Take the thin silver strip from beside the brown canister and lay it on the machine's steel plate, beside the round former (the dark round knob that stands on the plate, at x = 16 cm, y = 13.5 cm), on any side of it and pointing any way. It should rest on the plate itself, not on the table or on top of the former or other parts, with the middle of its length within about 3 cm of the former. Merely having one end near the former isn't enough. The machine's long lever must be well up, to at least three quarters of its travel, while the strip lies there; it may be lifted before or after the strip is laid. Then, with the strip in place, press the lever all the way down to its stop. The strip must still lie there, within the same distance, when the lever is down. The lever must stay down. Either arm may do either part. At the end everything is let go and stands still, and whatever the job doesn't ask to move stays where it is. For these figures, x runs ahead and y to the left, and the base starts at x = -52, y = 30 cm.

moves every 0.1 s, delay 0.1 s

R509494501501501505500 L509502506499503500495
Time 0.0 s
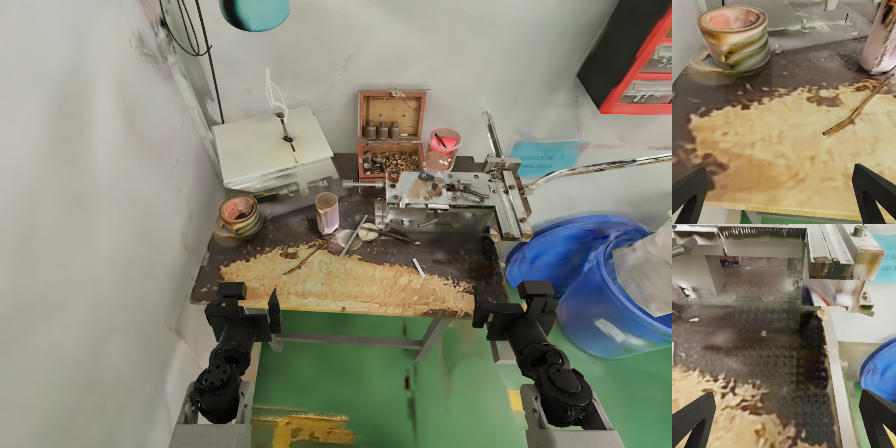C554 R577655323502536593600499499089e570642164 L453658323500540592600499501089e459642166 E500555

R517485504504502509500 L520500513500506500495
R526479505505504513500 L527500519499509501487
R526475505506503515500 L529498523499510501491
R520476506505503512500e503503507 L523497520500509501495
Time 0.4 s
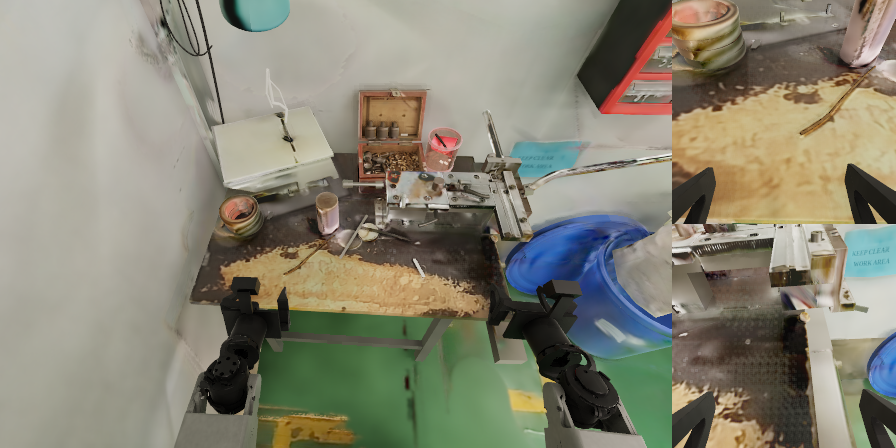C554 R586652323500534594599513495089e569642165 L461660327507543590600499492078e457643169 E500555

R521477507505503512493e506504509 L523498520500509501491
R522476507505502514493 L527500520499509501491
R525477506505503511500 L525500518499508501495
R521477509506503511500 L525497520500508500491
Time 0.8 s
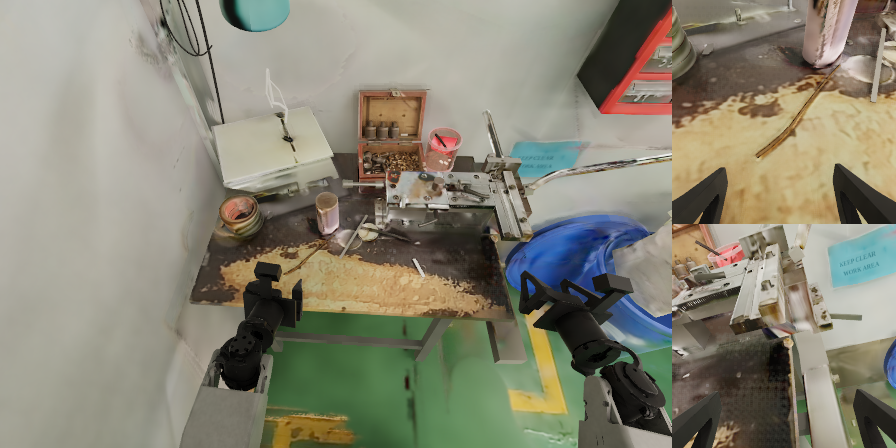C554 R597645324501528596595530491082e569644168 L470662333518545587598499480065e452646178 E500555

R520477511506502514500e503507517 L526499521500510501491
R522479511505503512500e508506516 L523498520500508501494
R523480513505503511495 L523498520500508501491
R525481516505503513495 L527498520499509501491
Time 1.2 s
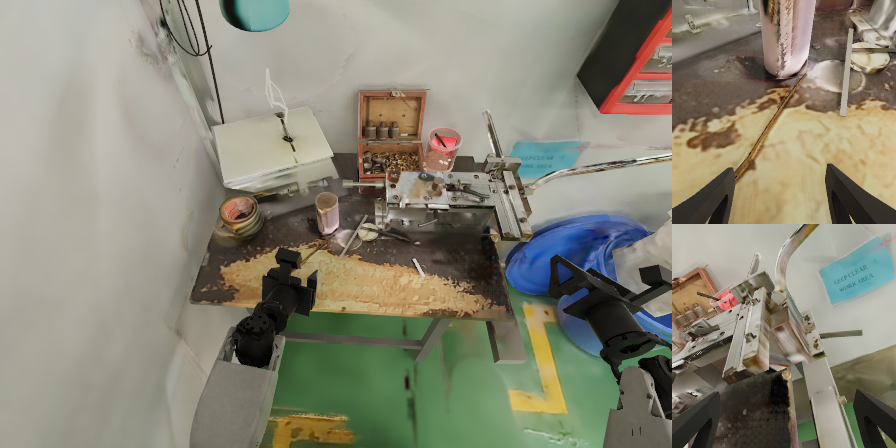C554 R606637327500521598588547490081e569646174 L479663340528547584595500469054e449649187 E500555

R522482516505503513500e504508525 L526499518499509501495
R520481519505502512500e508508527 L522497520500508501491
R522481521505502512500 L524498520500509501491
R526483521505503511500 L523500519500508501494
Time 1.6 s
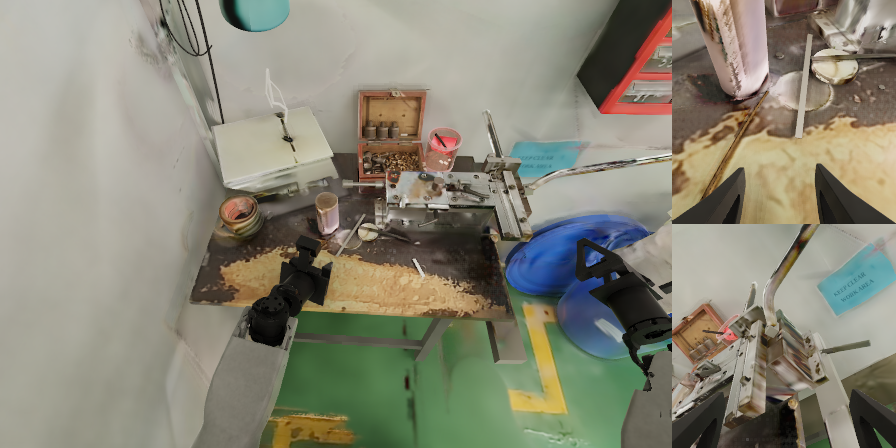C554 R615632332501516599578562489077e570649183 L489665346537549579591499458040e447650197 E500555

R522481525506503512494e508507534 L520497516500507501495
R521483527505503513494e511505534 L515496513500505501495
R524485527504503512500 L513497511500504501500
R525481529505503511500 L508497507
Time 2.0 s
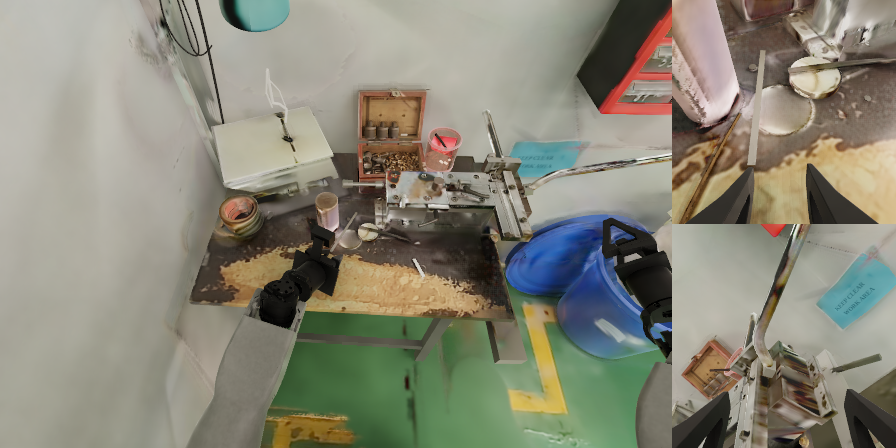C554 R626628340504511599565575489071e572651195 L496666351543551574587499450032e445651205 E500555

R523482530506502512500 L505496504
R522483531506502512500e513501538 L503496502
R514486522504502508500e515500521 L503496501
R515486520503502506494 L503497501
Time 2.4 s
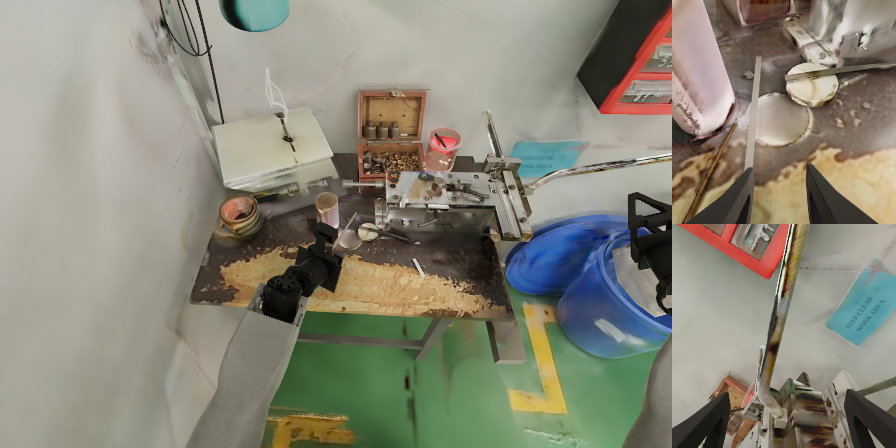C554 R635623350506506600551586492071e574652210 L497665352544551574586499449032e445651207 E500555

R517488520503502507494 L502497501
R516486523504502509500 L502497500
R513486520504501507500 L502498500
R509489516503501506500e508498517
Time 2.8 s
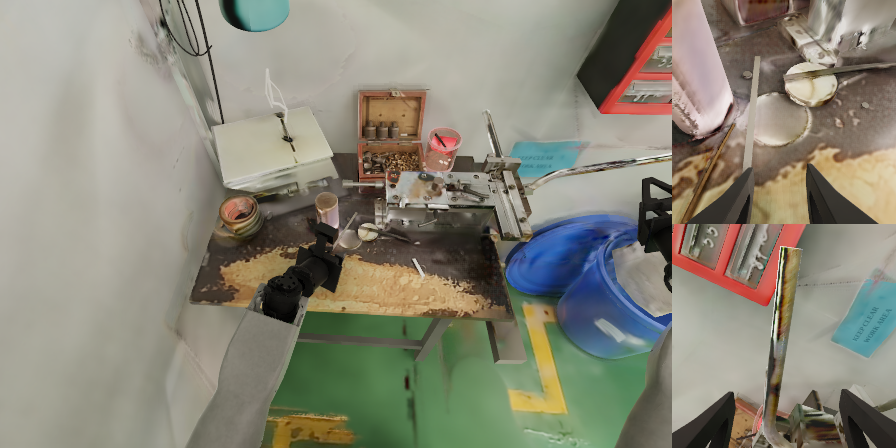C554 R642620356509504599543590493064e577652218 L497666352544551574586499449032e445651207 E500555

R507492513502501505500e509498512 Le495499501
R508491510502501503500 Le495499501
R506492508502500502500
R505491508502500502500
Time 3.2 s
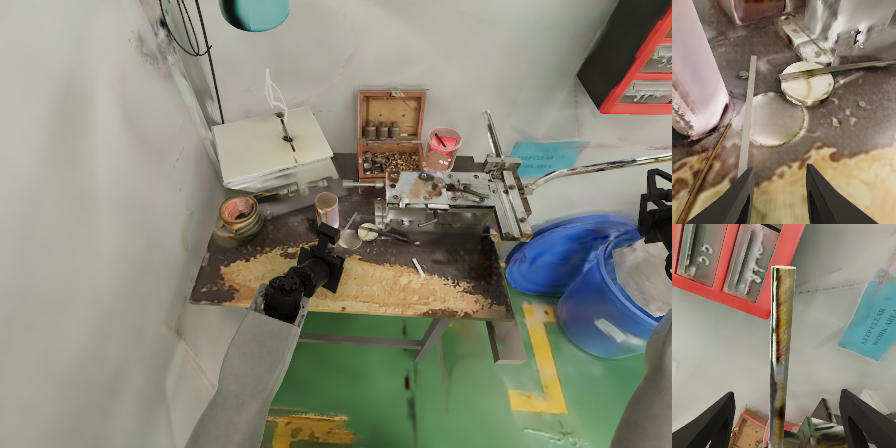C554 R645619360510503599537593494064e579651222 L498666352544551574586500448032e444651208 E500555

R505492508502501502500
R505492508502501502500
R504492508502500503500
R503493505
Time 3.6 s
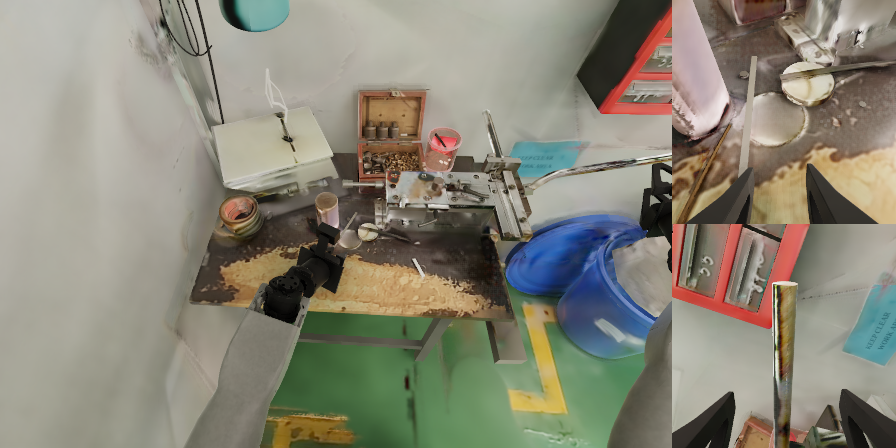C554 R647618362511502599534594495064e579651225 L498666352544551574586500448032e444651208 E500555

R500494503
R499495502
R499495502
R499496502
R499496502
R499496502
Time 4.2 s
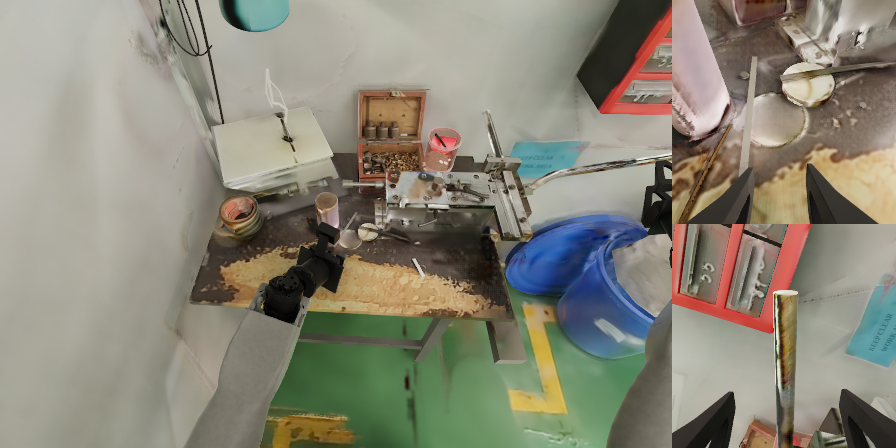C554 R648617363511501599533594495064e580650227 L498666352544551574586500449032e444651208 E500555

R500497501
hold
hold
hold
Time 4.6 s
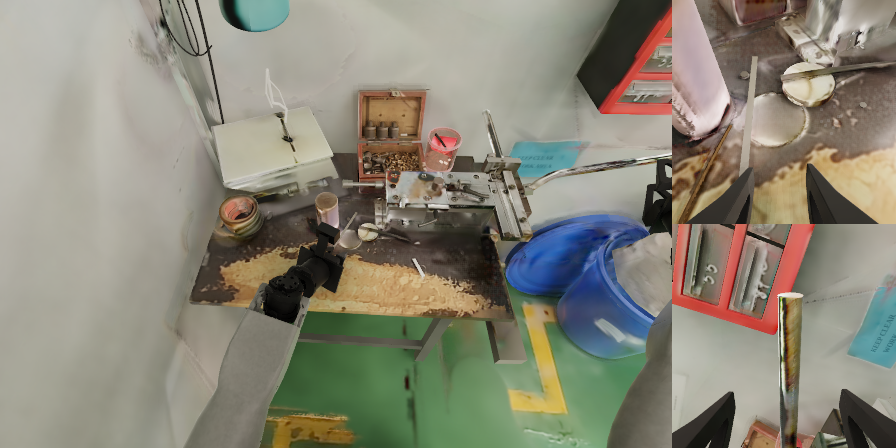C554 R648617363511501599533594496064e580650227 L498666352544551574586500449032e444651208 E500555

L500501505500500502500
L499502510500499505500
L499502517500499509493
L500503521499499511493
L500503523499498511492
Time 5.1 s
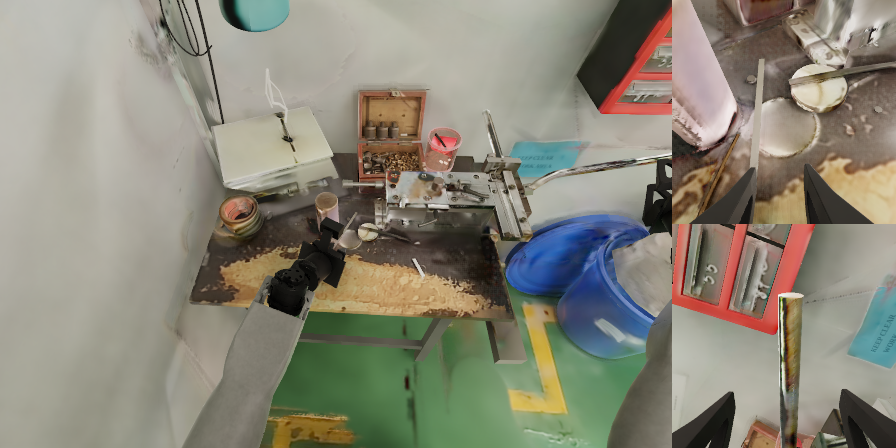C554 R648617363511501599533594496064e580650227 L498666356540555574586506449027e444651213 E500555

L499501523500498510500
L500501514500499507500
L501502511500499506500
L499502511500499506500
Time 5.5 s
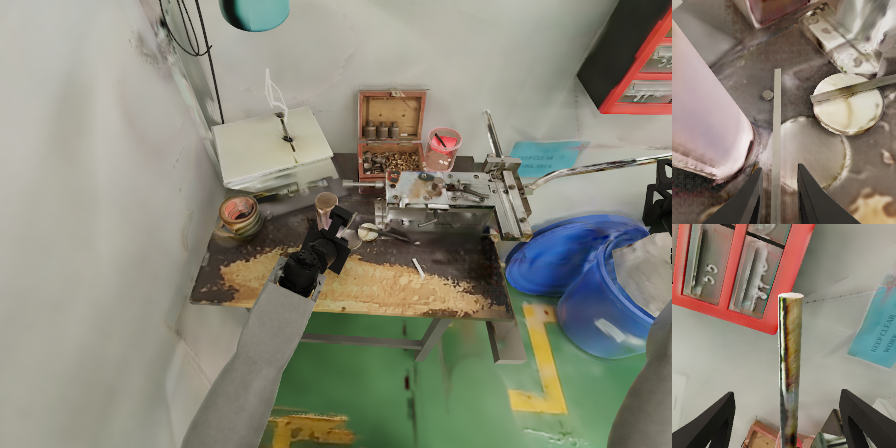C554 R648617363511501599533594496064e580650227 L498667363531559575586517451022e445651221 E500555

L501503507499500504500
L501504503
L500504501
L500506500
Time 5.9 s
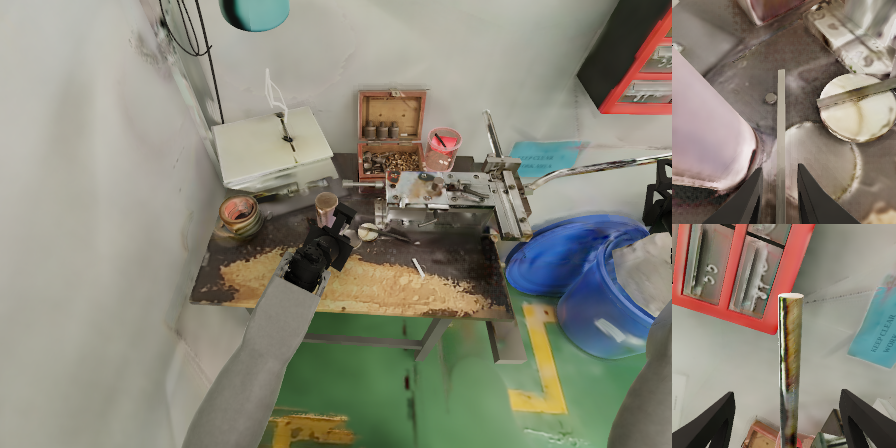C554 R648617363511501599533594496064e580650227 L498668365528561574585520451022e445650224 E500555

L500507500
L499507500
L500507499e507502496
L501507499e508502496
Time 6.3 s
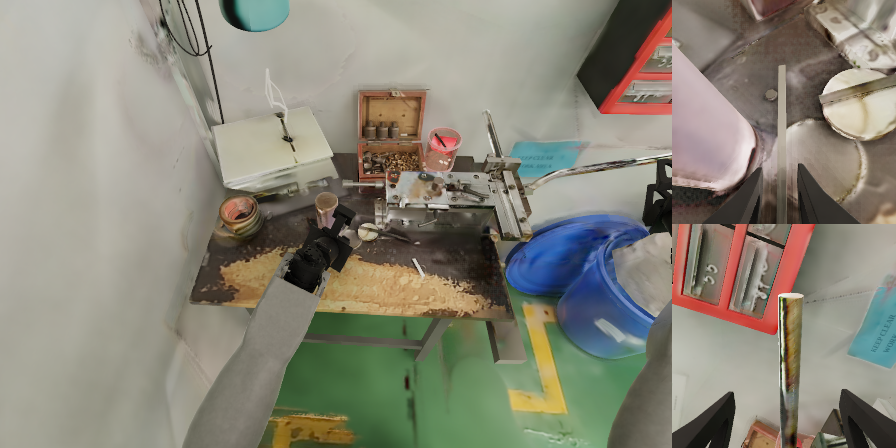C554 R648617363511501599533594496064e580650227 L497670366528561574585521451022e445650224 E500555

L503507499
L503506498
L502503498
L503503498
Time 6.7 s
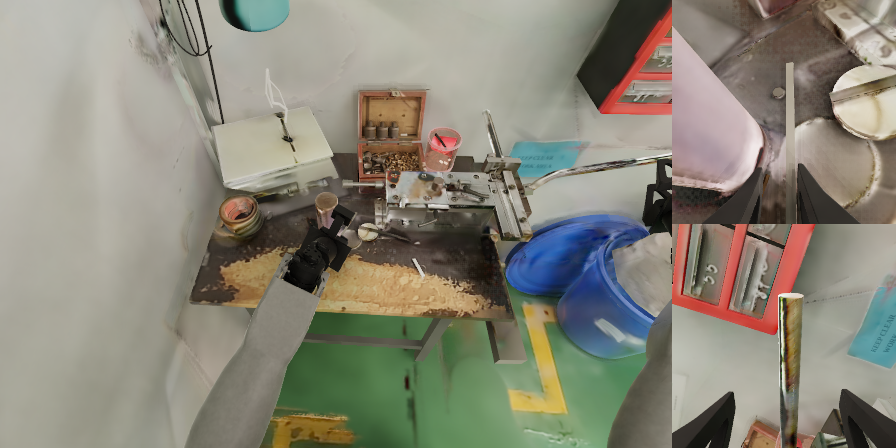C554 R648617363511501599533594496064e580650227 L496671366527560575585522452022e446651224 E500555

L503503498
L502503498
L502503498
L503503498
L502502498
L501502498
L500502499
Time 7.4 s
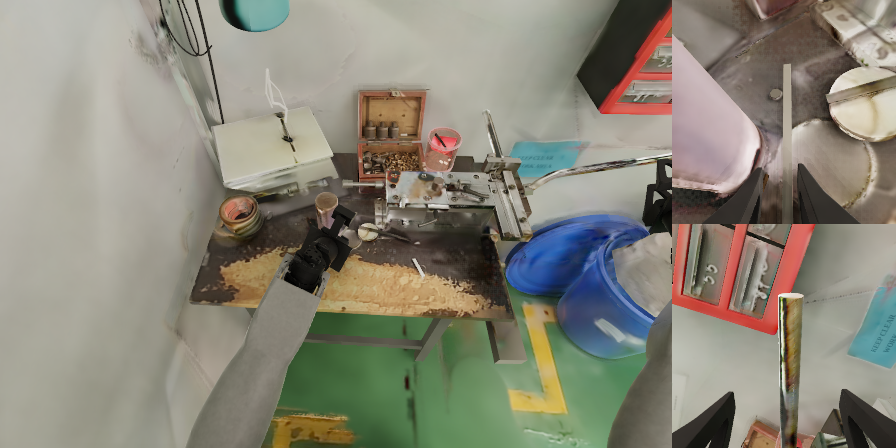C554 R648617363511501599533594496064e580650227 L497671366527560575585521452022e446651223 E500555

L500502499
L500502499
L500502499
L500502499
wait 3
L500497499
L501493499
L502493497500500500492
L502493497501500500492
L502493499
L500493501
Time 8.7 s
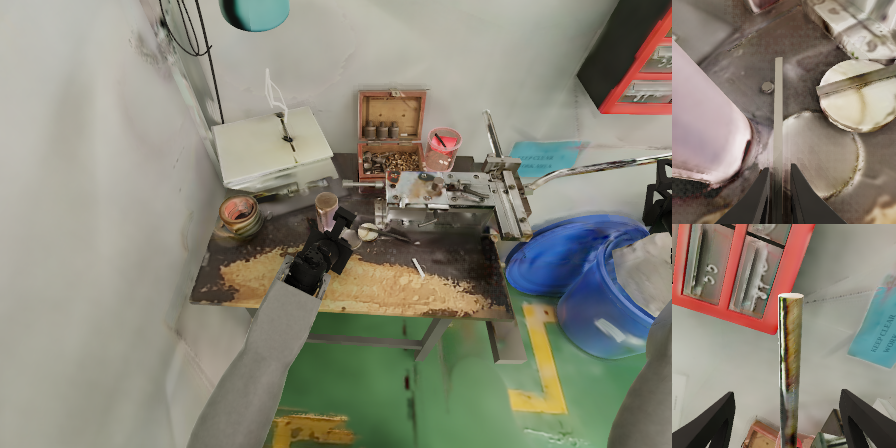C554 R648617363511501599533594496064e580650227 L498671364528562574585520451013e446651223 E500555

L500493503
L499494503
L499494503
L500493503
L500494503
L499495503
L499497502
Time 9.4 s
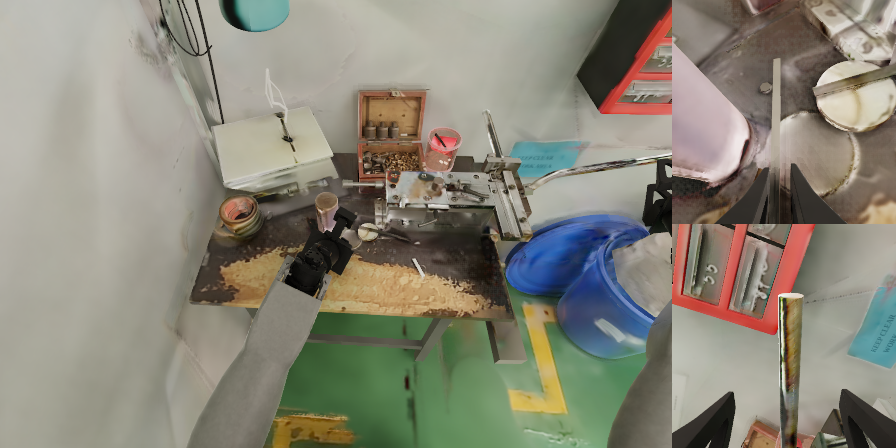C554 R648617363511501599533594496064e580650227 L498670364528561574585520451013e446651222 E500555

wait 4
L499501501
L498501501
L498503501
L499505501
L500506500
L500507500
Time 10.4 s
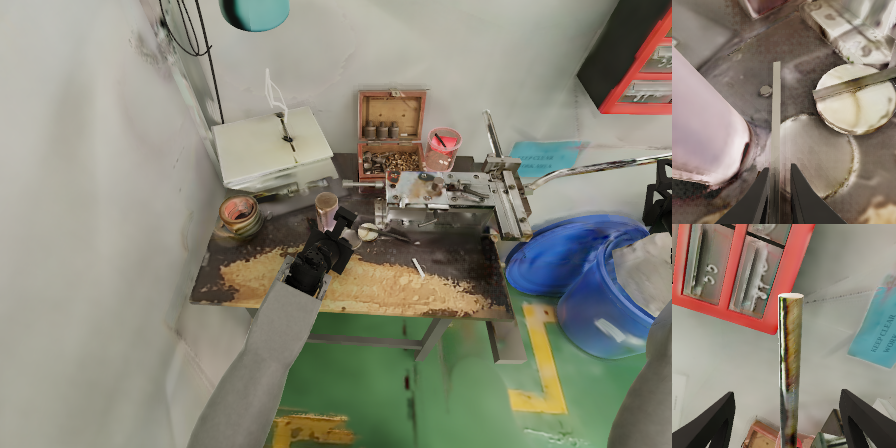C554 R648617363511501599533594496064e580650227 L498670364528561574585520451013e446651222 E500555

L500505500
L499505500
L499505500e506501497
L499504500e506501498
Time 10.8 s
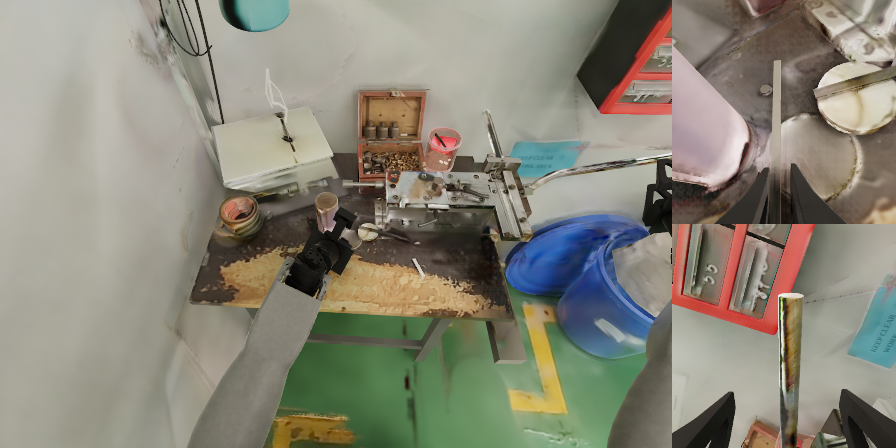C554 R648617363511501599533594496064e580650227 L498671365528560575585521451013e447651222 E500555

L501504499
L501504498
L501504498
L500503499
L500503499
L500503499
L499503499
L499502499
L499502499
L500502499
L500502499
L500502499
L499502499
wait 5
R501501510500500500492 L500501500500500500487
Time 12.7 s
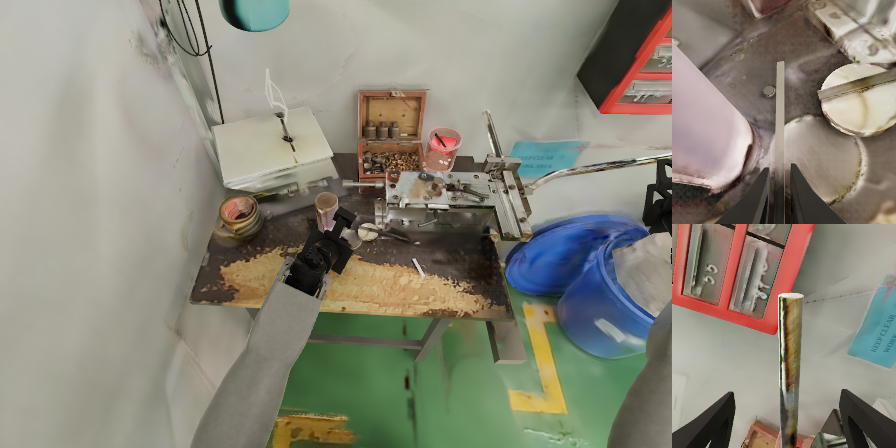C554 R648617363511501599533594496064e580650228 L498671365528560575585521452013e448651222 E500555

R502502519500500500492 L500501500500500500487
R502501525500500500486 L500501500500500500495
R503499524501501499491 L499501500500499500495
R503499519500501499486 L499501500500499500495
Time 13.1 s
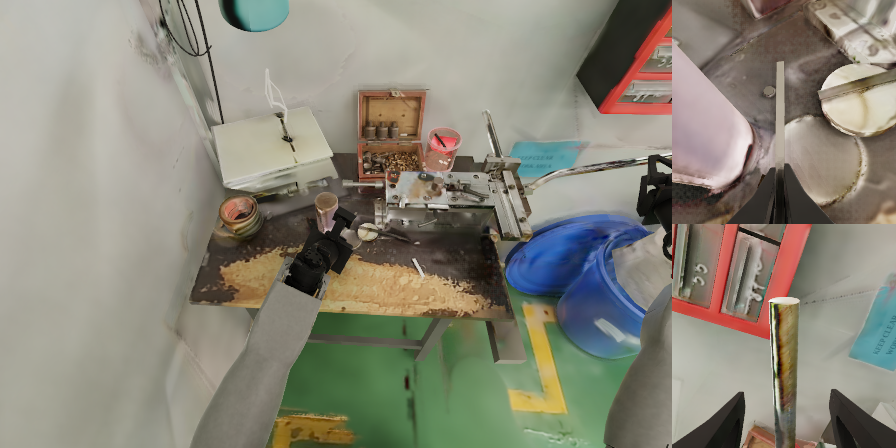C554 R648618370511501599532595496049e581649232 L498671365528560575585521452005e448651222 E500555

R503501515500500500492
R502500510500500500489
R502501508500500500494
R501500504500500499474 L498495499
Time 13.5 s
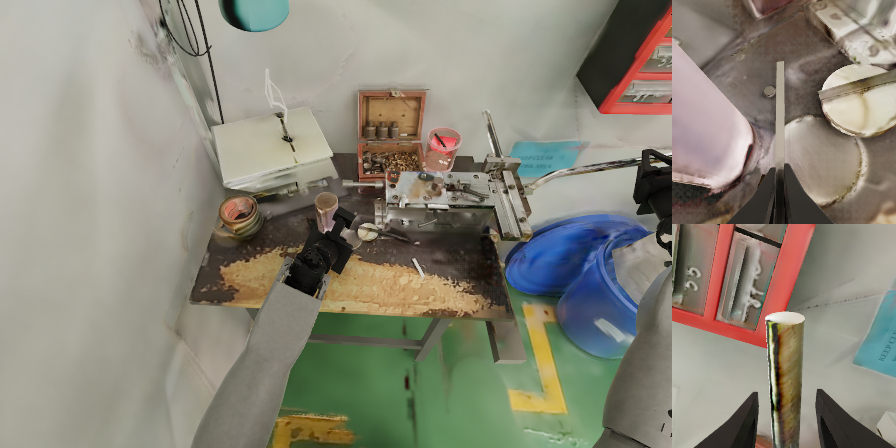C554 R649618375511500599532595496033e583648236 L498671365528560575585521452005e448651221 E500555

R501501502500500499478 L498488497
R501500500500500500489 L496475493501500498495e503501493
R501501500500501500493 L495462491503500496495e503501489
R501501500500501500493 L494462494505499496495
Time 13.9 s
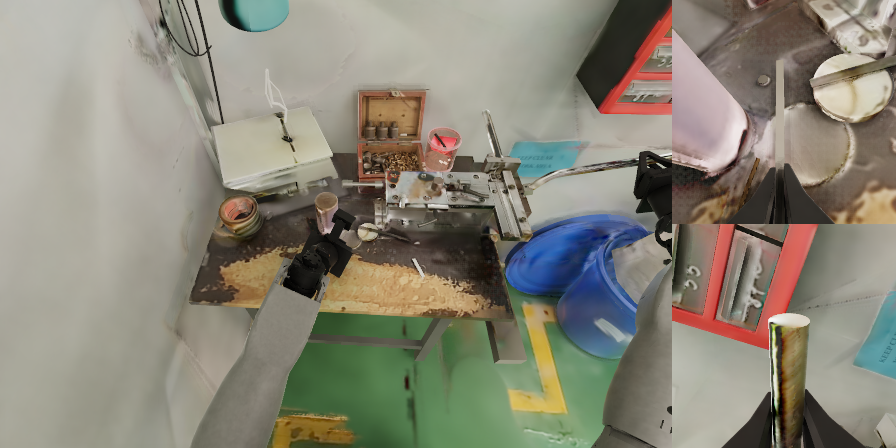C554 R649618376511500599533594496017e583648237 L496669361528562573585518451006e448651220 E500555

R500498500500501499493 L498458495507500494495
R499496500500500498490 L497456492508499492495
R498495500499500498490 L494452490508499490495
R495491501499501494490 L497452493508499489495
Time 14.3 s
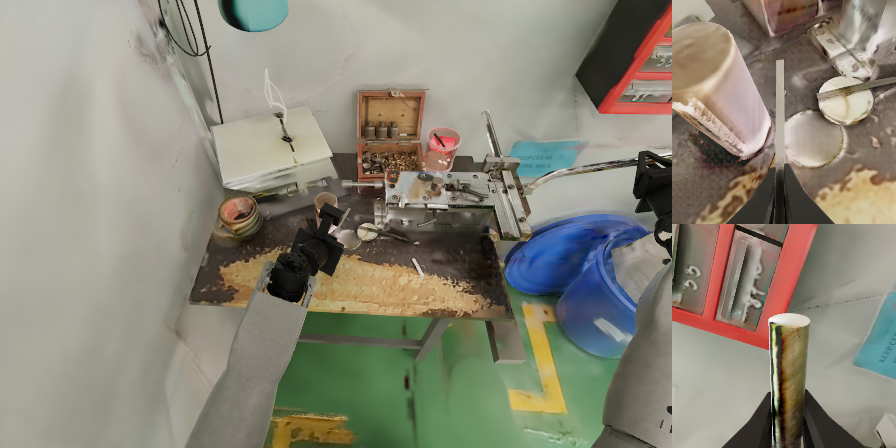C554 R649618376511500599533594496017e583648237 L493658357531557576588514454006e449652214 E500555

R491486501499501491490 L502450497508499488495
R489483501499500489490 L504451500509499489495
R487480501498500488490 L513452507509498490495
R485477501498500486490 L520454513508496490495
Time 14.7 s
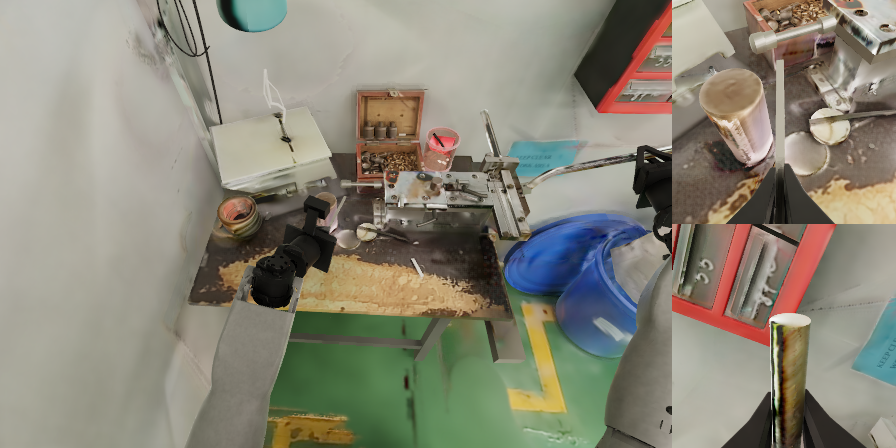C554 R646614377512501599540591494017e585648236 L492645355536548580590504457006e453652210 E500555

R484477500499500486490 L530463519506496493495
R486481500499500488490 L537472521505496497495
R488483500500500489490 L537478523504496499495
R487483500500500489490 L533480523503495499495
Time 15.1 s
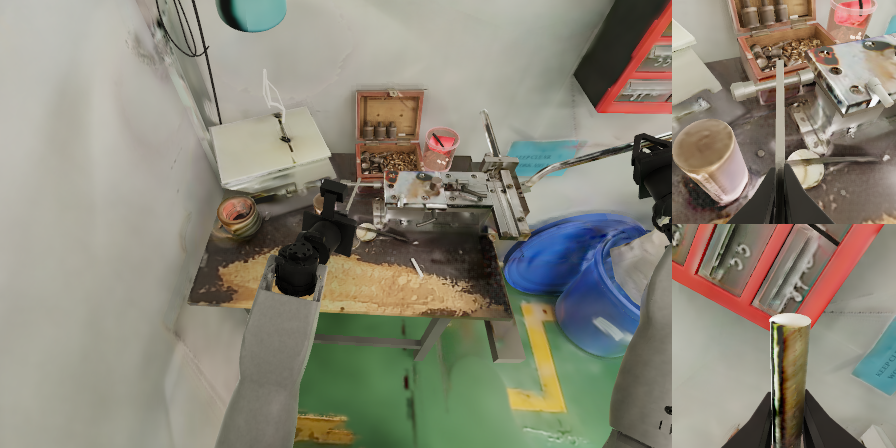C554 R641607377512502599552585492017e587648235 L503638359534543583593500462006e465652214 E500555

R486484500499500489490 L534480523503496499495
R486484500499500489490 L534480524503496499495e525495525
R490488500500500492490 L524481517504497499495e510497520
R490489500500500493490 L522481517504497499495
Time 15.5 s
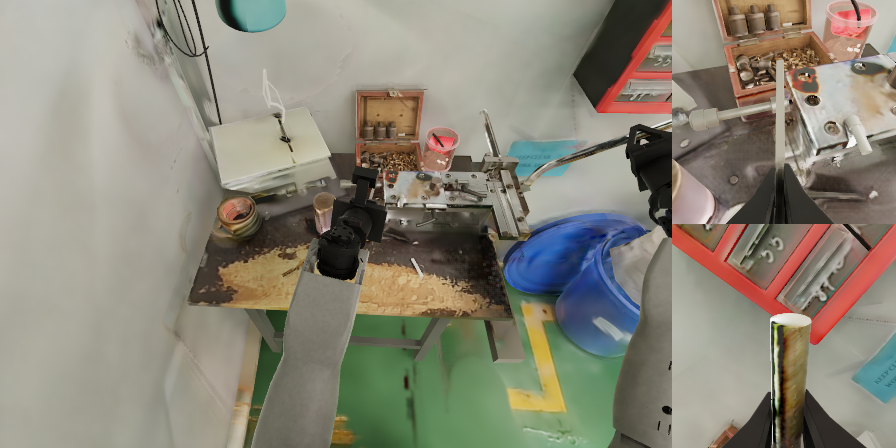C554 R637603378512502599561579491017e589648234 L516637366529545584595500467006e477651221 E500555

R493492500500500494490e501500500 L510482513504497499495e502498515
R489489500500500492490 L519484516503497499495
R492492500500500494490e502500500 L516483512503499499495e500498517
R489490500500500493490 L518480517504497500495
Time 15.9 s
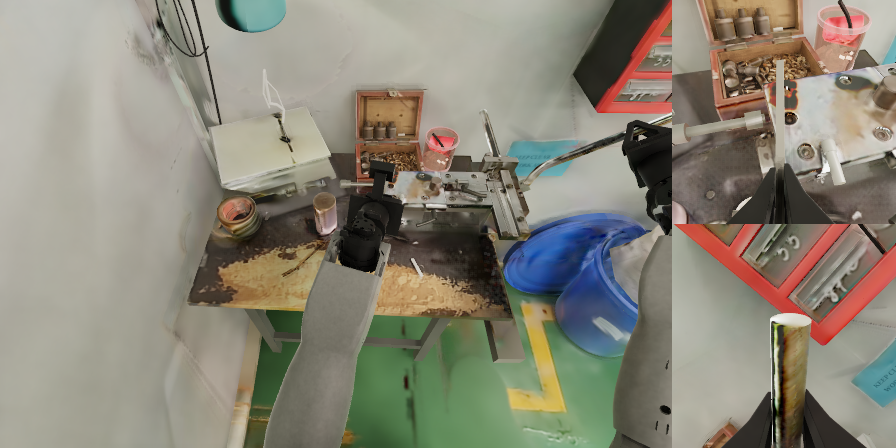C554 R634601378512501599565575491017e590647234 L523638370526546585596499471006e479650225 E500555

R492492500500500494490 L515481513504498499495
R491492500500500494490 L520485515502497500495
R494495500500499496490e502500500 L516485511e499497518
R494494500500499496490 L522484512501498499495e500496522
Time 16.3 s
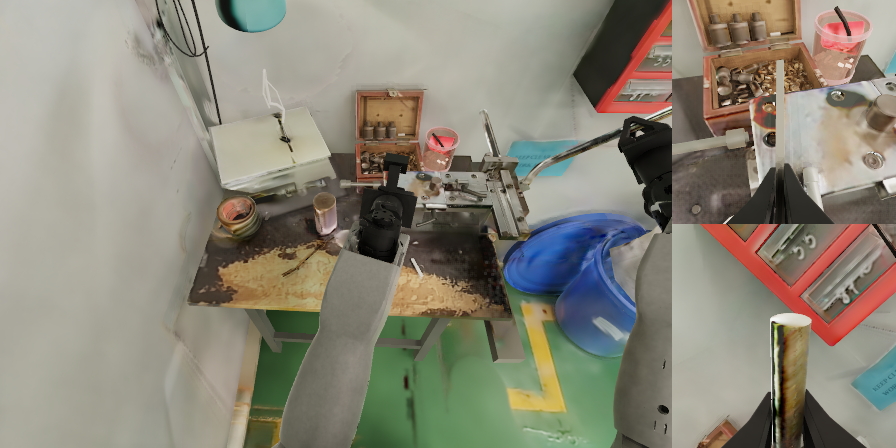C554 R632599379512501599569572490017e590647234 L529637373523547585597500474006e483648230 E500555

R494494500500500495490 L518484514501498500495
R494494500500500496490 L512488515498497502495
R496495500500500497490 L519489508496499500495e508493522
R497496500 L518488507497500500495e501494522
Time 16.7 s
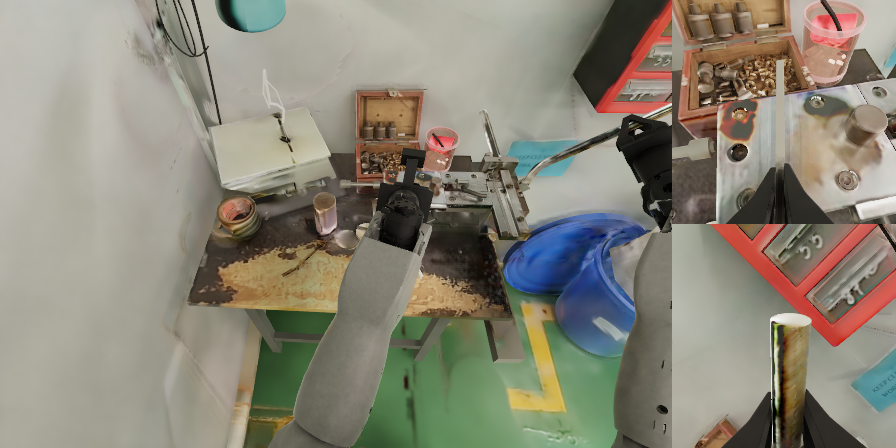C554 R631598379512501599570571490017e591647234 L536639375520553582597501476006e486647236 E500555

R497496499 L514486508498501499495
R497496499 L502487509500499500495
R497497500 L502488507500498500495e481497523
R499498499 L508488505500499500495e470497530
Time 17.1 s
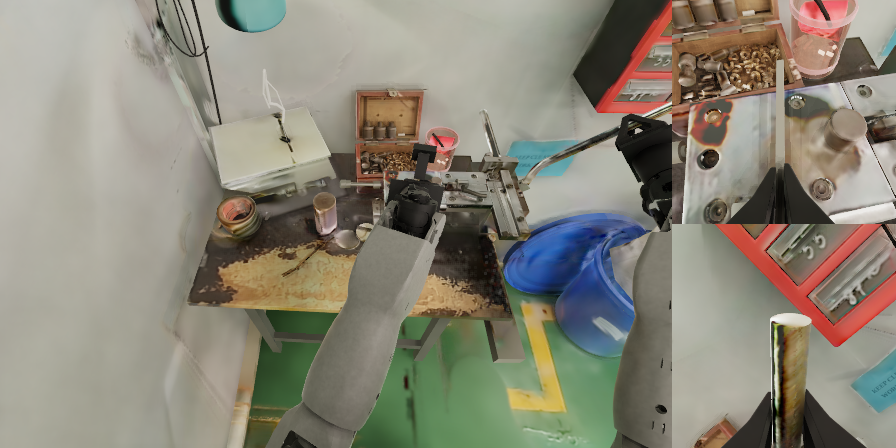C554 R631598379512501599571570490017e591647234 L540640376519559579597500477006e486645242 E500555

L508488507500501500495
L494486513501498502495
L499487509500498500495e482494525
L505488504e486495518
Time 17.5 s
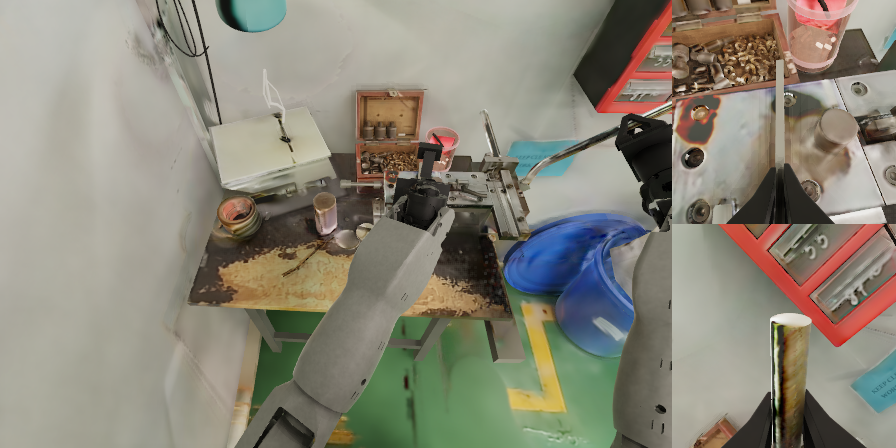C554 R631598379513501599571569490017e591647234 L544641376518563575597500477005e480644249 E500555

L497485508503499500495
L496485508504499499495
L498486506503499499495
L498487505503499499495
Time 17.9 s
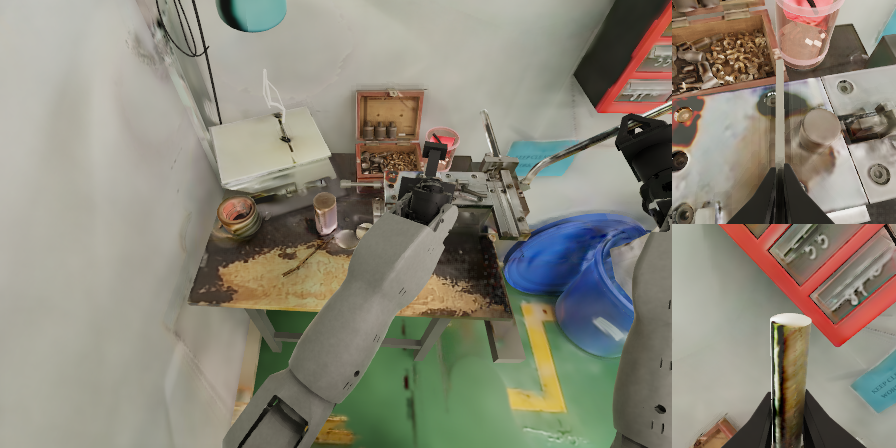C554 R631598379513501599571569490017e591647234 L545641376519564574597500475005e477643252 E500555

L500487504503499499495
L500491503
L500492503
L500495502
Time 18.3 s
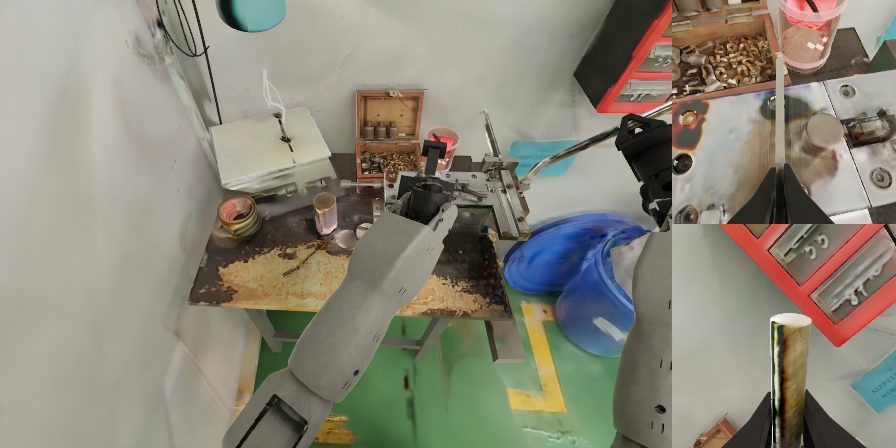C554 R631598379513501599571569490017e591647234 L545639376519563575597500476005e477643252 E500555

L500498501
hold
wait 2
L502503500
L505507499
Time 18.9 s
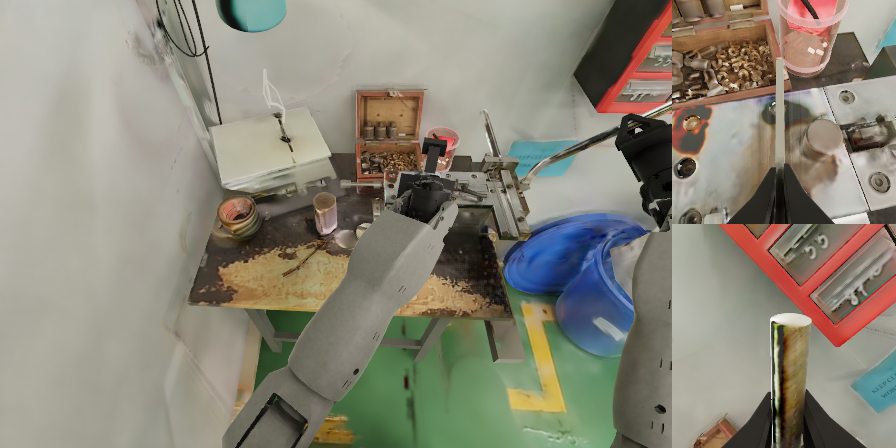C554 R631598379513501599571569490017e591647234 L545638377519563576597500476005e476643253 E500555

L505509499
L506511499e488499507
L505508499e485498509
L501506501
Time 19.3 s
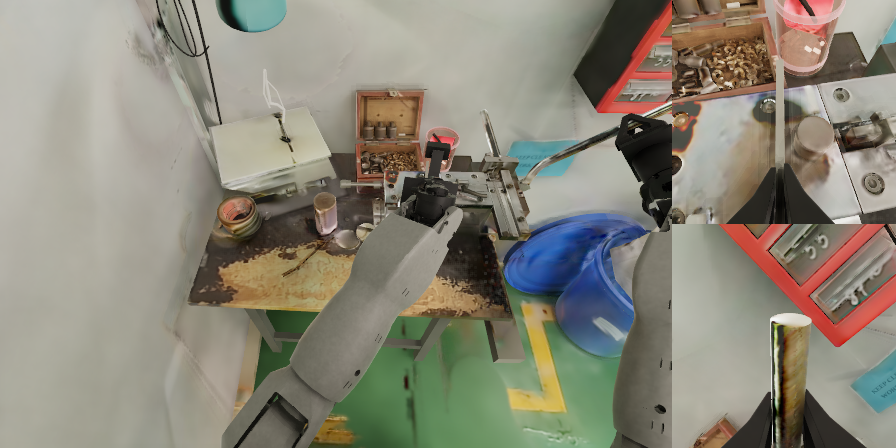C554 R631598379513501599571569490017e591647234 L547641376518562576597500477005e476643253 E500555

L498502503
L500503501
L500502500500500499517
L501501500500500499517
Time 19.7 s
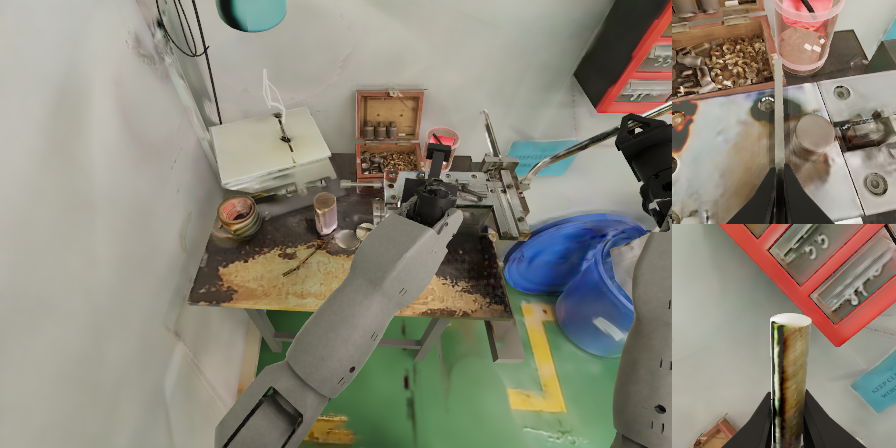C554 R631598379513501599571569490017e591647234 L547641377518562577597501477006e473642255 E500555

L501502499499501500514
L500502499
hold
hold
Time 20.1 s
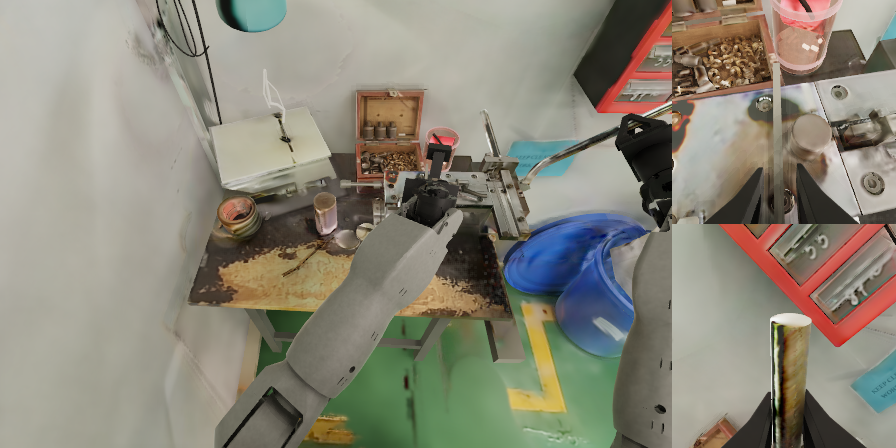C554 R631598379513501599571569490017e591647234 L547641377518562576597500476020e473642255 E500555

hold
L500493497
L499486493
L497475480505503498510
L494468470509506497510e465508488
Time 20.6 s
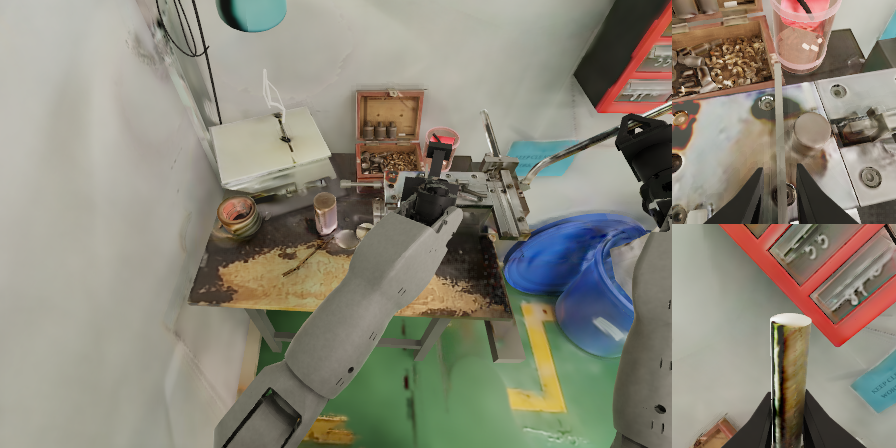C554 R631598379513501599571569490017e591647234 L546637375519561576597500475022e472643254 E500555

L491475466510507498512e455508488
L487484472508506499507
L489492486505503499500
L495498495
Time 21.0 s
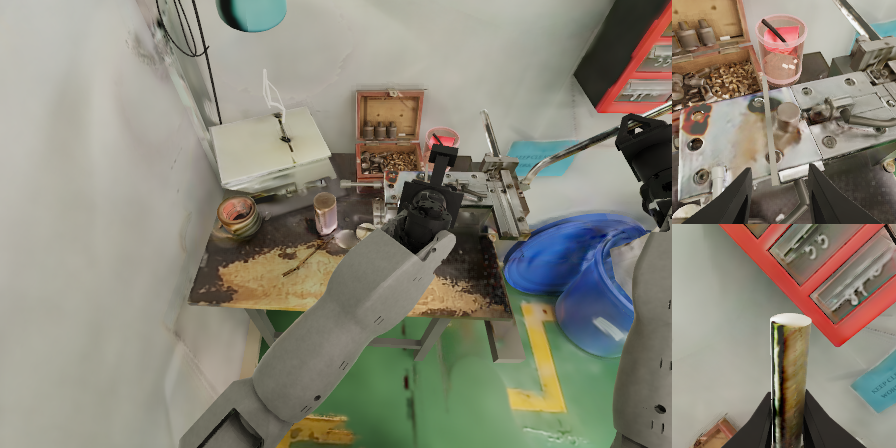C554 R631598379513501599571569490017e591647234 L544627364529551581594500467035e460645251 E500555

hold
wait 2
R504503500500499502490
R509506499501499505490
R517515499501499511490
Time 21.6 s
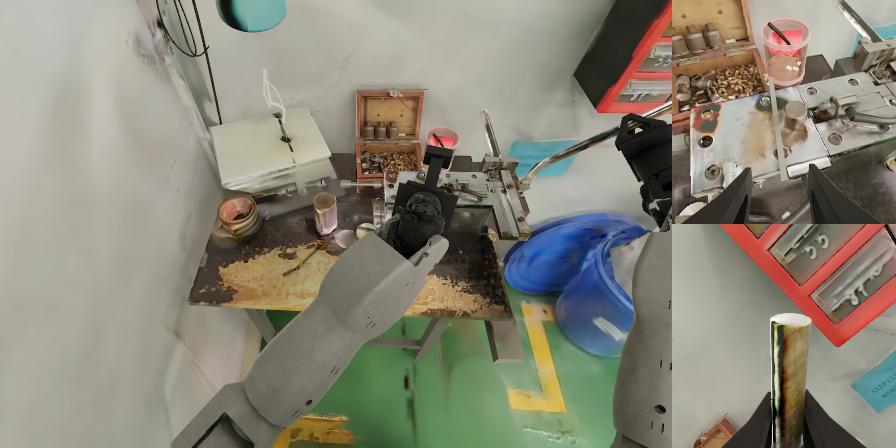C554 R631598379512501599571570491017e590647235 L543627364529550581594500467035e457645250 E500555

R528525498501500517490
R526521498501502516490
R523524499501502516490
R525529500501501518490
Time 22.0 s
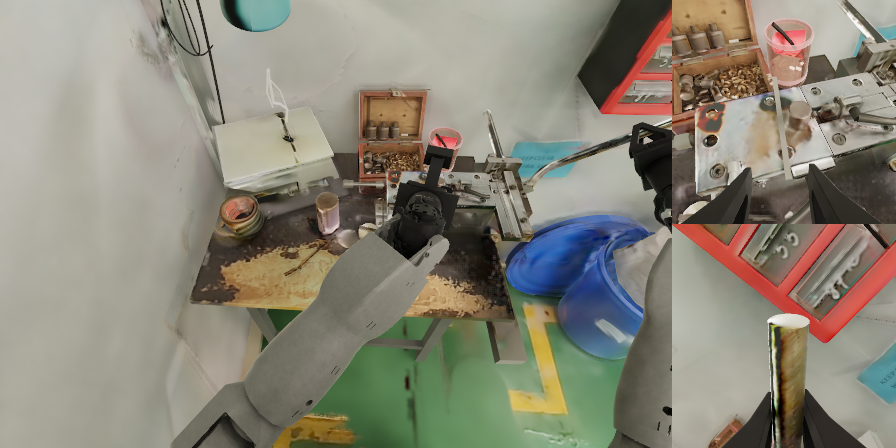C554 R637602377510501600562578493017e588648235 L543627363529550581594500467035e458645250 E500555

R522526500501501517490
R520528500501501516490
R522533500501501518490
R519530500501501517490
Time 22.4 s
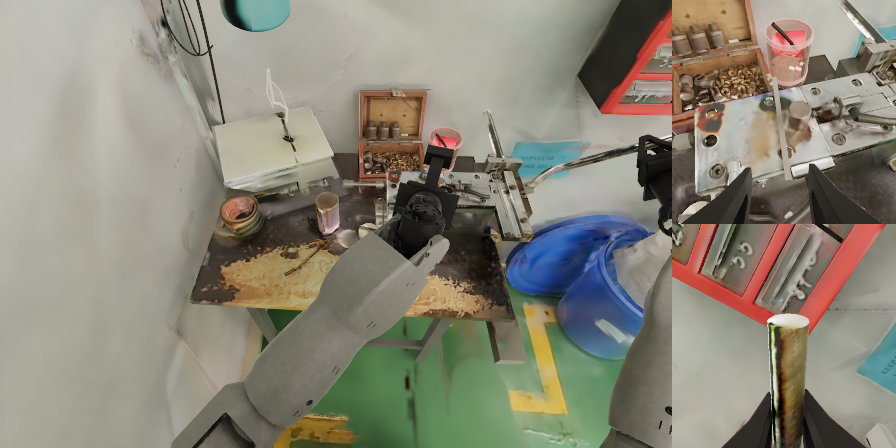C554 R644610376510500600547588495017e585648236 L543627363529550581594500467035e458645250 E500555

R516531501501501516490
R517535501501501518490
R515533501500501516490
R513533501500501516490
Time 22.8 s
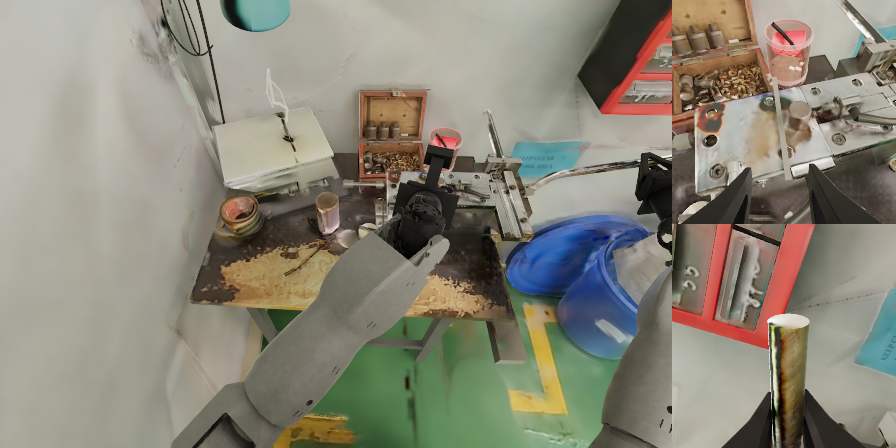C554 R651619375510500599530595497017e582648237 L543627363529550581594500467035e458645250 E500555

R514537500501501518490
R511534501501501516490
R507525502500501511490
R506520501499501509490
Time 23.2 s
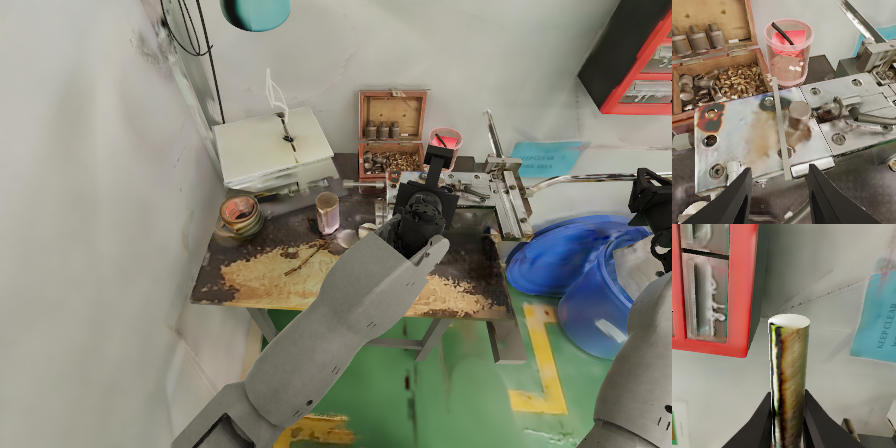C554 R654628375510499599514599499017e580648239 L543627363529550581594500467035e458645250 E500555

R504518501499501508490
R504517501499502507490
R504514501498502505524
R503510501498502503524
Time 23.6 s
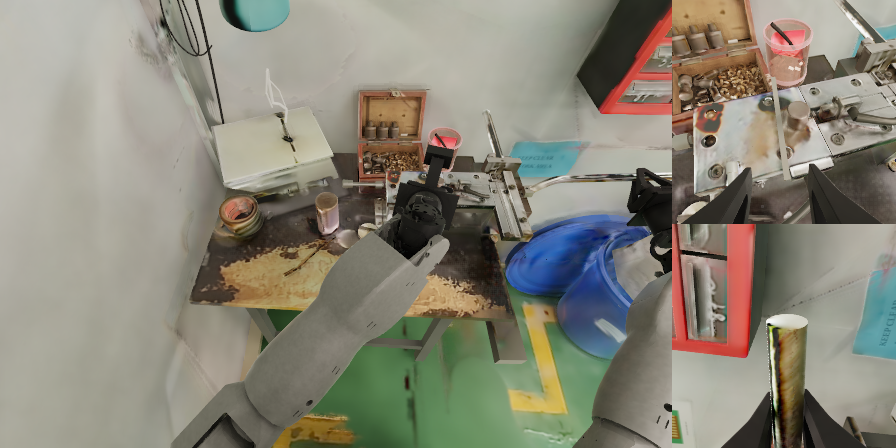C554 R654629375509498600512599501019e579648240 L543627363529550581594500467035e458645250 E500555

R502507499498502500535
R500500496499501499519
R498502486499501500512
R498505477e500506476
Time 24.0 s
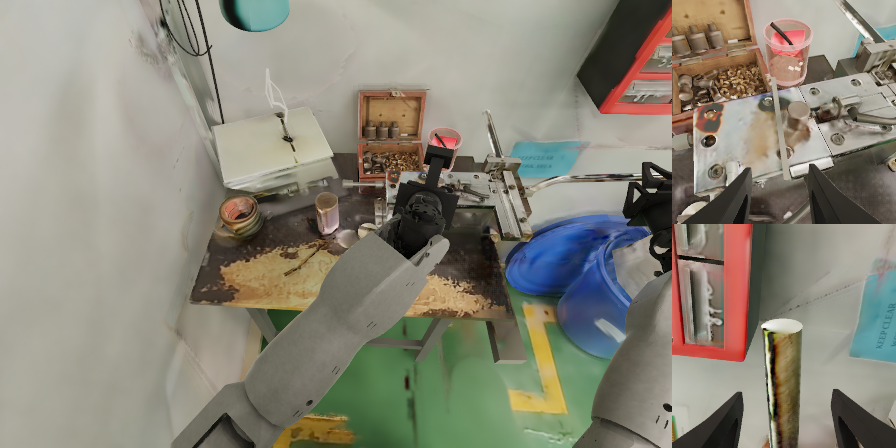C554 R654628375511499599513599500055e579648239 L543627363529550581594500467035e458645250 E500555

R498510471498500502506e499508470
R500513471498500502505
R499510477
R499507481
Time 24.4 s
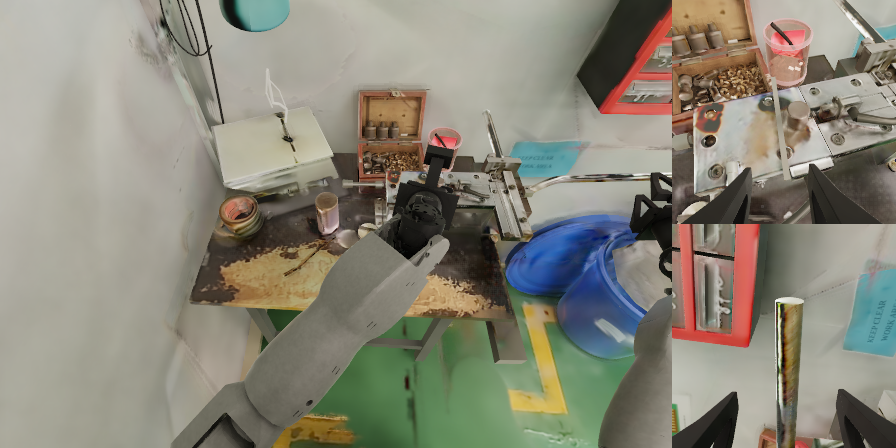C554 R653628365511500599515599498061e579650230 L543627363529550581594500467035e458645250 E500555

R499508487
R499509489e503502484
R501509490e505502484
R502509490498501501500
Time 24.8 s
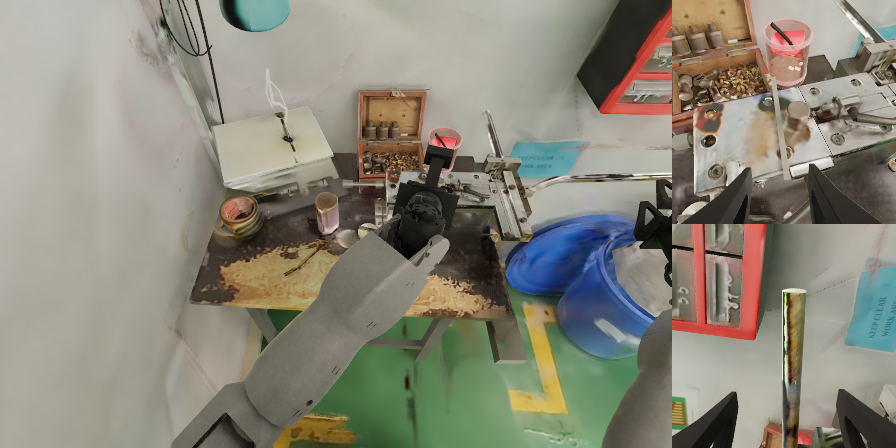C554 R652628360510499599514599499061e577651226 L543627363529550581594500467035e458645250 E500555

R503508491
R502506491
R501508491
R501508493
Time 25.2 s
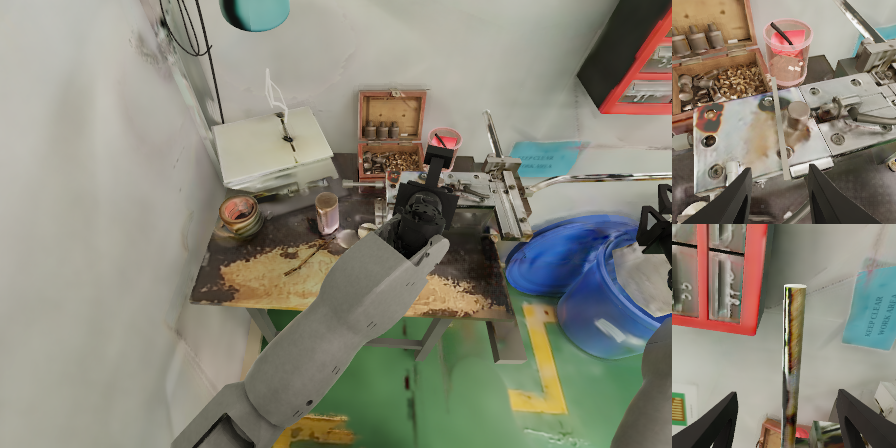C554 R651627358511500599516599499061e578651222 L543627363529550581594500467035e458645250 E500555

R503508495e504501491
R502509497499501503500e504500493
R503510498
R503507499
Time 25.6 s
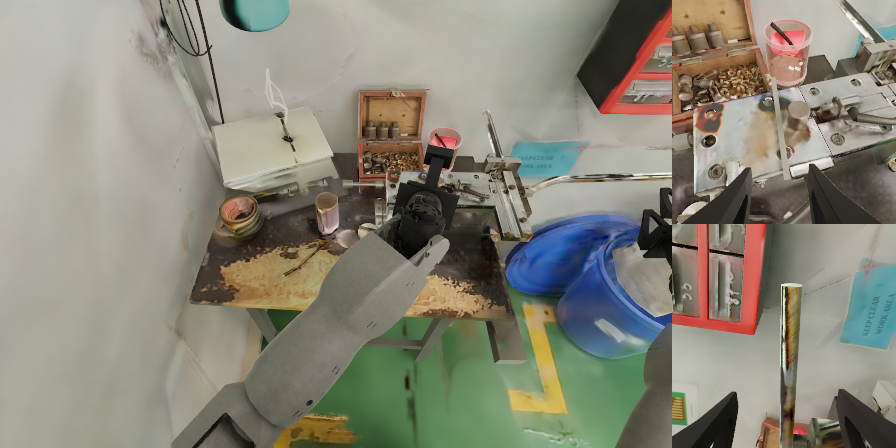C554 R652628356511500599515599498061e578651220 L543627363529550581594500467035e458645250 E500555

R502506500
R503507499
R502506499
R501504499
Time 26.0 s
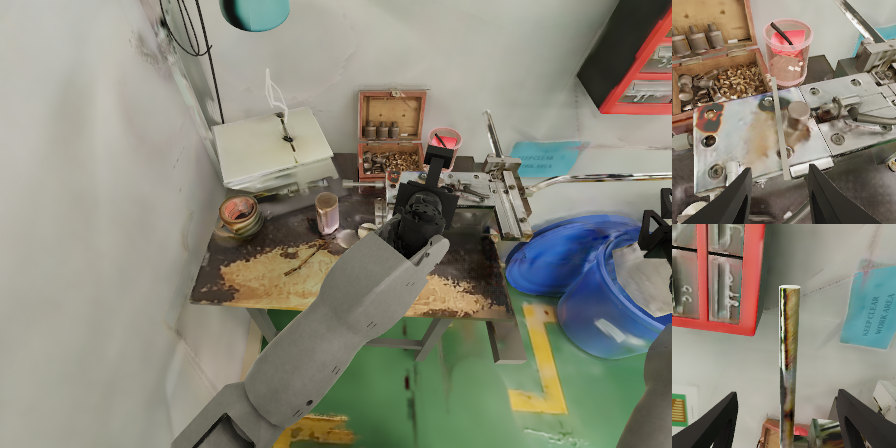C554 R652628356511500599514599498061e578651220 L543627363529550581594500467035e458645250 E500555

R501503500
hold
hold
hold
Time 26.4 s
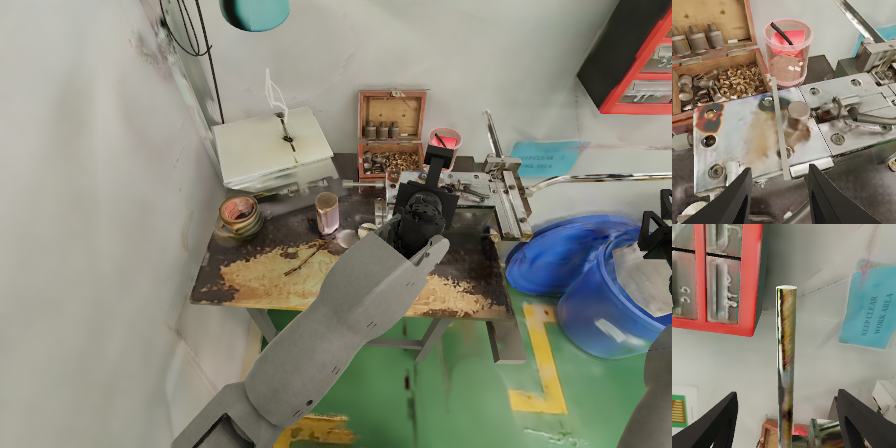C554 R652628356512500599514599498061e578651220 L543627363529550581594500467035e458645250 E500555

hold
hold
hold
hold
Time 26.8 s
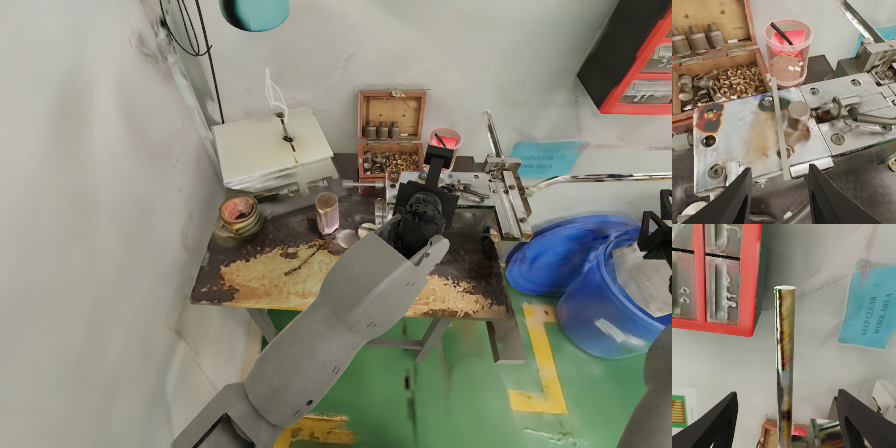C554 R652629356512500599514599498061e579651220 L543627363529550581594500467035e458645250 E500555

hold
hold
hold
hold
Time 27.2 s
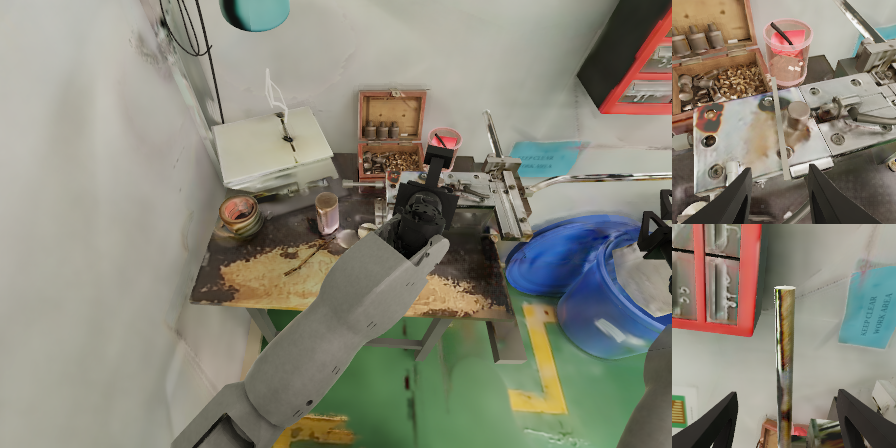C554 R652629356512500599514599498061e579651220 L543627363529550581594500467035e458645250 E500555

hold
hold
hold
hold
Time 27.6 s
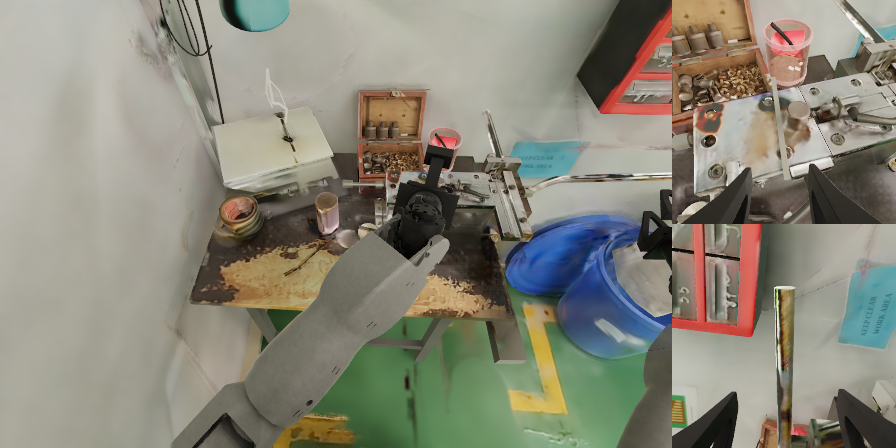C554 R652629356512500599514599498061e579651220 L543627363529550581594500467035e458645250 E500555

done
